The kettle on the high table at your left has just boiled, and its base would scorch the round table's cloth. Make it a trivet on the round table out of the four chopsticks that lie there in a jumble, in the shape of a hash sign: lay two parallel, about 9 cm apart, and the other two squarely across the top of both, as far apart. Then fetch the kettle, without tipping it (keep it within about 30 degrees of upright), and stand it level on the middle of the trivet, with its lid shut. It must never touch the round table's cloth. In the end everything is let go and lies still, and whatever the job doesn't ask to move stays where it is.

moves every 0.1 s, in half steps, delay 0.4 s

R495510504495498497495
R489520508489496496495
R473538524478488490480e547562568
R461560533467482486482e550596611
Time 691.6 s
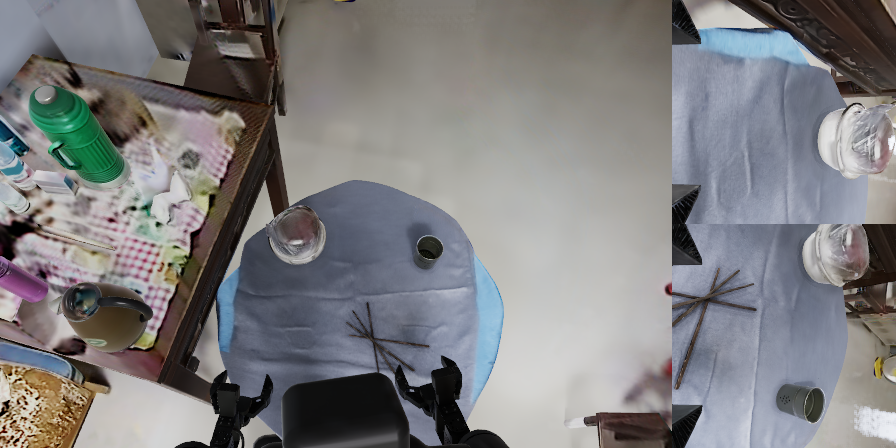C563 R555796307484561577598500520108e579722183 L442819304509559581599499490108e430732182

R446574555456476480464
R439586564449474476472
R431592574445470476460e453618758
R427592581445470476472e496554805
R439578576454476479466
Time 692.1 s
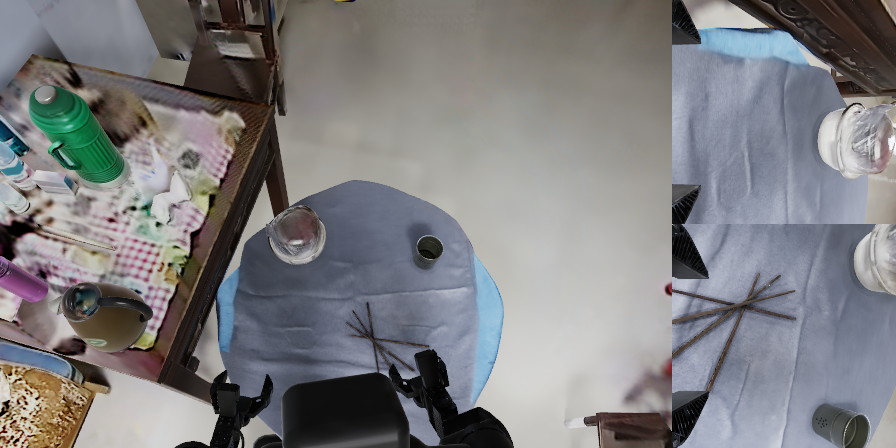C563 R547815309486586549594497533077e583737207 L442819304509559581599499490108e430732182

R463588557448476473478e487466775
R483566555457480474482e473458731
R501538556473488478491e466454669
R510510543492496489495
R500502509
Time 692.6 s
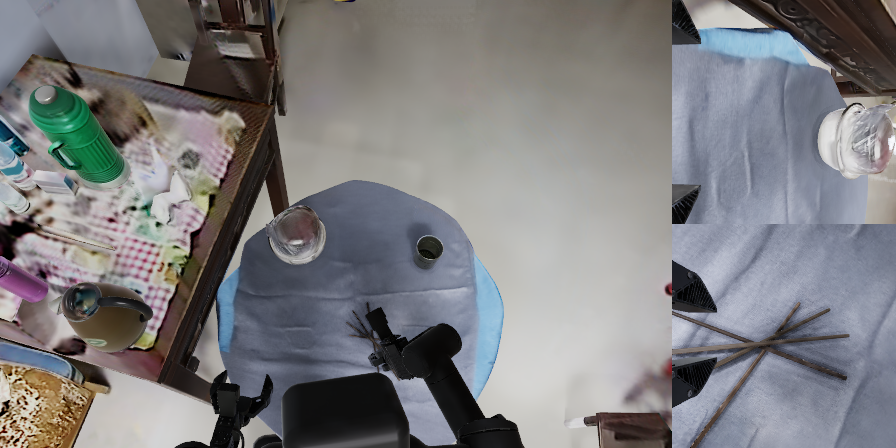C563 R532835316491599512586501551031e578751249 L442819304509559581599499490108e430732182

hold
hold
hold
R496504503
R496508507
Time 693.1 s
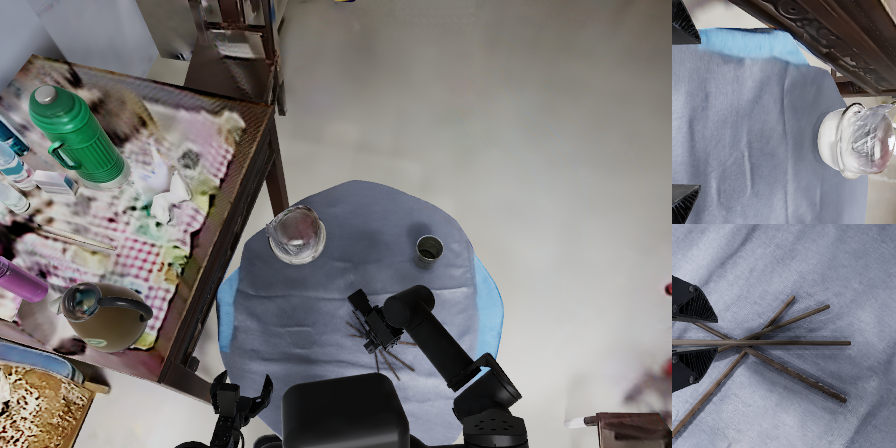C563 R532840323500600500583500555023e575746274 L442819304509559581599499490108e430732182

R498510508
R496510507e506484526
R496510507e508482530
R509510512
R504510509
R501512507499500497500
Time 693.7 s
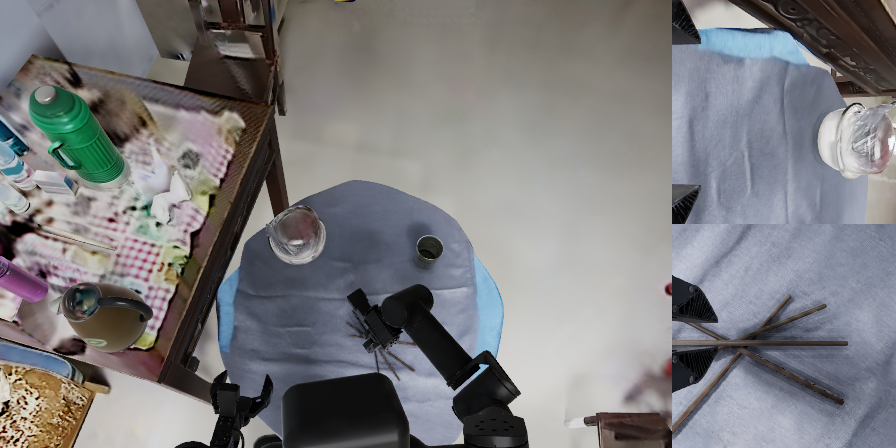C563 R530841324498600500584501555023e575745276 L442819304509559581599499490108e430732182

R497510505e498486524
R494510506e503484523
R509512508
R507510504
R503506502
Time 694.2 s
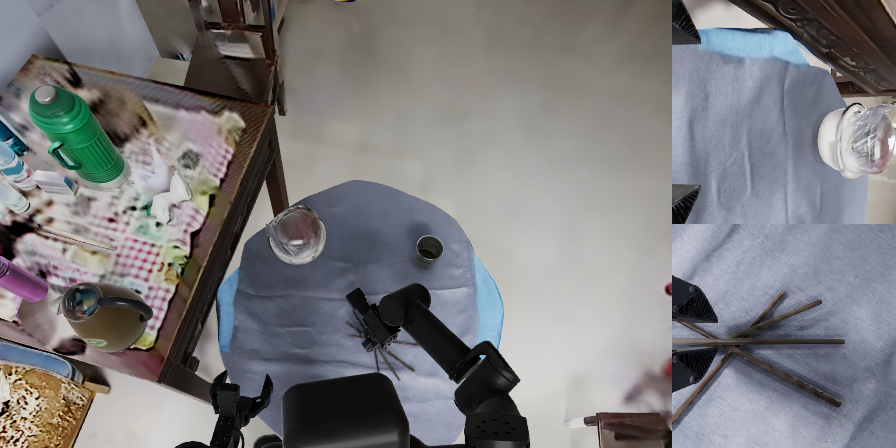C563 R529844325499600499584501555023e575743280 L442819304509559581599499490108e430732182

R501504503
R499506502
R498506499e504490514
R498506499e506488515
R509506505
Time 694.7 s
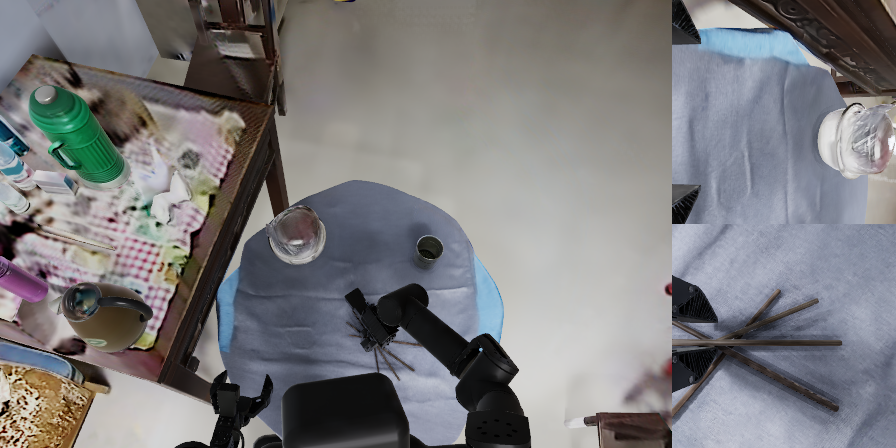C563 R531847326501600500583499555023e576741283 L442819304509559581599499490108e430732182

R507504504
R503504502
R501506503
R502506501
R499504502
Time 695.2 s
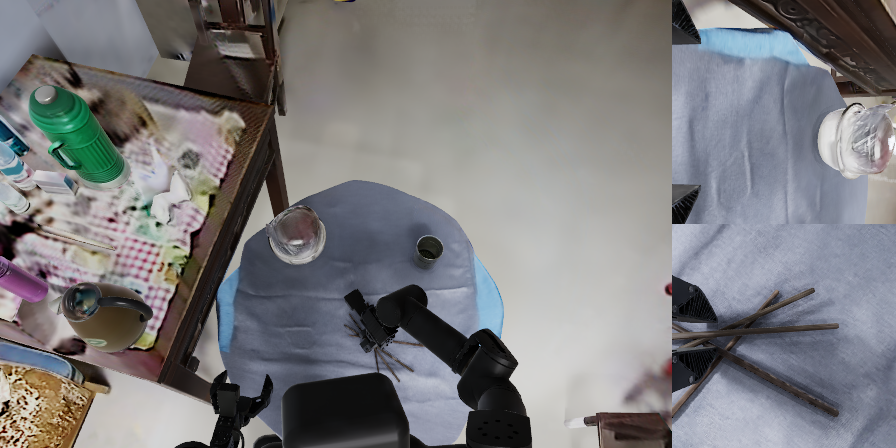C563 R530848326501600500583500555023e576740284 L442819304509559581599499490108e430732182

R499506502
R499504502500500500477
R500500500500500500477
R500500500500500500485
R501500498500500500495
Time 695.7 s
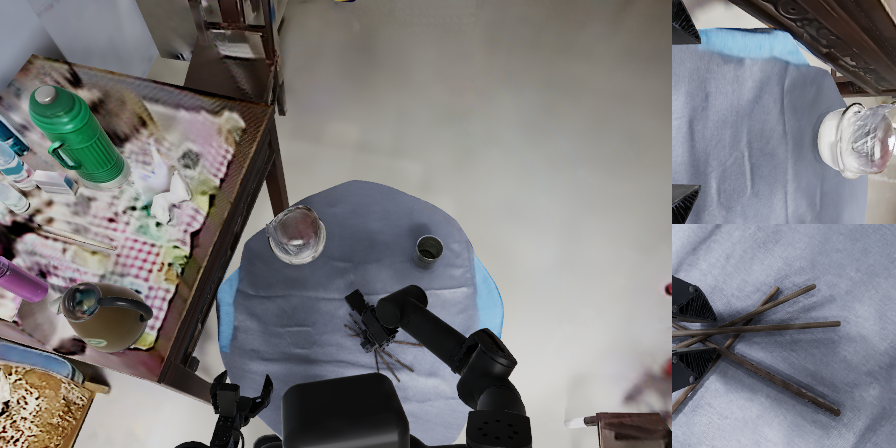C563 R531849326501600500583500555023e575740284 L442819304509559581599499490108e430732182

R501500498500500500495
R501502498500500500495
hold
hold
R504488497
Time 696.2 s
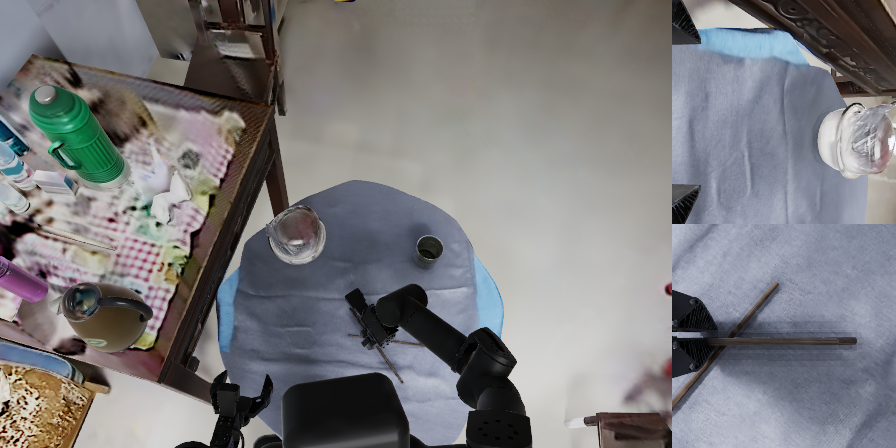C563 R531849327501600500583499555006e576739285 L442819304509559581599499490108e430732182

R503472499
R499464502
R496462503
R499478502
R499492502
hold
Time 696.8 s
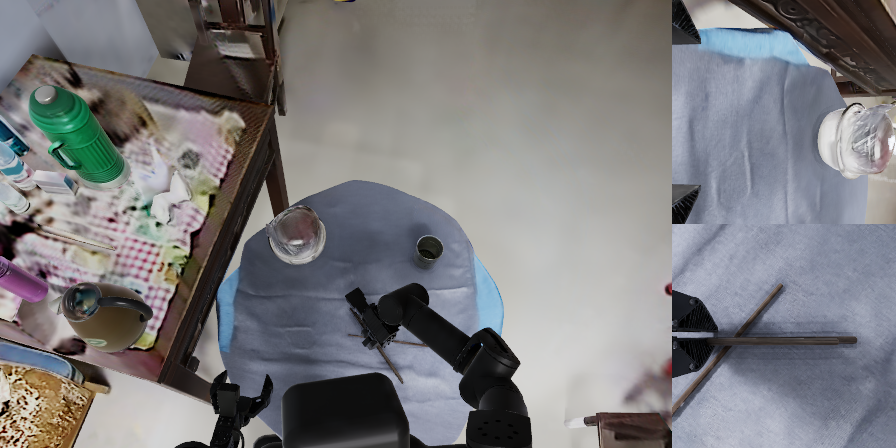C563 R531844326501600500583499555006e577739284 L442819304509559581599499490108e430732182

hold
hold
hold
R489500496
R479500493
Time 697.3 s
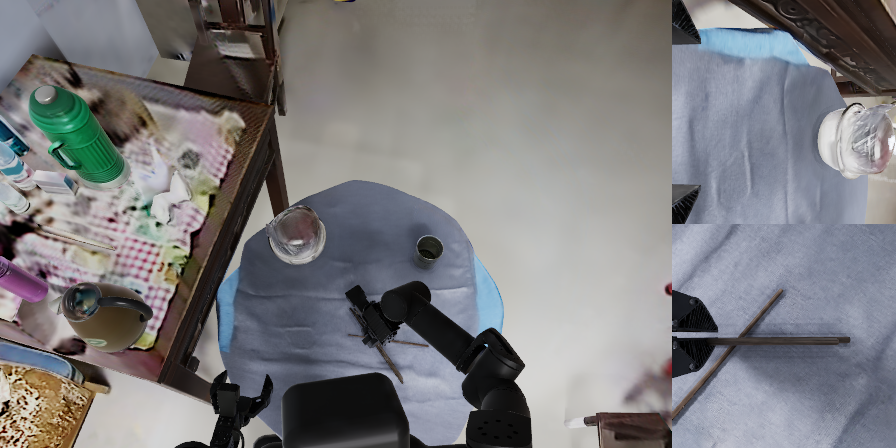C563 R531842327501600500583499555006e577739284 L442819304509559581599499490108e430732182

R447498479
R426498472
R398498461
R387498457e434512499
R377498454e430508502
R386498458
R392508464
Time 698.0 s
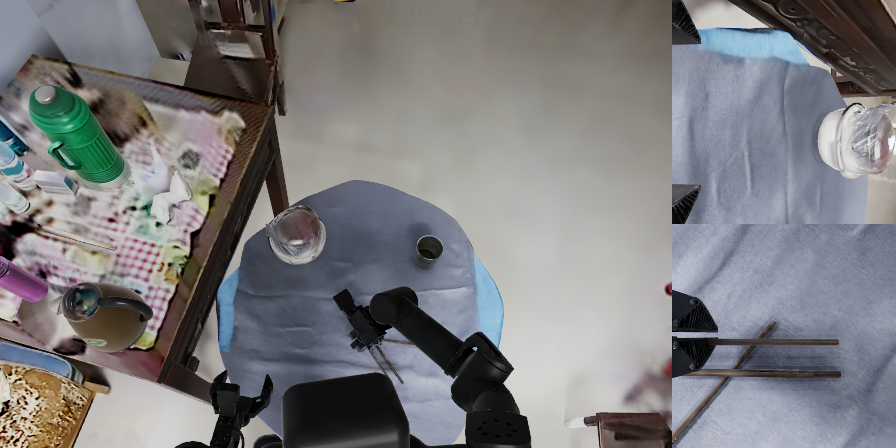C563 R518841322502600501584498555006e569742283 L442819304509559581599499490108e430732182

R401522465
R445536476
R477540492
R500524504
R501504507
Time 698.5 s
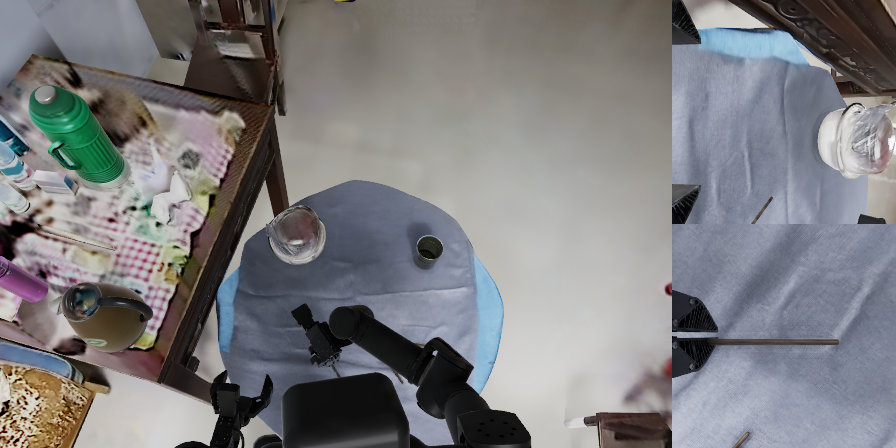C563 R490843312501600500584499555006e553744282 L442819304509559581599499490108e430732182

R494496506
R495498504
R497498505
hold
hold
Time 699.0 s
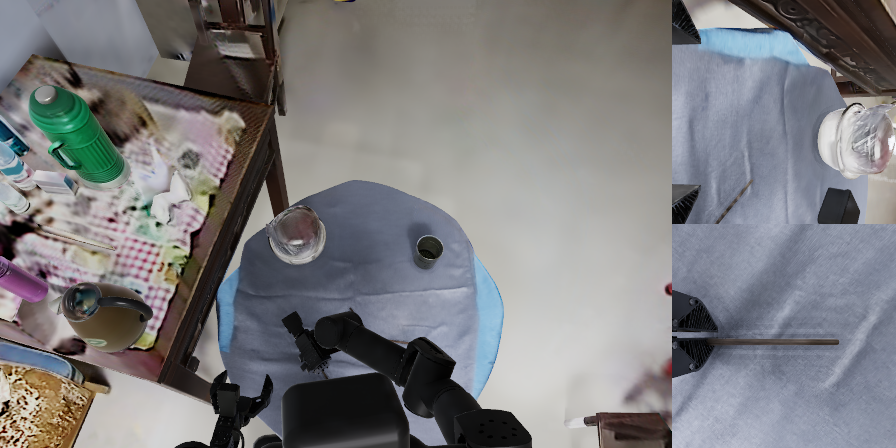C563 R488848310501600500584499555006e547743282 L442819304509559581599499490108e430732182

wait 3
R498502499
hold
R500502500
R500504500
R500506500
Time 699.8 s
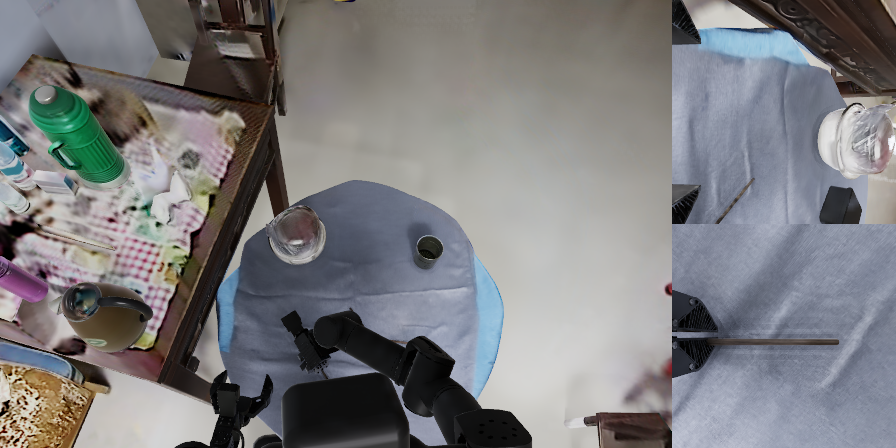C563 R487848311501600500584499555006e547743283 L442819304509559581599499490108e430732182

R500506500
R502506501
R502504501
R500504500
R500506500
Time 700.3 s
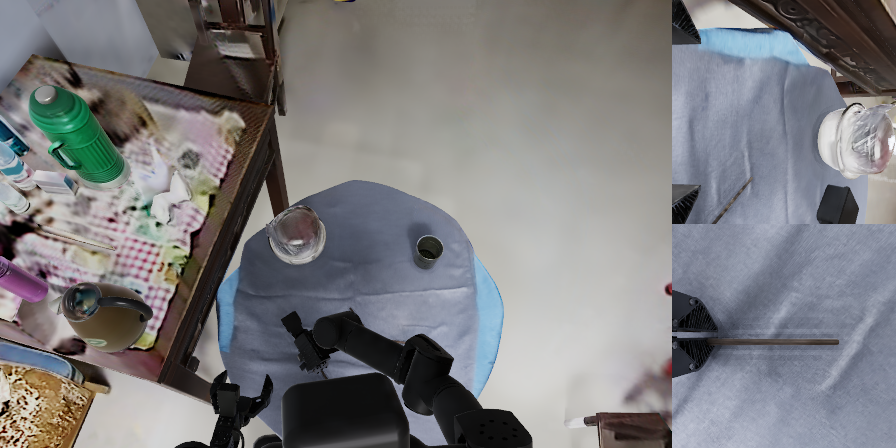C563 R487849311501600500584499555006e546742283 L442819304509559581599499490108e430732182

R502506501
R502504501
R500500500
hold
hold
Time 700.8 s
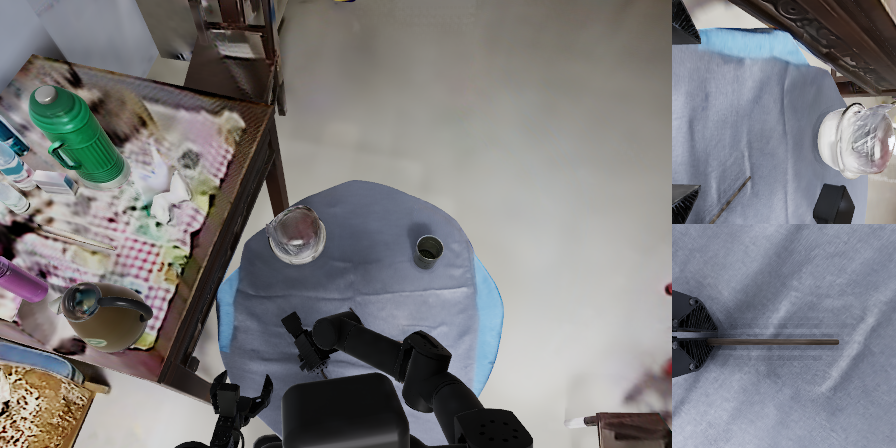C563 R487850311501600500584499555006e546741284 L442819304509559581599499490108e430732182

hold
hold
R500500500500500500514
hold
hold
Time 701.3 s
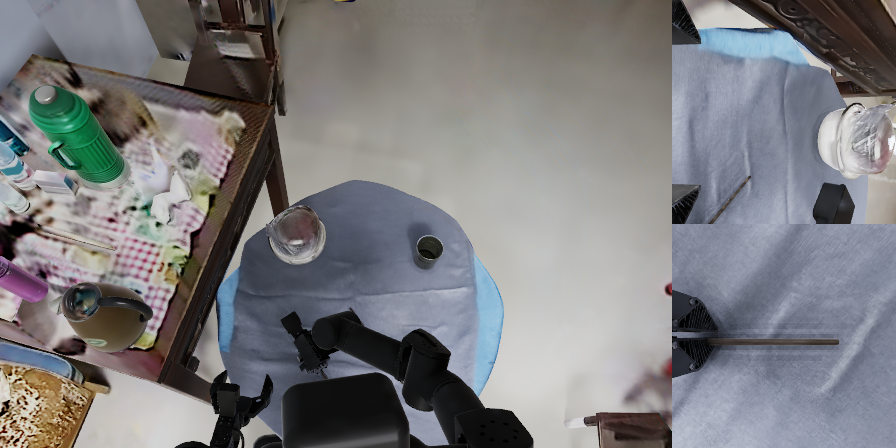C563 R487850311501600500583499555006e546741285 L442819304509559581599499490108e430732182

R502500501500500500495
R500500500500500500492
R500500500500500500494
hold
hold
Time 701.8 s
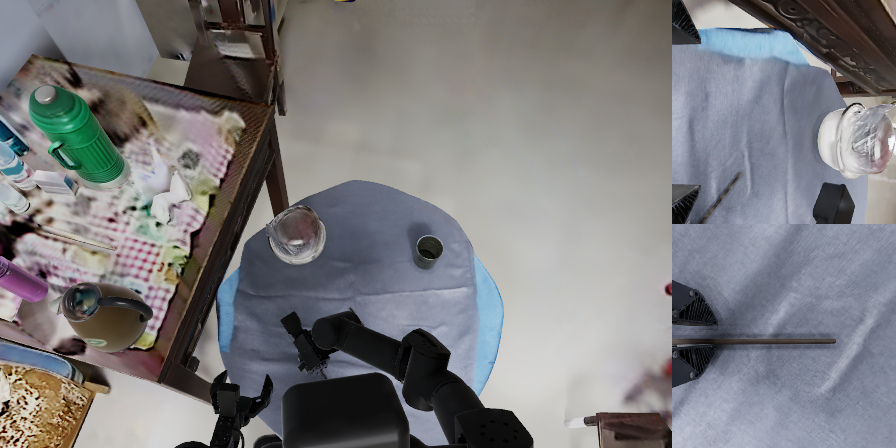C563 R487850311501600500583499555014e546741285 L442819304509559581599499490108e430732182

hold
hold
R502500501500500500512
R502500501500500500512
R500500500500500500509
hold
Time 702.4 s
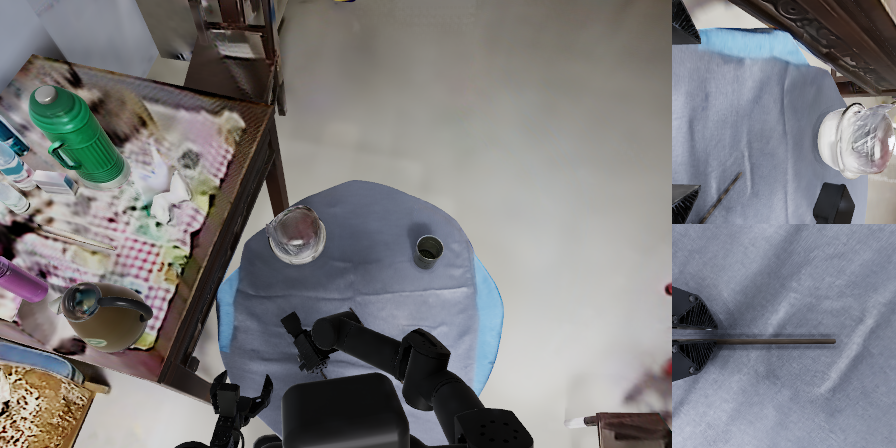C563 R487850311501600500583499555011e546741285 L442819304509559581599499490108e430732182

hold
hold
hold
R503470499
R507440499
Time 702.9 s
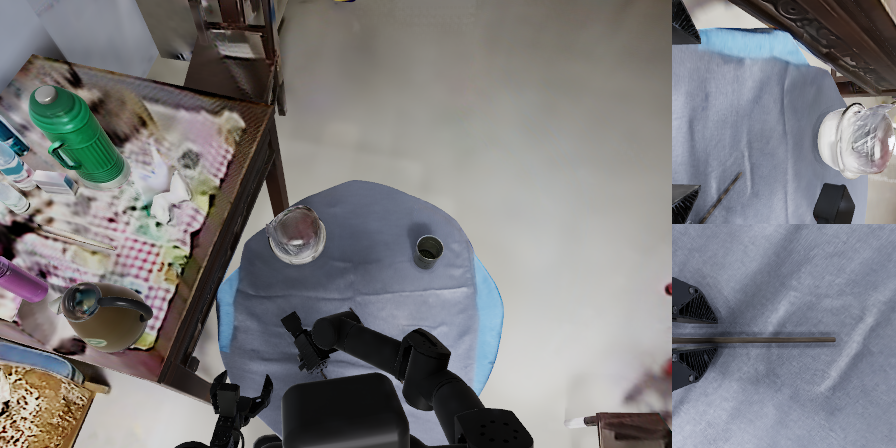C563 R487850311501600500583499555021e549741285 L442819304509559581599499490108e430732182

R553452491
R597474479
R631496471
R629500471
R631502471
R631500471
R631500471
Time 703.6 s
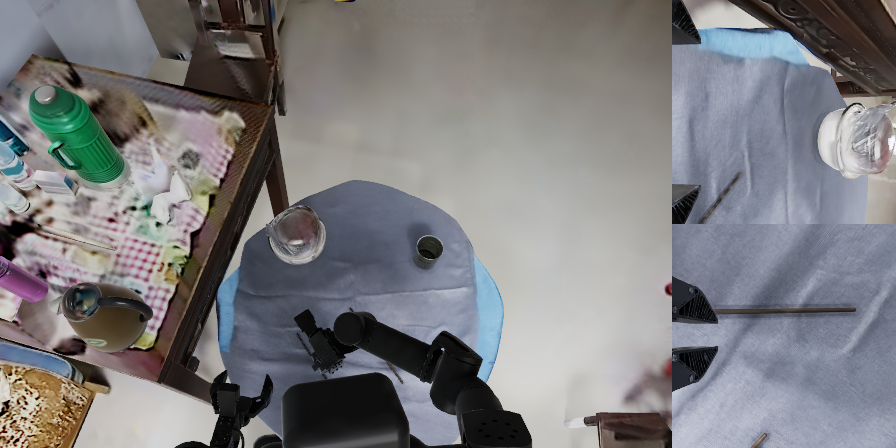C563 R503840308501600501583499555021e567742282 L442819304509559581599499490108e430732182

R630500472
R610500475
R592500479
R559500485
R539500492e523490479
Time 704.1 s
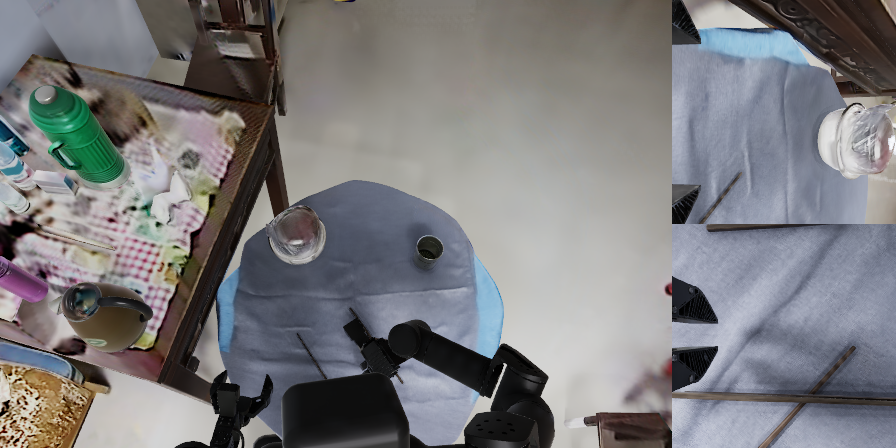C563 R535840302500600500583500555021e593738273 L442819304509559581599499490108e430732182

R515500494e509500484
R506500494
R502500497
hold
hold
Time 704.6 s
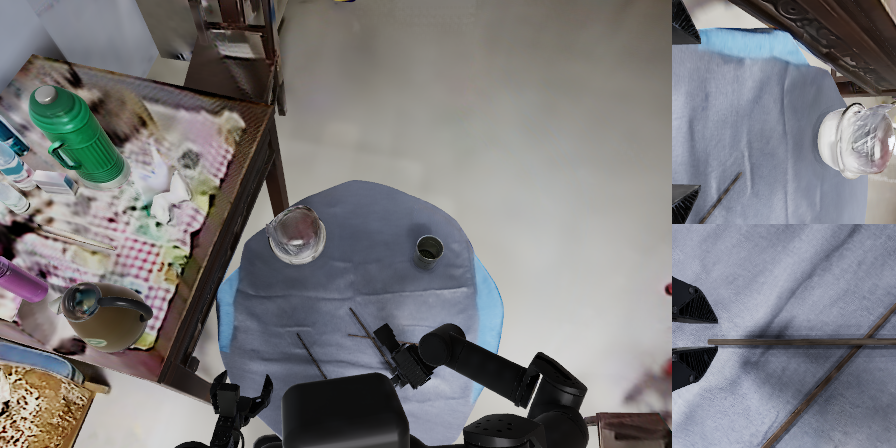C563 R549840300501600500583499555021e605732268 L442819304509559581599499490108e430732182

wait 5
R500524500
R500546500499498502500
R496550495
R497542498
R496524503
R496512503
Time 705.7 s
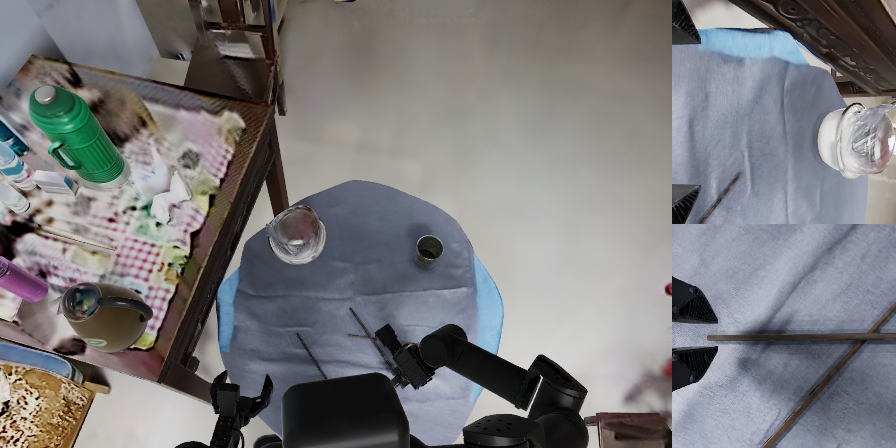C563 R550844299500600500583500556021e604733268 L442819304509559581599499490108e430732182

R497504505502500501478
R495500504502500501478
R495500502500500500486
R496500500500500500495
R497500501500500500495
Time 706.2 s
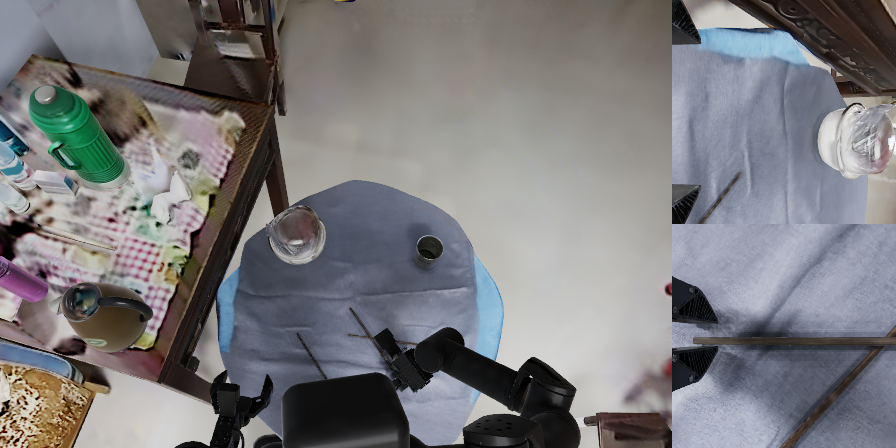C563 R550850299500600500583500556014e601735268 L442819304509559581599499490108e430732182

R497500501500500500495
R497482501
R499464502
R503452506
R504450505
R503470504
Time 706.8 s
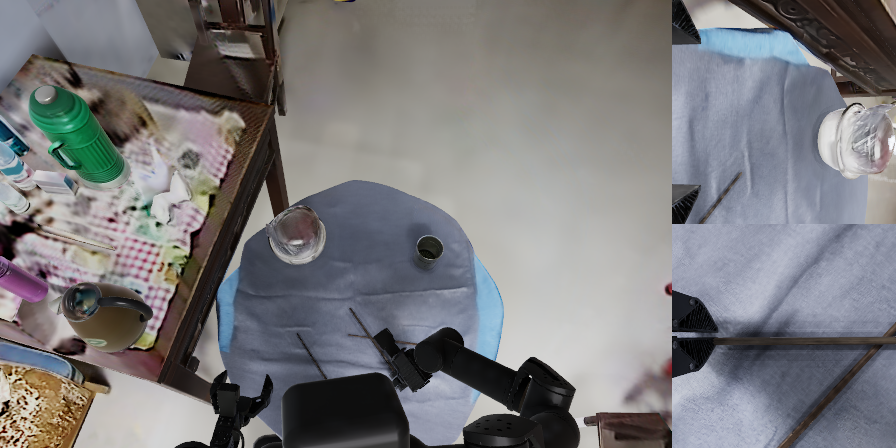C563 R549849298500600499583500556005e602735268 L442819304509559581599499490108e430732182

R503492504
hold
hold
hold
hold
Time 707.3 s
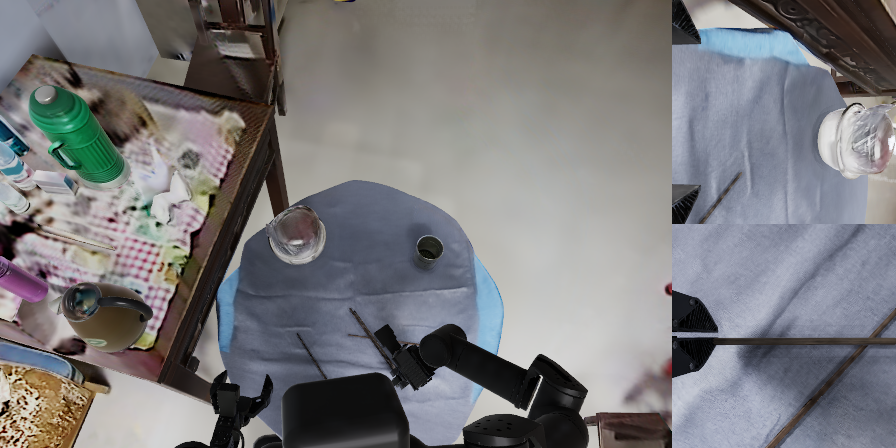C563 R549841299500600500583500556005e604733268 L442819304509559581599499490108e430732182

hold
R487500499
R470500497
R430500493
R407500494
R389506493501502503495
R388514494
R423534493
R463548497
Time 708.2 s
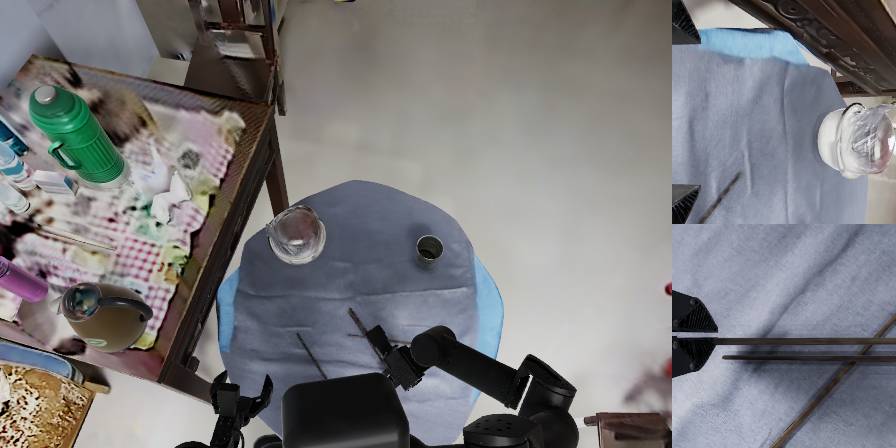C563 R536841298501600500583499555005e596738269 L442819304509559581599499490108e430732182

R495538502
R496522500e485510494
R496508503e490506494
R493502496
R495500497
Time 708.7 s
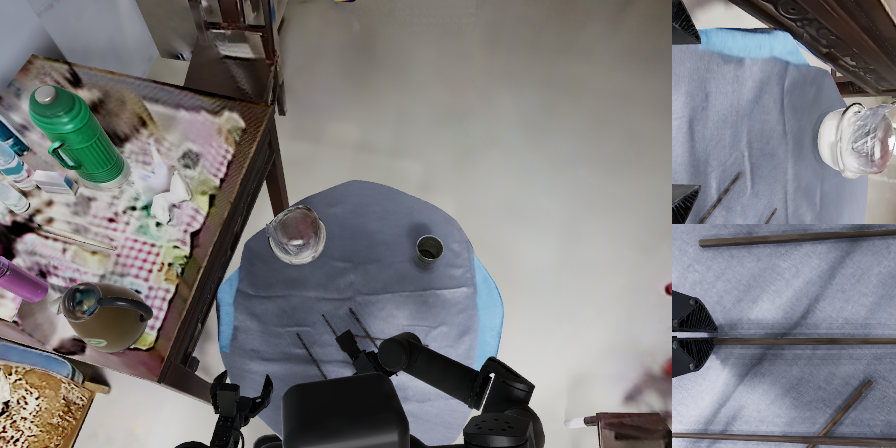C563 R524849297500600500584499555005e585744270 L442819304509559581599499490108e430732182

R497500498
hold
hold
hold
R497500498499500502517
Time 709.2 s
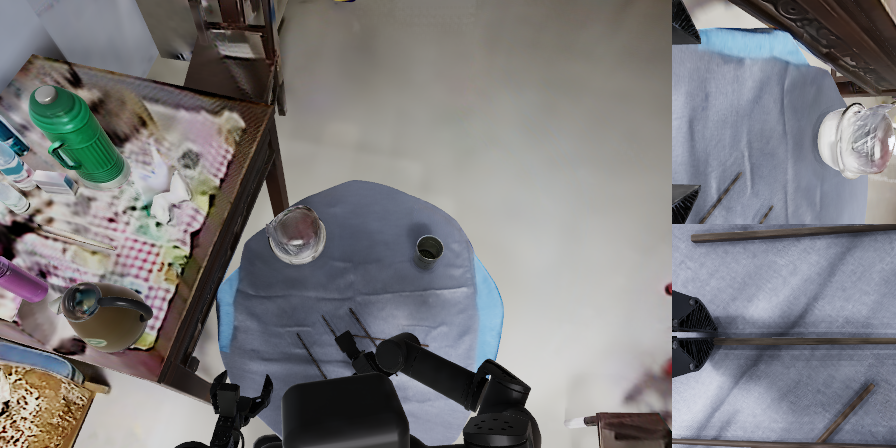C563 R523850298500600501584499555005e584745270 L442819304509559581599499490108e430732182

R498500499499500502517
R502500501500500500514
R502500501500500500506
hold
hold
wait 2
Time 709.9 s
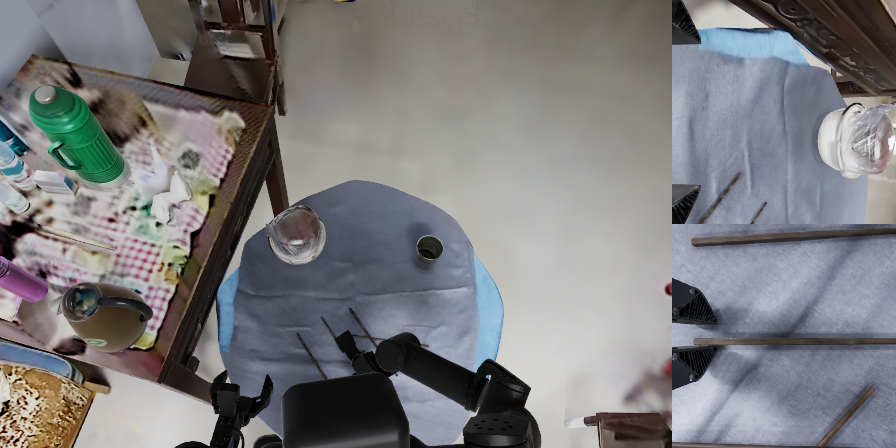C563 R523850297500600500584500555021e584745270 L442819304509559581599499490108e430732182

R503474504
R504448509
R525454546
R544472577
R555484598
R550490595504498497500
R539494570
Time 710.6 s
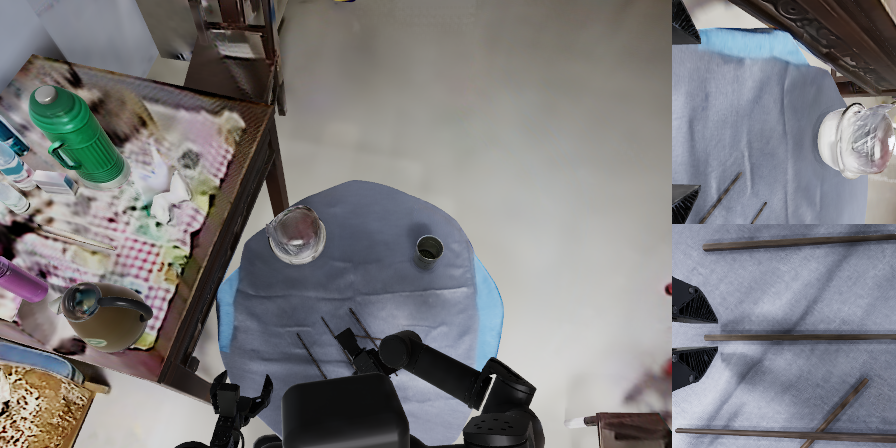C563 R524844299499600499583501555021e586743272 L442819304509559581599499490108e430732182

R525494549
R513498521
R507498508
hold
hold
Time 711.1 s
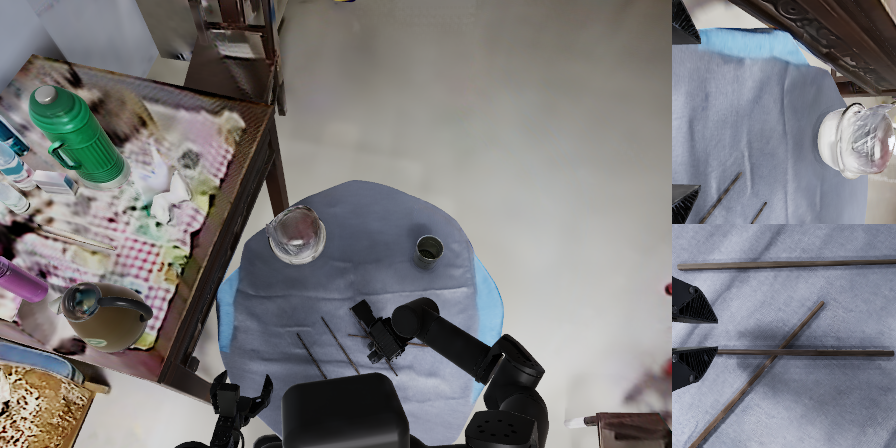C563 R535841318500600500583500556021e588738280 L442819304509559581599499490108e430732182

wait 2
R497520501503500502500
R497540501506500506500
R500544491
R504538489
R498524495
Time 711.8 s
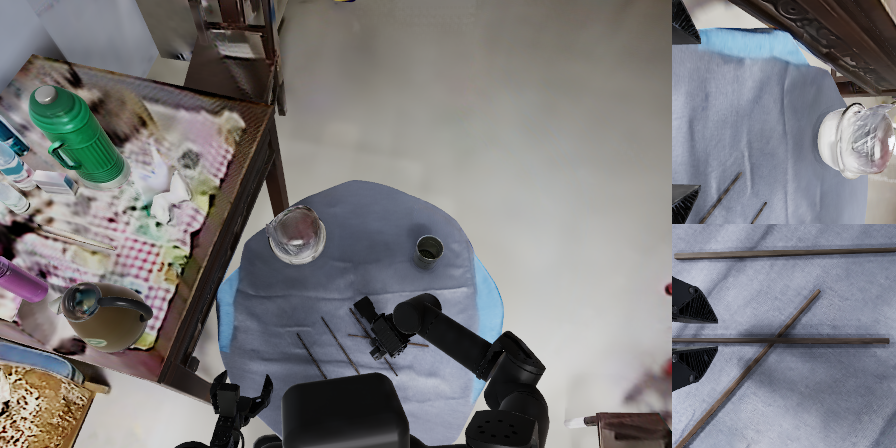C563 R535843320498600503583500556021e588737280 L442819304509559581599499490108e430732182

R497514496
R499506497500500500478
R497502498500500500478
R497500498500500500486
R497500498
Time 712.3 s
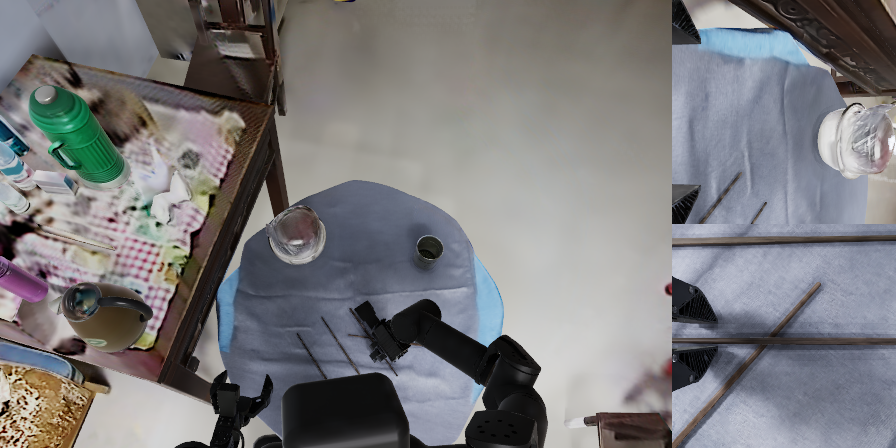C563 R536850319498600503583500556021e587738280 L442819304509559581599499490108e430732182

hold
hold
R498484499
R498466499
R503454504
R503452502
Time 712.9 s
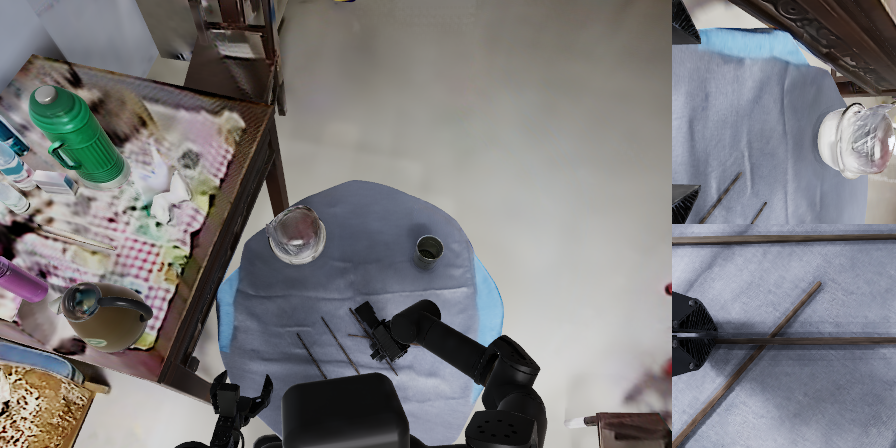C563 R536850319498600503583500556004e587738279 L442819304509559581599499490108e430732182

R503472502
R503492502
R505500498
R504500500
hold
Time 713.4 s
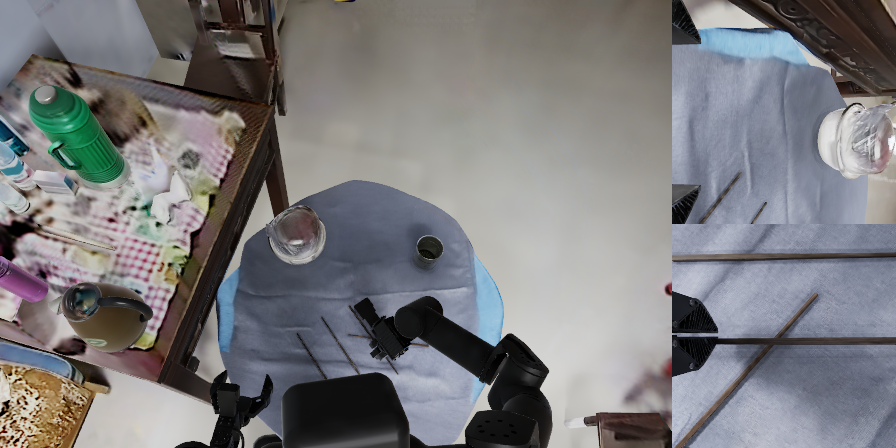C563 R535840319498600503583500556004e590737279 L442819304509559581599499490108e430732182

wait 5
R488500493500514500497
R476500489500528500497
R448502473498550503497
R435502465496566503497
R427504454495572504497
R423502454495574504497
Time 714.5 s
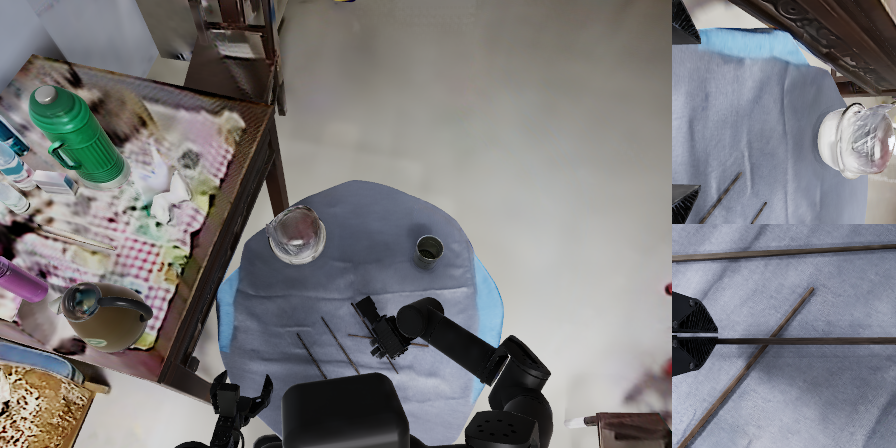C563 R534840319499600504588499547004e588739276 L442819304509559581599499490108e430732182

R423500454495574504497
R420500455495572504497
R422500456495574504497
R422500456495574504497
R422502456496574503497
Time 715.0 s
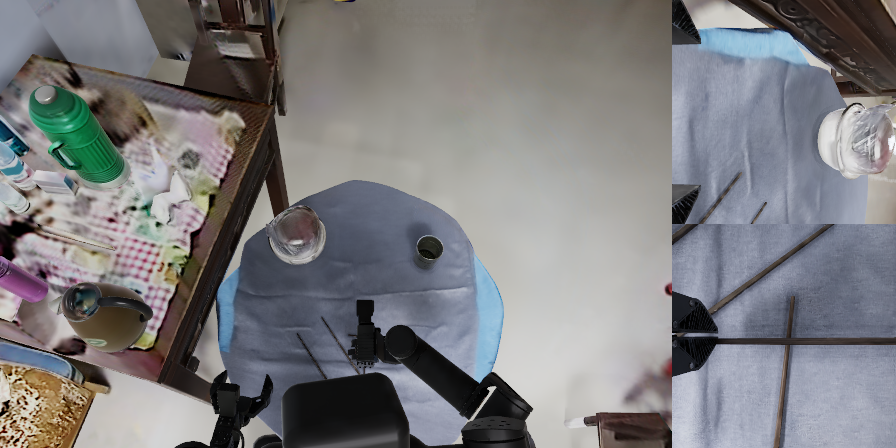C563 R518840312501600503599500483004e578750260 L442819304509559581599499490108e430732182

R422506456496574503497
R438530463495552504497e435500482
R458552472495530504497e471498518
R488540493498512499497
R494520503
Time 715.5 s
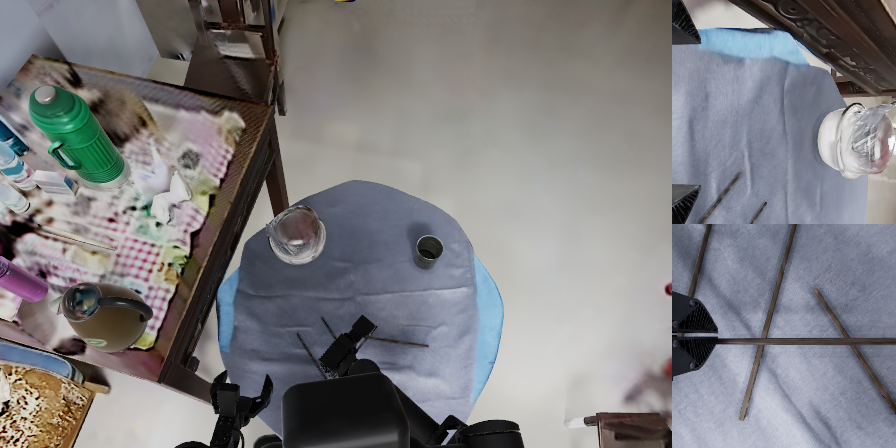C563 R499841302500600501562501422004e559755246 L442819304509559581599499490108e430732182

R494506506
R496500503e506500515
R495498504e508500514
R499498506
R498498503
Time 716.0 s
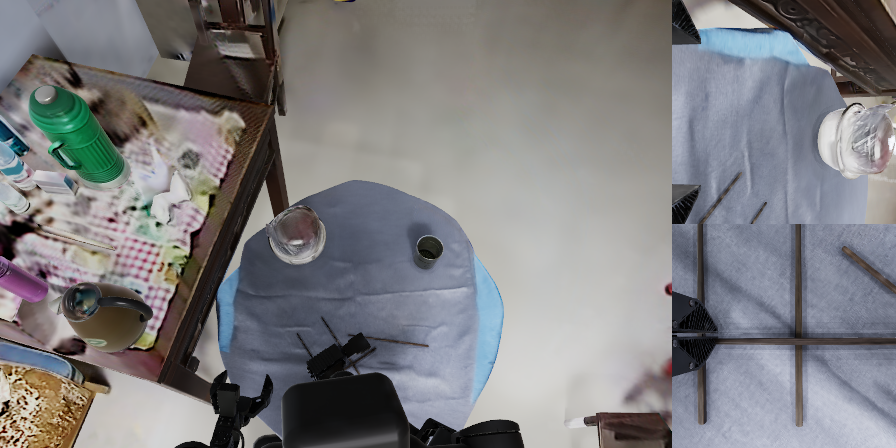C563 R496849300500600499555499416004e552755246 L442819304509559581599499490108e430732182

hold
hold
hold
R497498501502500501519
R499500502500500500519
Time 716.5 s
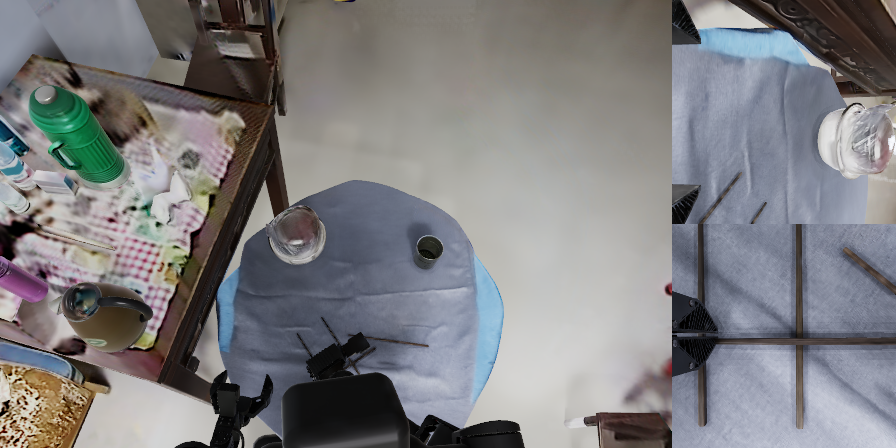C563 R496849300500600499555500416004e553755247 L442819304509559581599499490108e430732182

R501502498500500500515
R501500498500500500506
hold
hold
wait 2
R509474505501504498500
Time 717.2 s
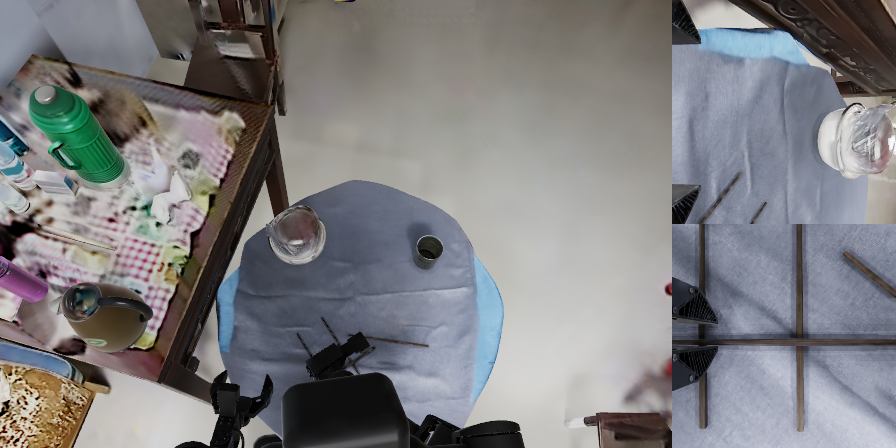C563 R496848301499600500555500416021e553755247 L442819304509559581599499490108e430732182

R516446512500508500500
R554458539502526501500
R594484562502542501500e550498521
R616500568500548500500e554496530
R613498580503546499500
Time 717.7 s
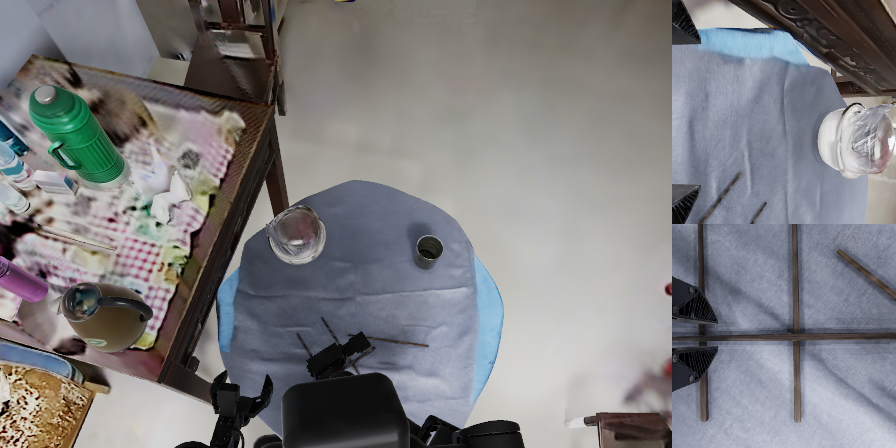C563 R497843301500600499552499415021e556755247 L442819304509559581599499490108e430732182

R609498580503548499500
R613500577501550498500
R600500568500544500500e530490540
R585498562502538501500e532488541
R560496545504522497500
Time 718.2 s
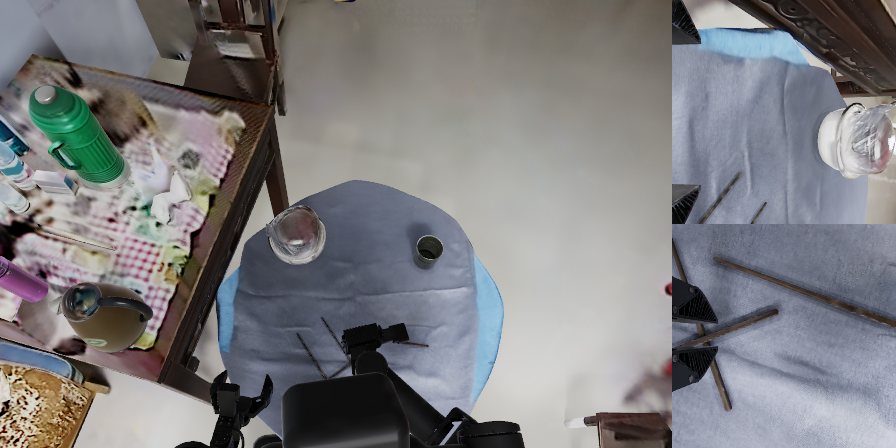C563 R523842316499600500514500401021e565755251 L442819304509559581599499490108e430732182

R534496529501514498500
R513498514500506500500
R503496511e509496512
R497498505e509496508
R501496507
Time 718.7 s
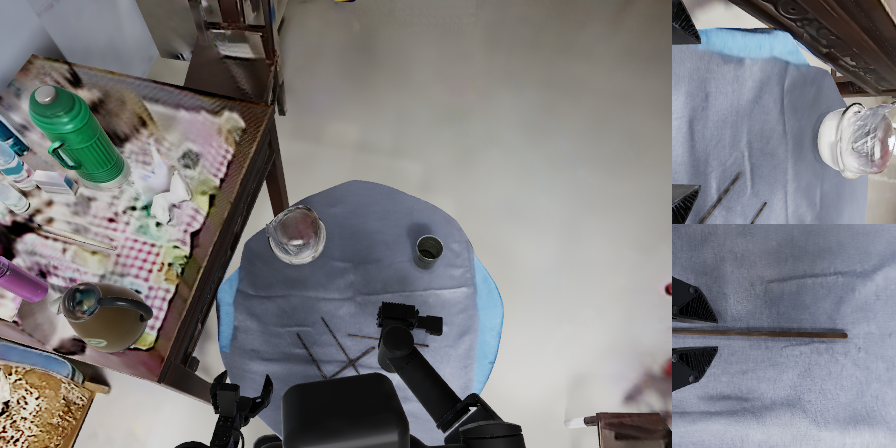C563 R542842328500600499487499401021e570753257 L442819304509559581599499490108e430732182

R499496506
R500498504
R498498503
hold
hold
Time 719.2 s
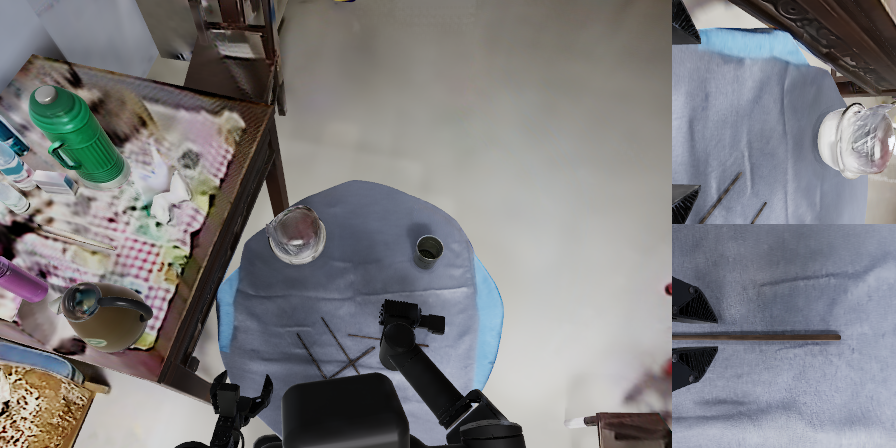C563 R542842329500600500486500401021e571752258 L442819304509559581599499490108e430732182

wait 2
R499520502
R498538503
R498538499
R498530499
R500518500e506494517
R498510499e513494517
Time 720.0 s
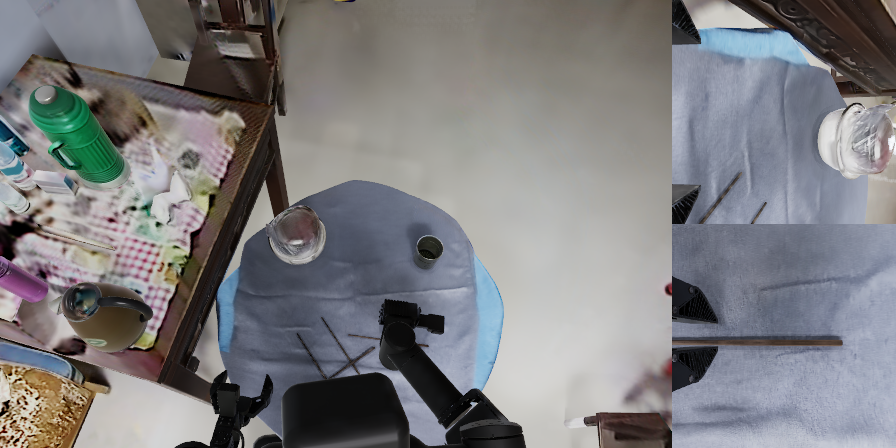C563 R542846329500600500486500401021e570752259 L442819304509559581599499490108e430732182

R505502503501498498478
R502502501500500500478
R503502499500500500486
hold
hold
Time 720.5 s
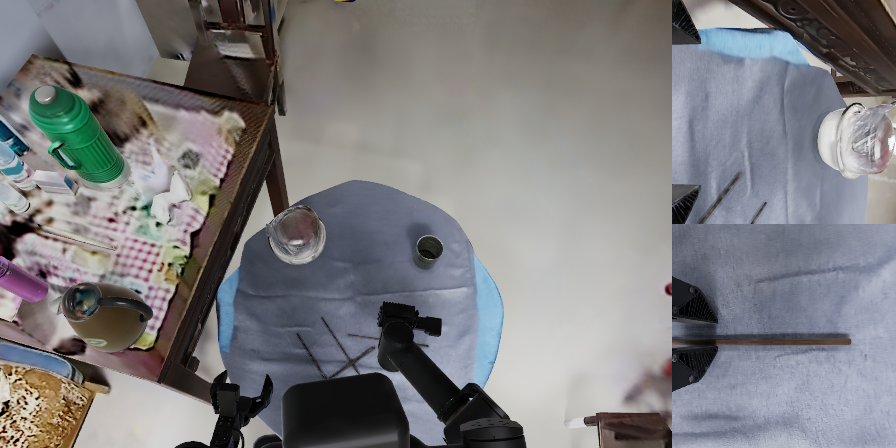C563 R541850329499600500486500401009e570752262 L442819304509559581599499490108e430732182

hold
R502484497
R502466497
R500456500
R498454499
R498472499
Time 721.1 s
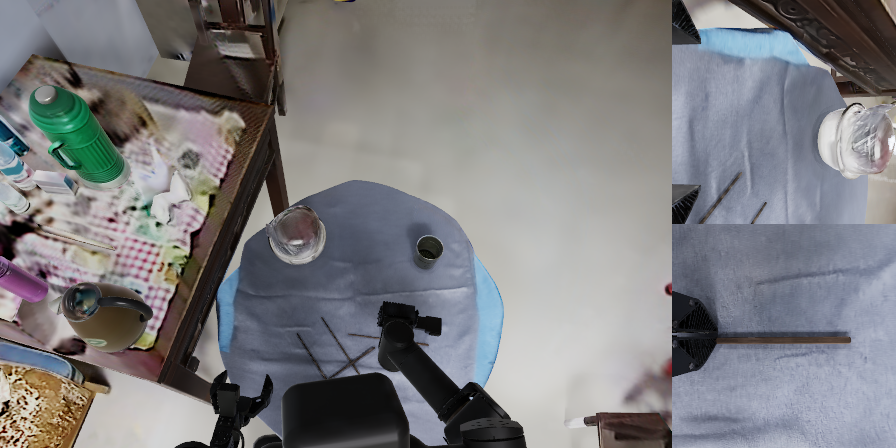C563 R542849329499600500486500401004e571752262 L442819304509559581599499490108e430732182

R499492497e512494507
R500500496e509496508
R501498503
R498496503
hold
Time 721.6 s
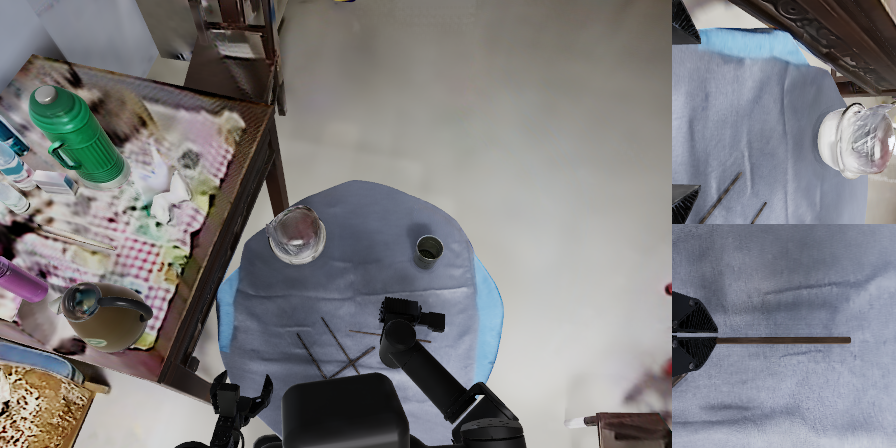C563 R541841329499600500485500401004e574751261 L442819304509559581599499490108e430732182

hold
hold
hold
R488500500500496500496
R478500499500490500496
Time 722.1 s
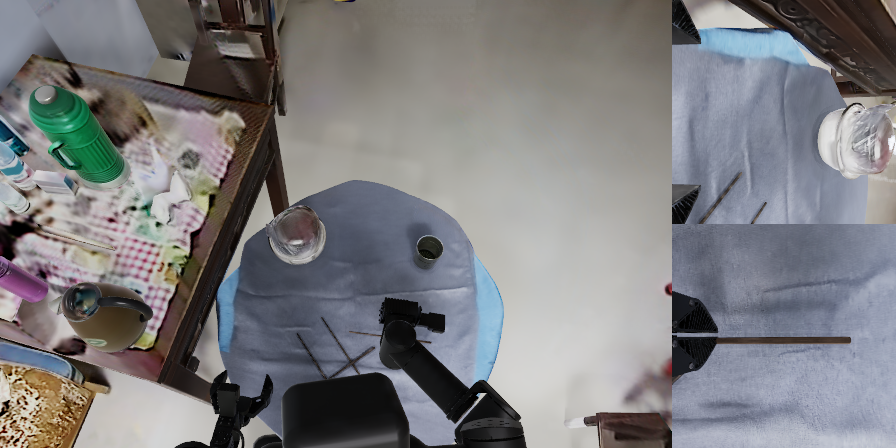C563 R542841329499600500486500401004e575751262 L442819304509559581599499490108e430732182

R447498496500478500496
R425498494500470500496
R397498492500460500496e469496535
R383496491500452500496e460492542
R375494494503448499496
R378494493503450499496
R381502491500452500496
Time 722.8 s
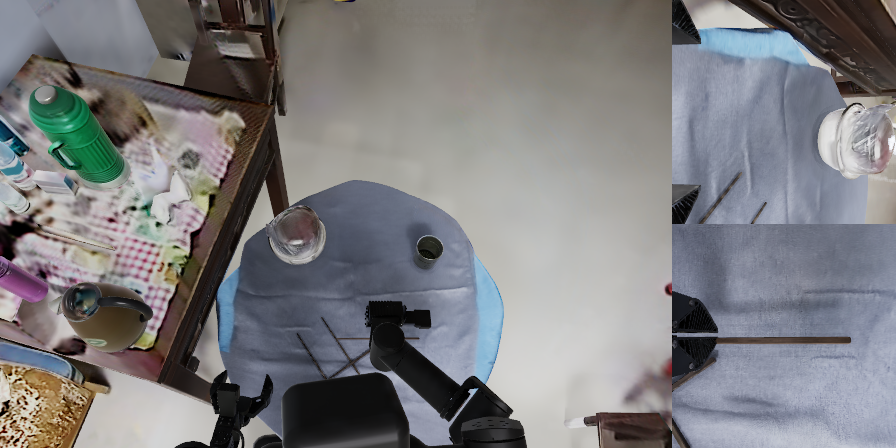C563 R527841327499600499506499400004e570750265 L442819304509559581599499490108e430732182

R384506494500454500496
R425526499500470500496
R462546502500486500496
R496542500e477488517
R497522498e488490516
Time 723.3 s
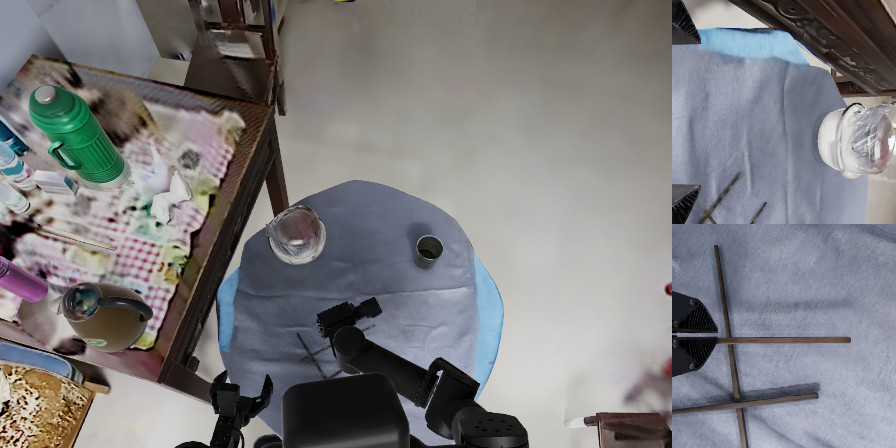C563 R497841325500600499549500413004e557748273 L442819304509559581599499490108e430732182

R501506507
R501502503
hold
hold
R499500502502500501518
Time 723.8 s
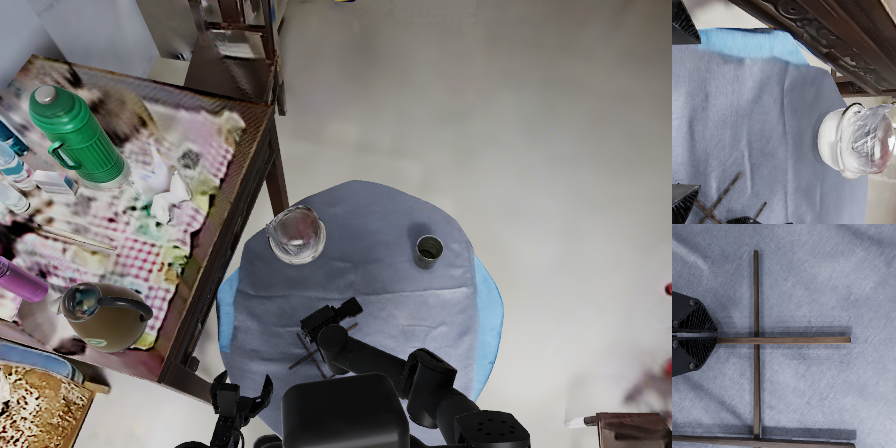C563 R492849325500600499554499416004e549746277 L442819304509559581599499490108e430732182

R499500502500500500518
R501500498500500500515
R500500500500500500506
hold
hold
hold
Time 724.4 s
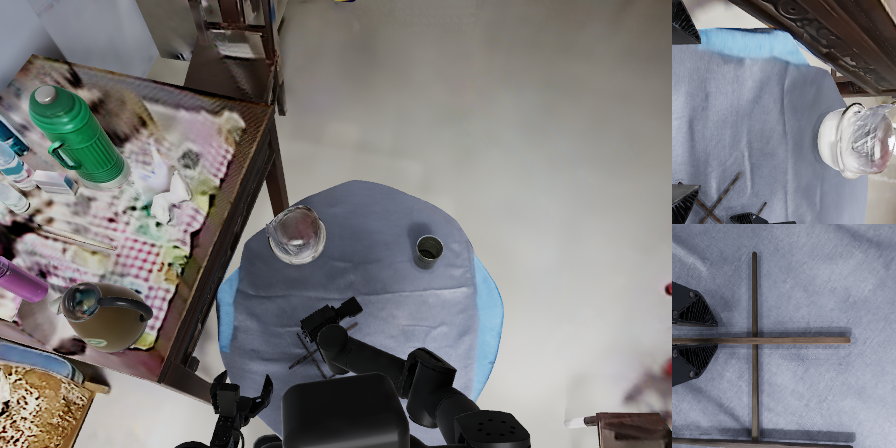C563 R492848325499600500554500416020e549746277 L442819304509559581599499490108e430732182

hold
R507472495503494499500 L495492502
R514442492507488499500 L492484502497500501500
R542446475520464502506 L478458506493502501495e454480497
R567462458531444502506 L468436512492502502495e440474496
R589476440534436501510 L451406521491502504488
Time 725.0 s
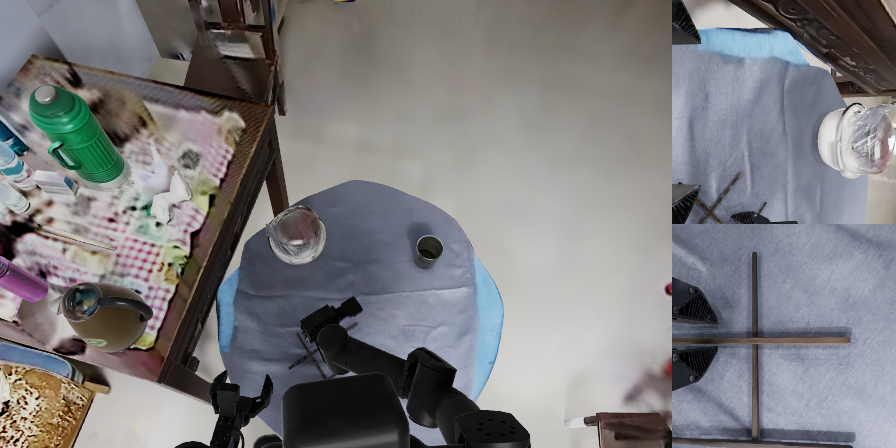C563 R492846325500600500556500417021e554746277 L442819304509559581599499490108e429731182

R584476437534434501507 L444390521485502503490
R586476441534434501509 L436374528486504504486
R584476440532434500506 L434370532488504505490
R589476440533436498509 L430370534489502508487
R588476442535438499507 L428366538489502508490
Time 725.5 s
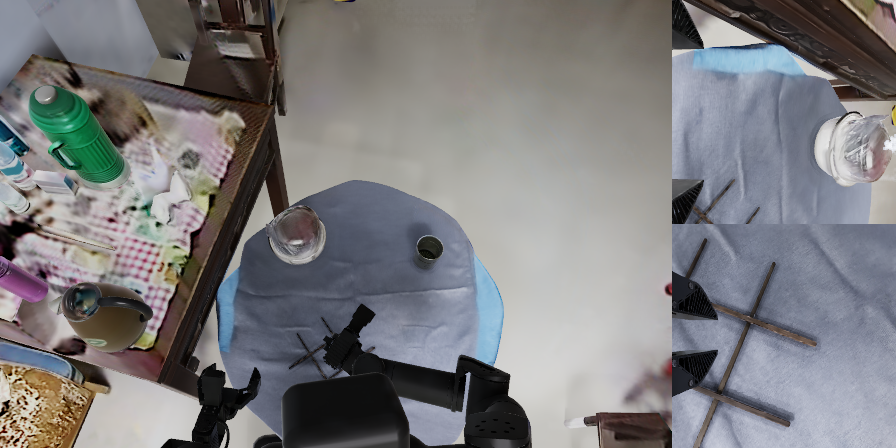C563 R507835317492596527586520454030e584743271 L433803306509568573599498489099e419729184

R591478441532438500509 L426364538492502507487
R590480438531436497507 L420360544493502508490e357470640
R592480442534438496509e569414447 L406362541487514511488e310378620
R592480442533438498507e555420448 L391348539479526513491e297312615
R597482442531440497509 L372344547479544518490e325284606
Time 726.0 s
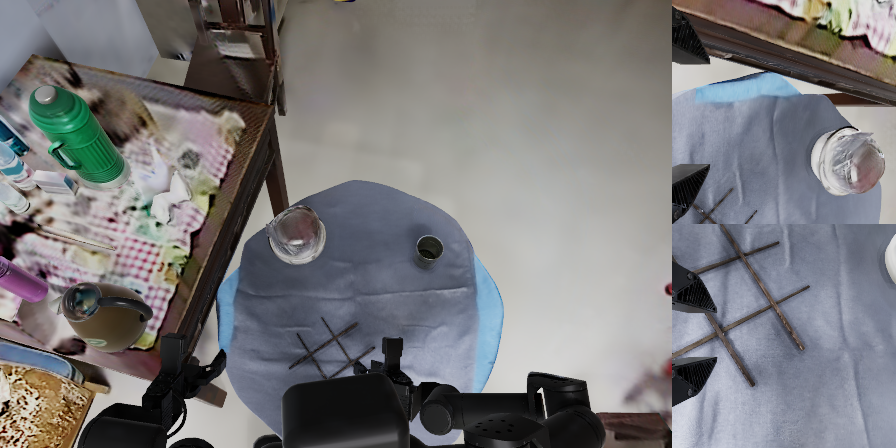C563 R526827305466582546594527520042e614725262 L420774311511578562599497486081e406730198

R597480447533440498507 L371362554483556522493e387284567
R581486454527450497507 L396400538479570520494e434310536
R569494463521462496500 L398408539477584521500e452330537
R541494477514474499500 L400418535475600525500e463356550
R531498485510484499500 L402432527469614531500e472384567
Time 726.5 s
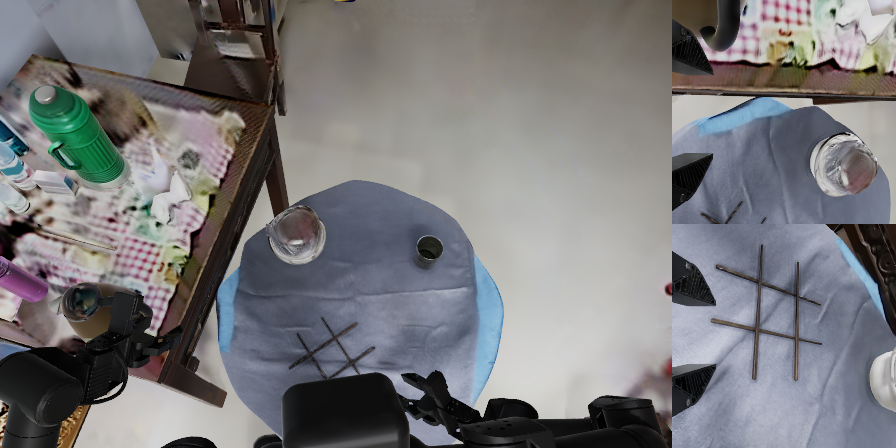C563 R546819291438565543564511576054e627707253 L400752318515585550595502468066e379709218

R514498492504492500500 L404452512462622534500e478410584
R507502495 L400476499458624538500e484434597
L394496488461614537500e489452604
L393506490465600533500e496464608
L402506498474582526500e503472605
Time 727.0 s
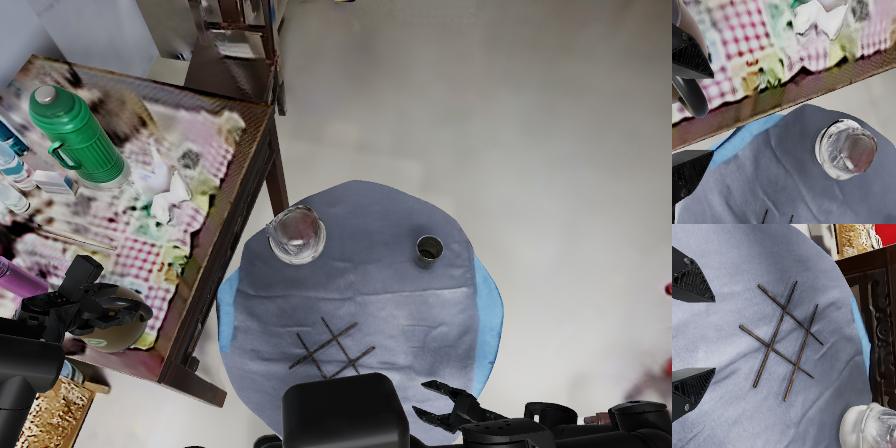C563 R556817286430561536545500589058e629702251 L384736330527587541573510432063e372689225

L418504507482568520500e509476602
L452502507492536509500e507486561
L482500504498506503500
hold
hold
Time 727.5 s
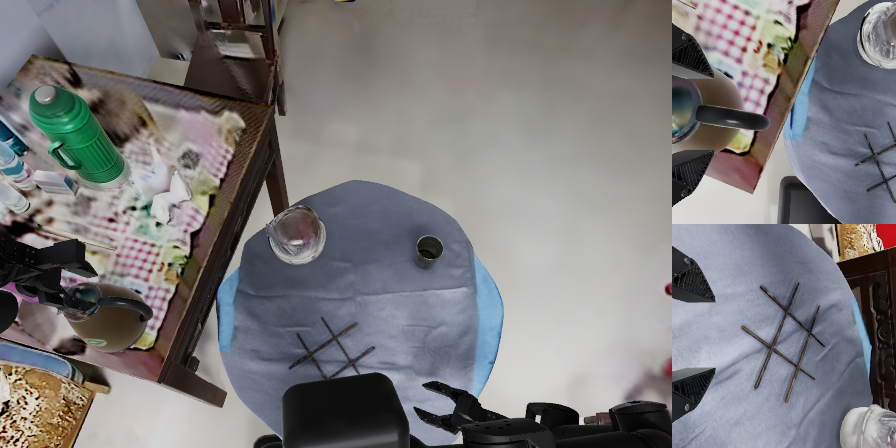C563 R556817285430561536545500589058e629702251 L365735331521598501502500400063e370680243

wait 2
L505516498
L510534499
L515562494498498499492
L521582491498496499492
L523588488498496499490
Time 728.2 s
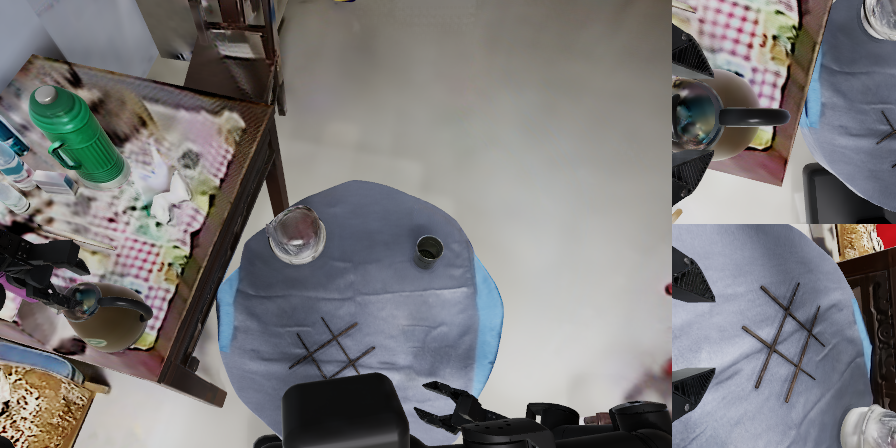C563 R556817285430561536545500589058e629702251 L364736331520598500500500400063e371679248

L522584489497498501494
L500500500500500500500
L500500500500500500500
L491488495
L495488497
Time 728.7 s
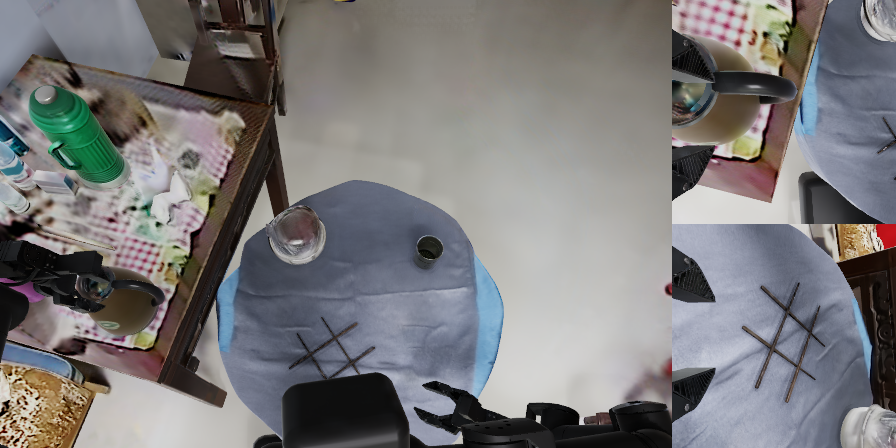C563 R556817285430561536545500589058e629702251 L370748334521598505502505400054e371681246

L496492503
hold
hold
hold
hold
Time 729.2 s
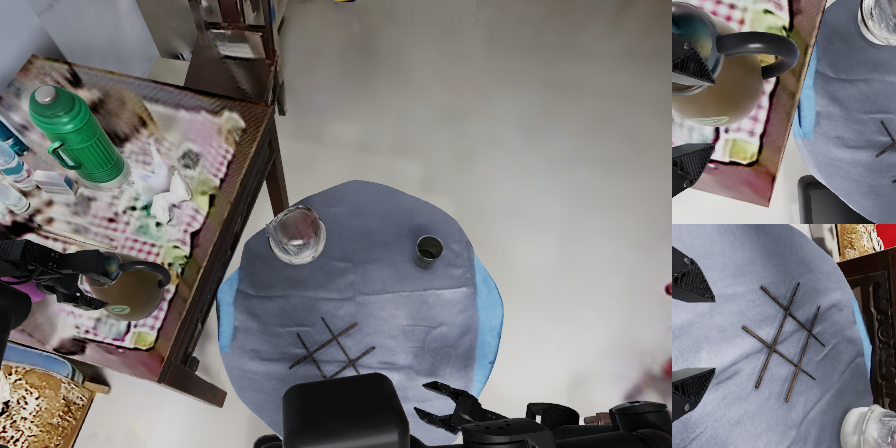C563 R556817285430561536545500589058e629702251 L369748334521598504502504400053e371680247

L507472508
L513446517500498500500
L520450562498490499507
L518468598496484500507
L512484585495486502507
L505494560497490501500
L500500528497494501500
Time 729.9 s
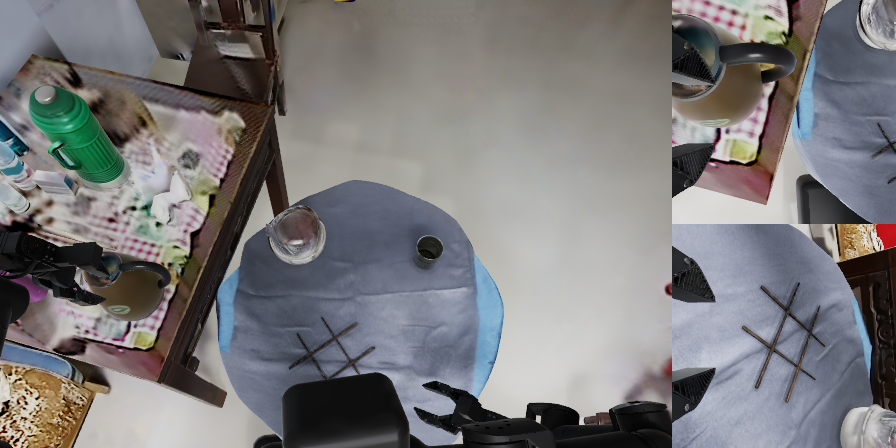C563 R556817285430561536545500589058e629702251 L371740339521598504506503400054e372679251

L501502510
hold
hold
hold
hold
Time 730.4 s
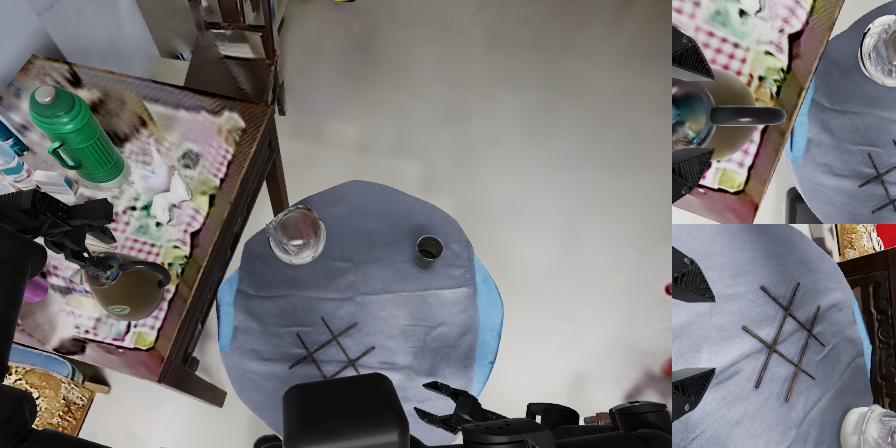C563 R556817285430561536545500589058e629702251 L373738352520598503513501401060e376676265

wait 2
L505518498
L510534499
L514558496498498499494
L516574495498498499494
L517578494498498499492
L516572495498498499495
L514562496498500499494
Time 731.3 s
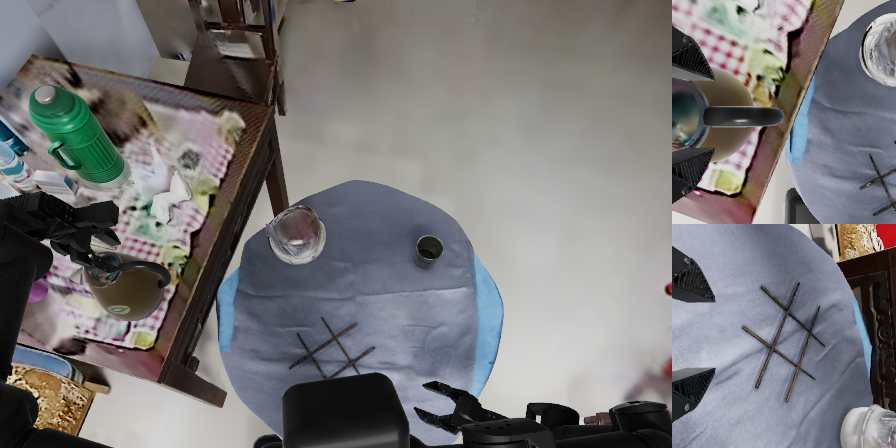C563 R556817285430561536545500589058e629702251 L375744353520598503514501401059e376677265

L513556498
L510546499500500500495
L508540498
L505522498
L503508499
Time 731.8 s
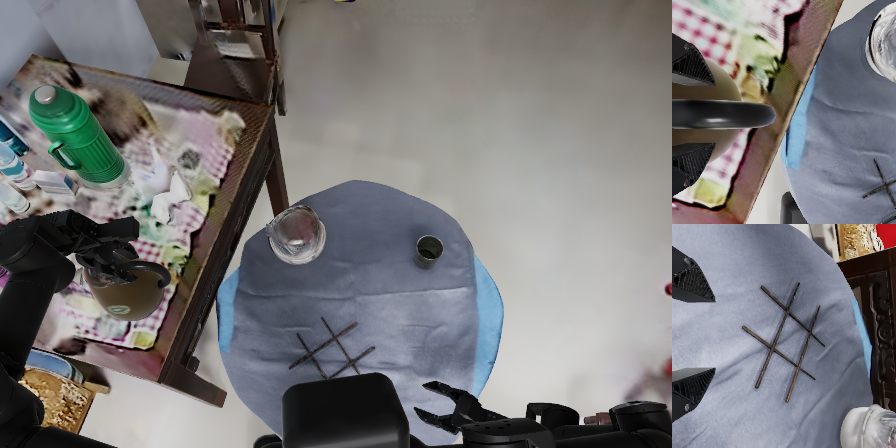C563 R556817285430561536545500589058e629702251 L378761352521598503515500401050e376681266

hold
hold
L502500501500500500460
L502500501500500500460
L502500501500500500464
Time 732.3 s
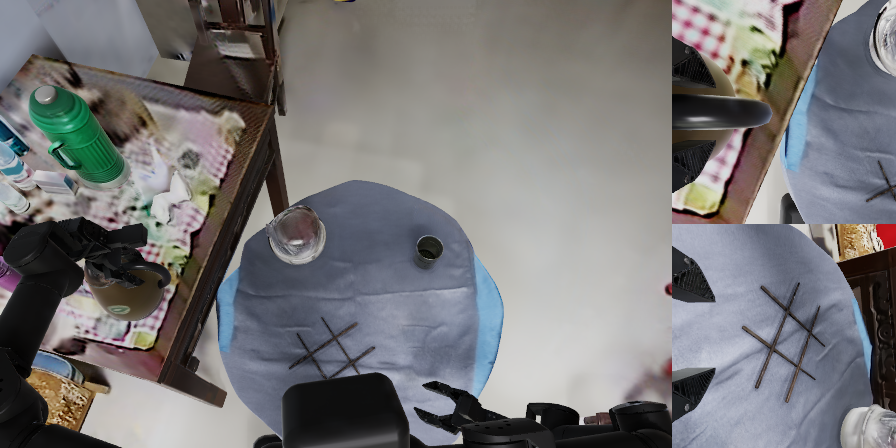C563 R556817285430561536545500589058e629702251 L379766352520598503515500401047e377683267

L500500500500500500477
L500500500500500500477
L500500500500500500477
L500486500
L500474500
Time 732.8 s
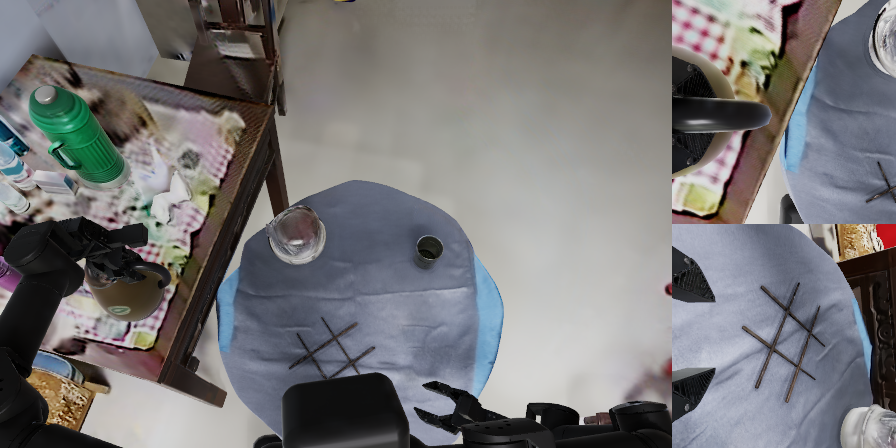C563 R556817285430561536545500589058e629702251 L379766352520598503515500401024e377682267

L499460502
L498452508
L499464511
L498478512
L498488508
L498488508
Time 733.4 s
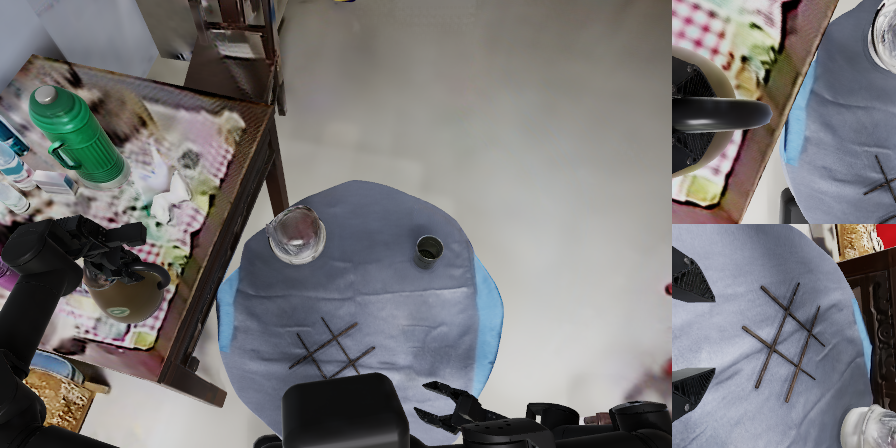C563 R556817285430561536545500589058e629702251 L379762350521598501515498401024e377682266

L498488508
L498488508
L499490506
L498494503
hold
hold
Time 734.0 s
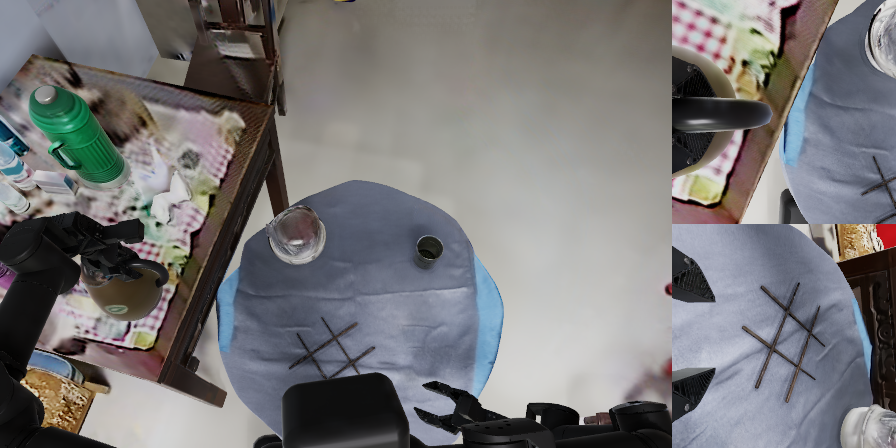C563 R556817285430561536545500589058e629702251 L379760352521598502515499401024e376681266

hold
L513500501500498500490
L526500499500494500490
L555498496501488498490
L575498494501484498490
L606496491500480500490
L623496489500474500490
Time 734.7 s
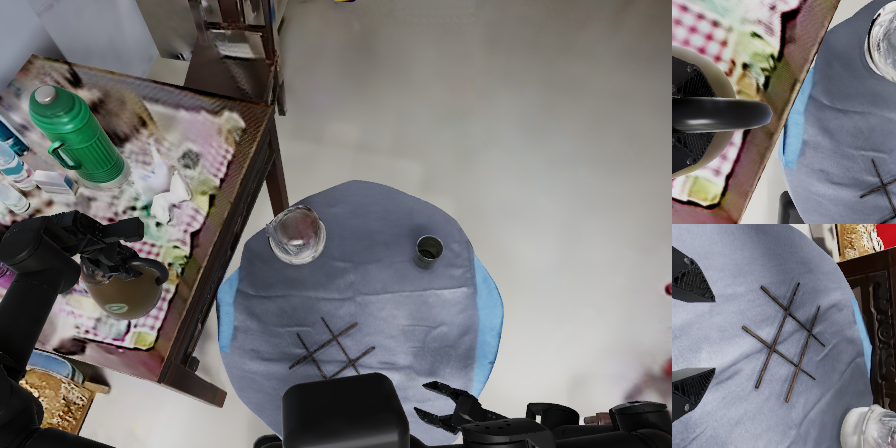C563 R556817285430561536545500589058e629702251 L381759352520598503517499401024e376680265

L637496485501474498490
L639496486500474500490
L638502484499474502490
L636508483498474499490
L633518481498474499490e546524574
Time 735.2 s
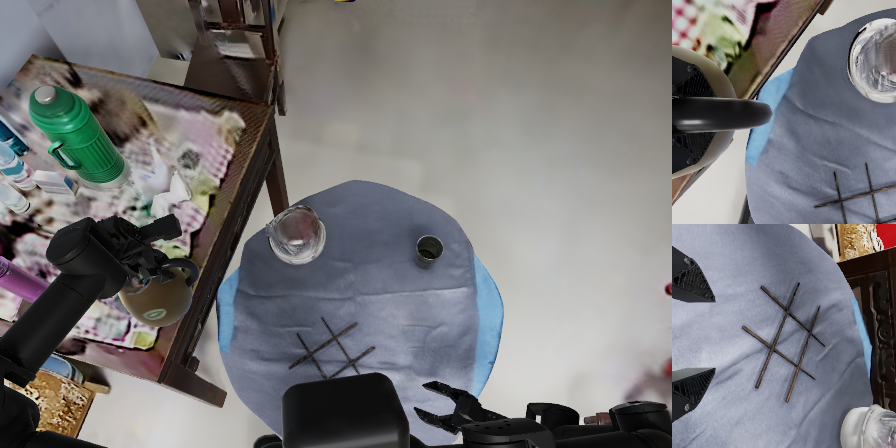C563 R556817285430561536545500589058e629702251 L407758350520598508540500409024e377680267

L631524480500474500490e556538575
L633534476499472502490e560540573
L646544470497470501490e562532569
L661558460496466500490e566526567
L665572455495462502490e569530564
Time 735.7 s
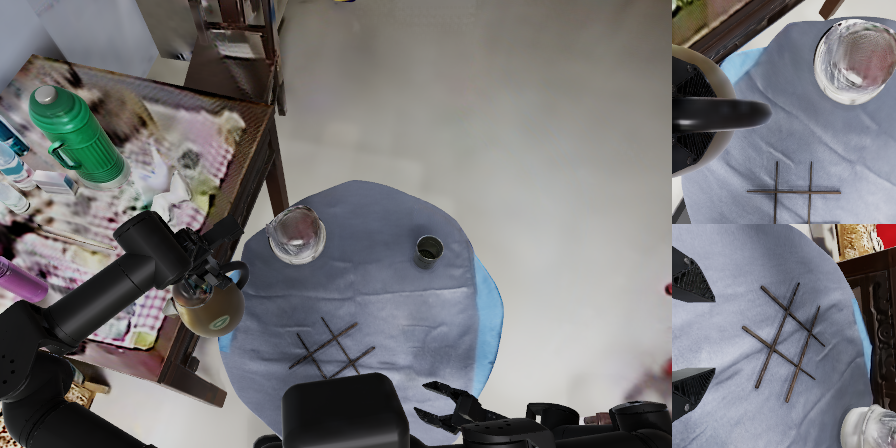C563 R556817285430561536545500589058e629702251 L438761346517598513562500421024e385682280

L656586448494462503490e572540559
L640596443491466504490e574550551
L617592440489478503490
L602580457496478503490
L607580457497478501490
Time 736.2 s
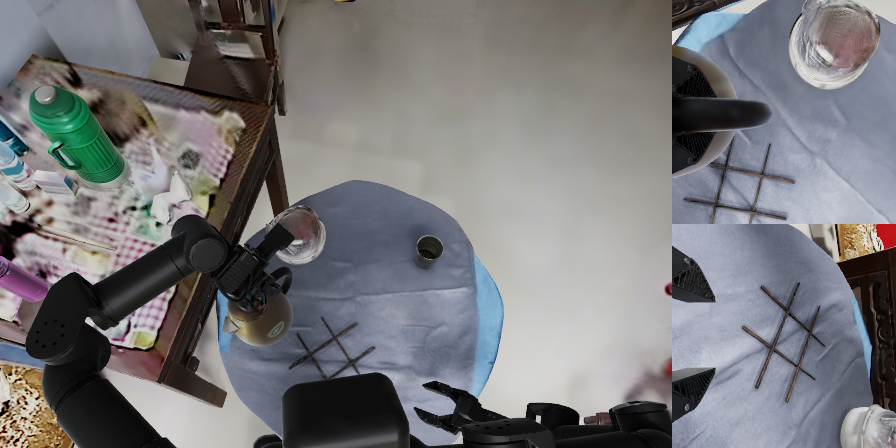C563 R556817285430561536545500589058e629702251 L470771343515597520580501440024e398689292

L608582451494480499490
L581586458494486499490
L554590469497492501490e560548504
L523580479496496503490e539532499
L511564481
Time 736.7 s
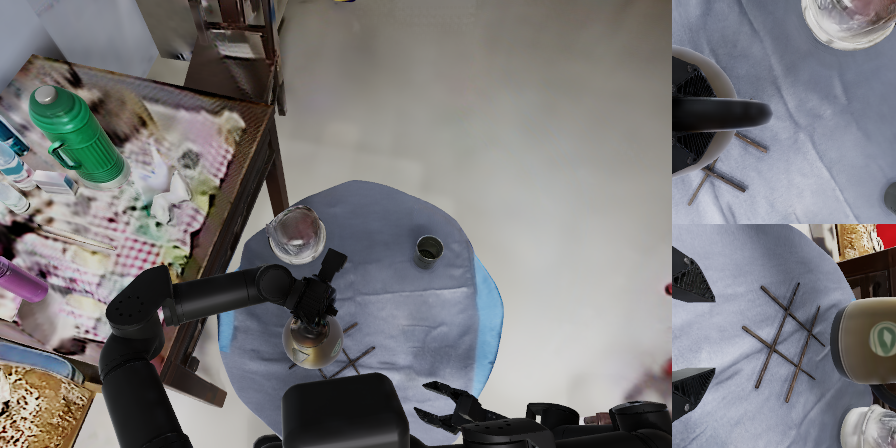C563 R556817285430561536545500589058e629702251 L501793333510597520591499460024e416704301

L501536489
L502516488
L505506487
L504504489
L504504489
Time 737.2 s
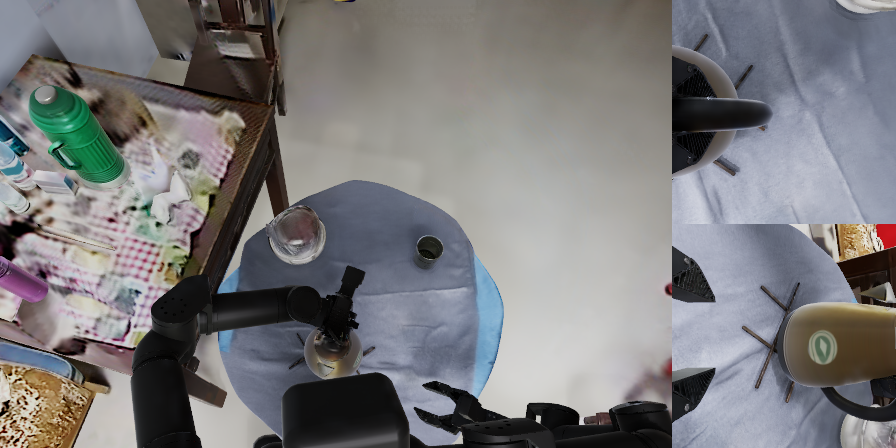C563 R556817285430561536545500589058e629702251 L505807331508598520593499463024e425711301

L504504489
L503504490
L501502494
hold
hold
hold
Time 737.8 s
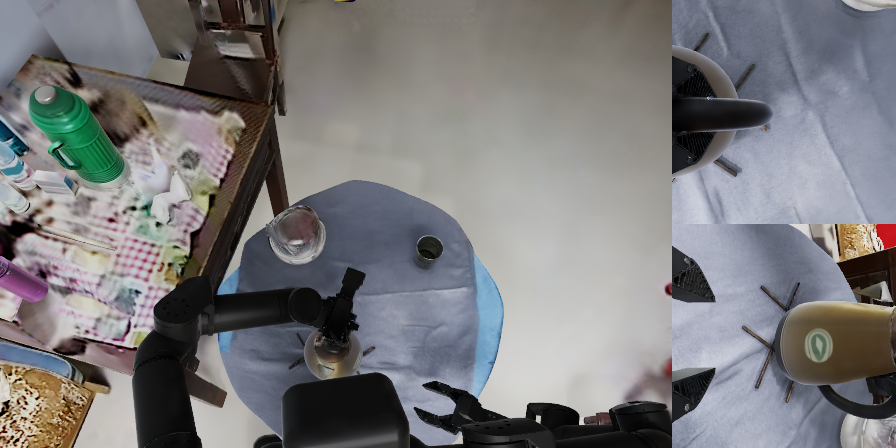C563 R556817285430561536545500589058e629702251 L506807330509598519593499462024e425712301

hold
L497504496
L495508493
L493510492
L493508496
L495508497
L495510497
L496512495
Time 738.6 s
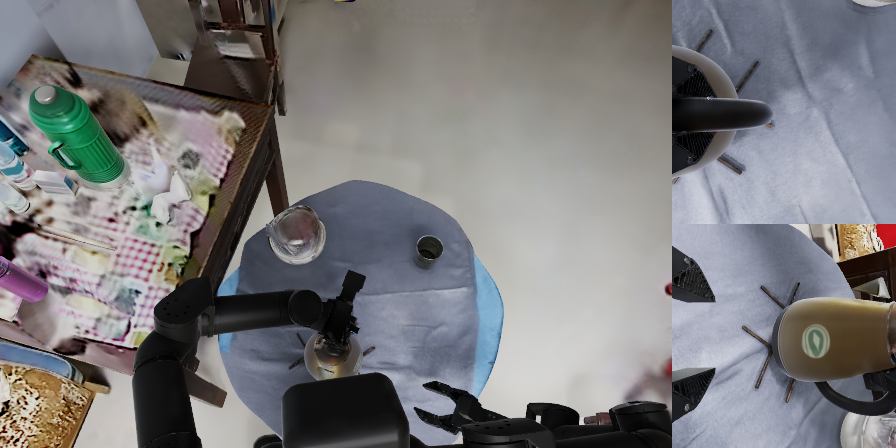C563 R556817285430561536545500589058e629702251 L506808329509598518592499462024e425713301

L496510495
L497510498
L497512501
L496510503
L497508501
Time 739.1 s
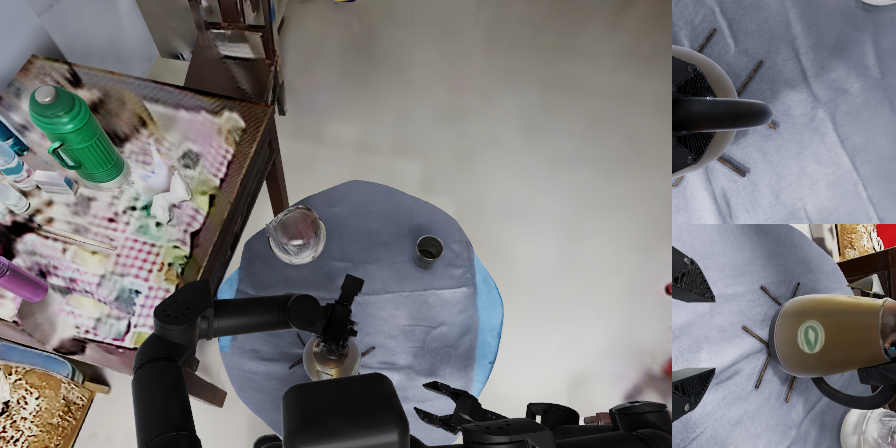C563 R556817285430561536545500589058e629702251 L505811327509598518592499462024e425714300

L500508500
L498510499
L497512496499498502490
L497514494
L500500500500500500490
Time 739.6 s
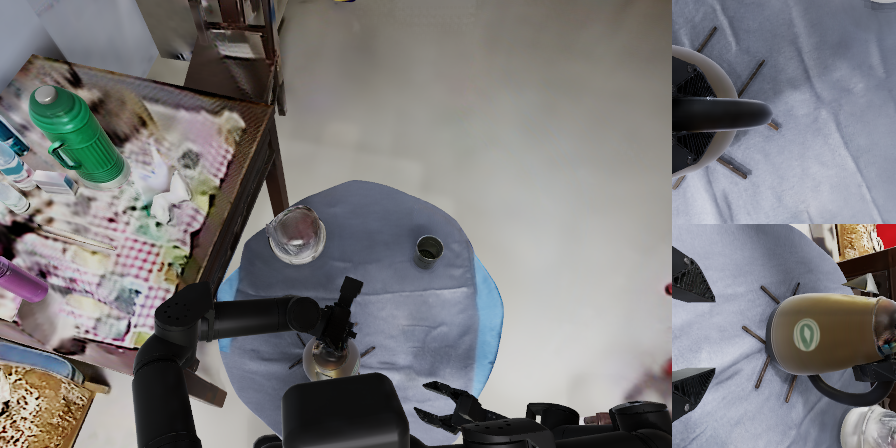C563 R556817285430561536545500589058e629702251 L505812327509598518592499462024e425715300

hold
hold
hold
hold
L499502502500500500529
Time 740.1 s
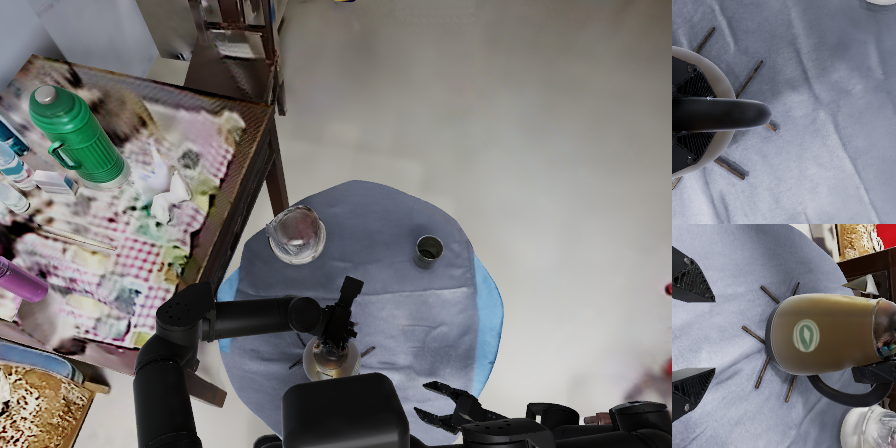C563 R556817285430561536545500589058e629702251 L505813327509598519593499462024e425715300

L499502502500500500529
L497502501500500500526
L497502501502500501511
hold
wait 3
L497484496
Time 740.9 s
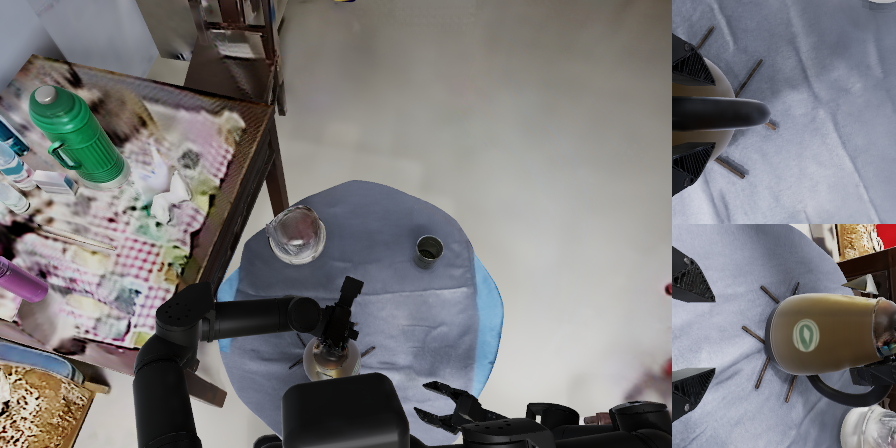C563 R556817285430561536545500589058e629702251 L505813327509598519593499462052e424715300

L497468494
L498438492
L496418491
L499404490
L498400487
L497408489
L498416492e483440513
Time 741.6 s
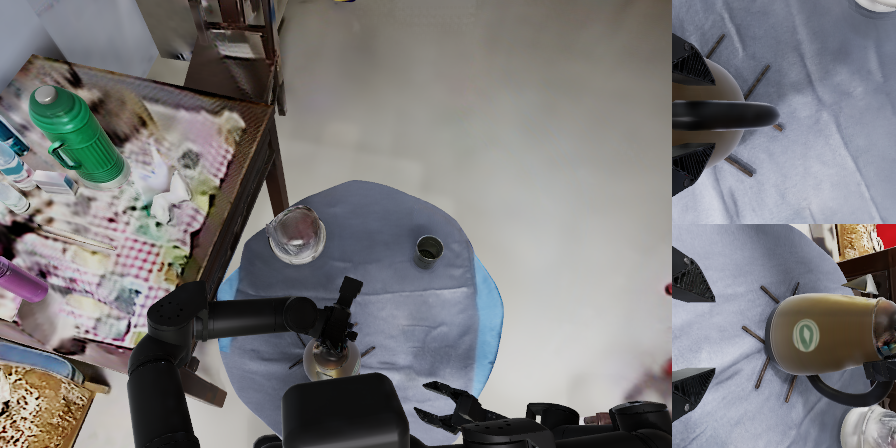C563 R556817285430561536545500589058e629702251 L503803324508598519593500462052e421711300

L498440495e491442516
L497460501
L498484499
L500494500
hold
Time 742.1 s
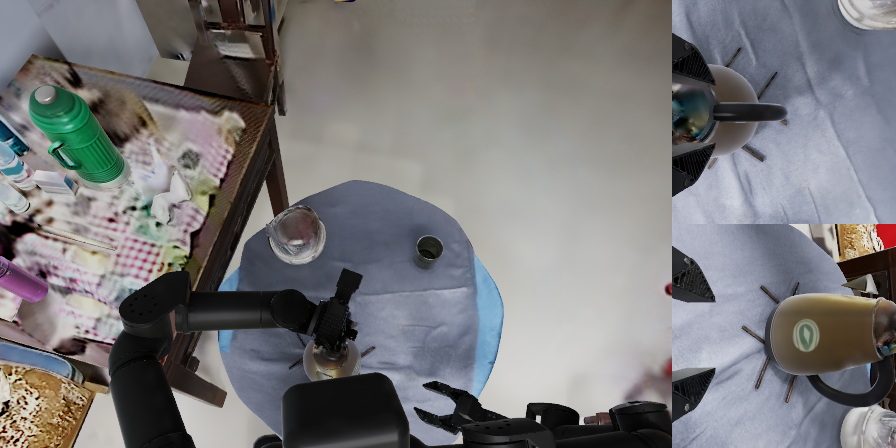C563 R556817285430561536545500589058e629702251 L503782321508598519593499463052e416702301

hold
hold
hold
hold
hold
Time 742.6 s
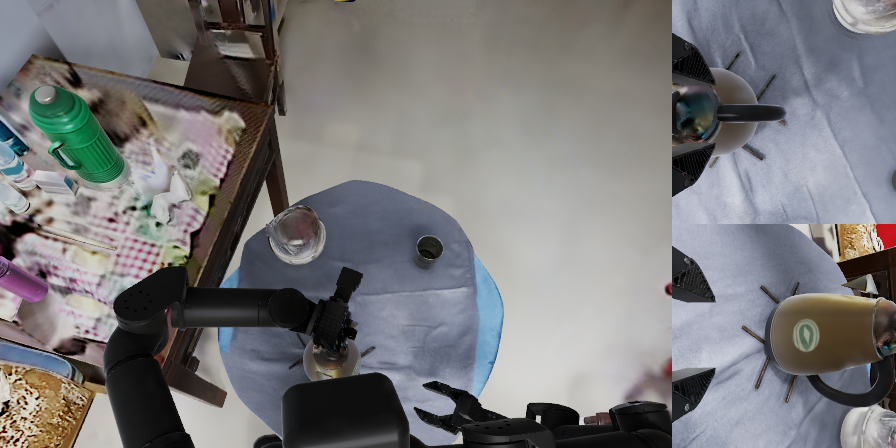C563 R556817285430561536545500589058e629702251 L502780321508598519593499462052e415699302

hold
hold
hold
hold
hold
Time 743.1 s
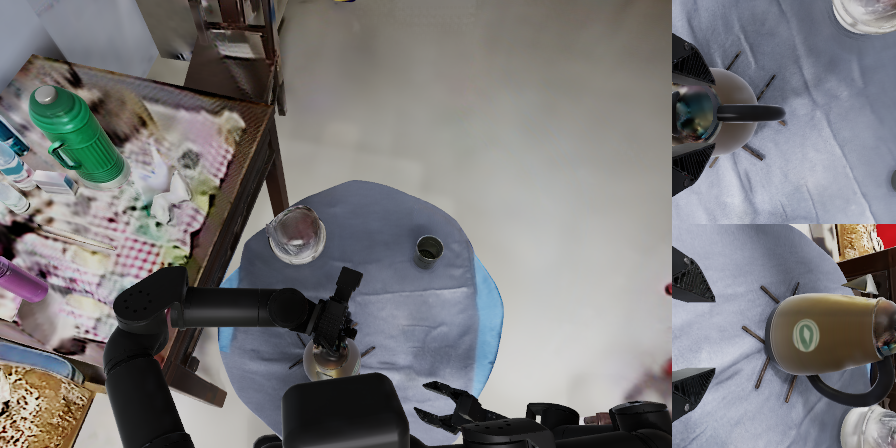C563 R556817285430561536545500589058e629702251 L502780321508598519593499462052e415699302

hold
hold
hold
hold
hold
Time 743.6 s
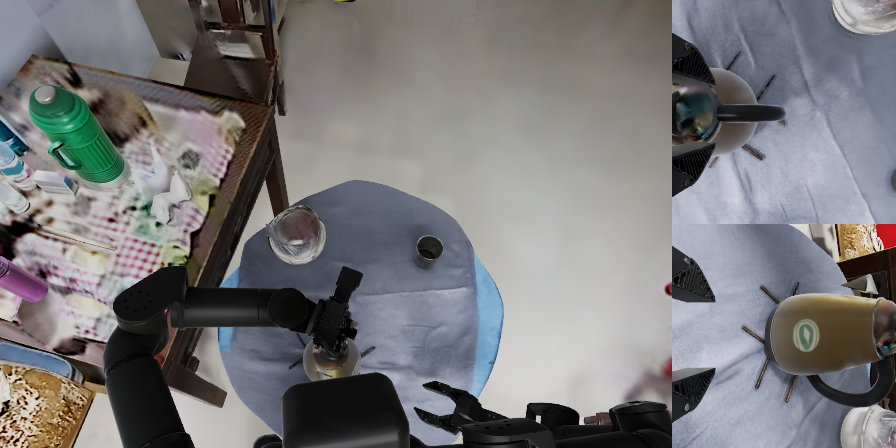C563 R556817285430561536545500589058e629702251 L502780321508598519593499462052e415699302

done
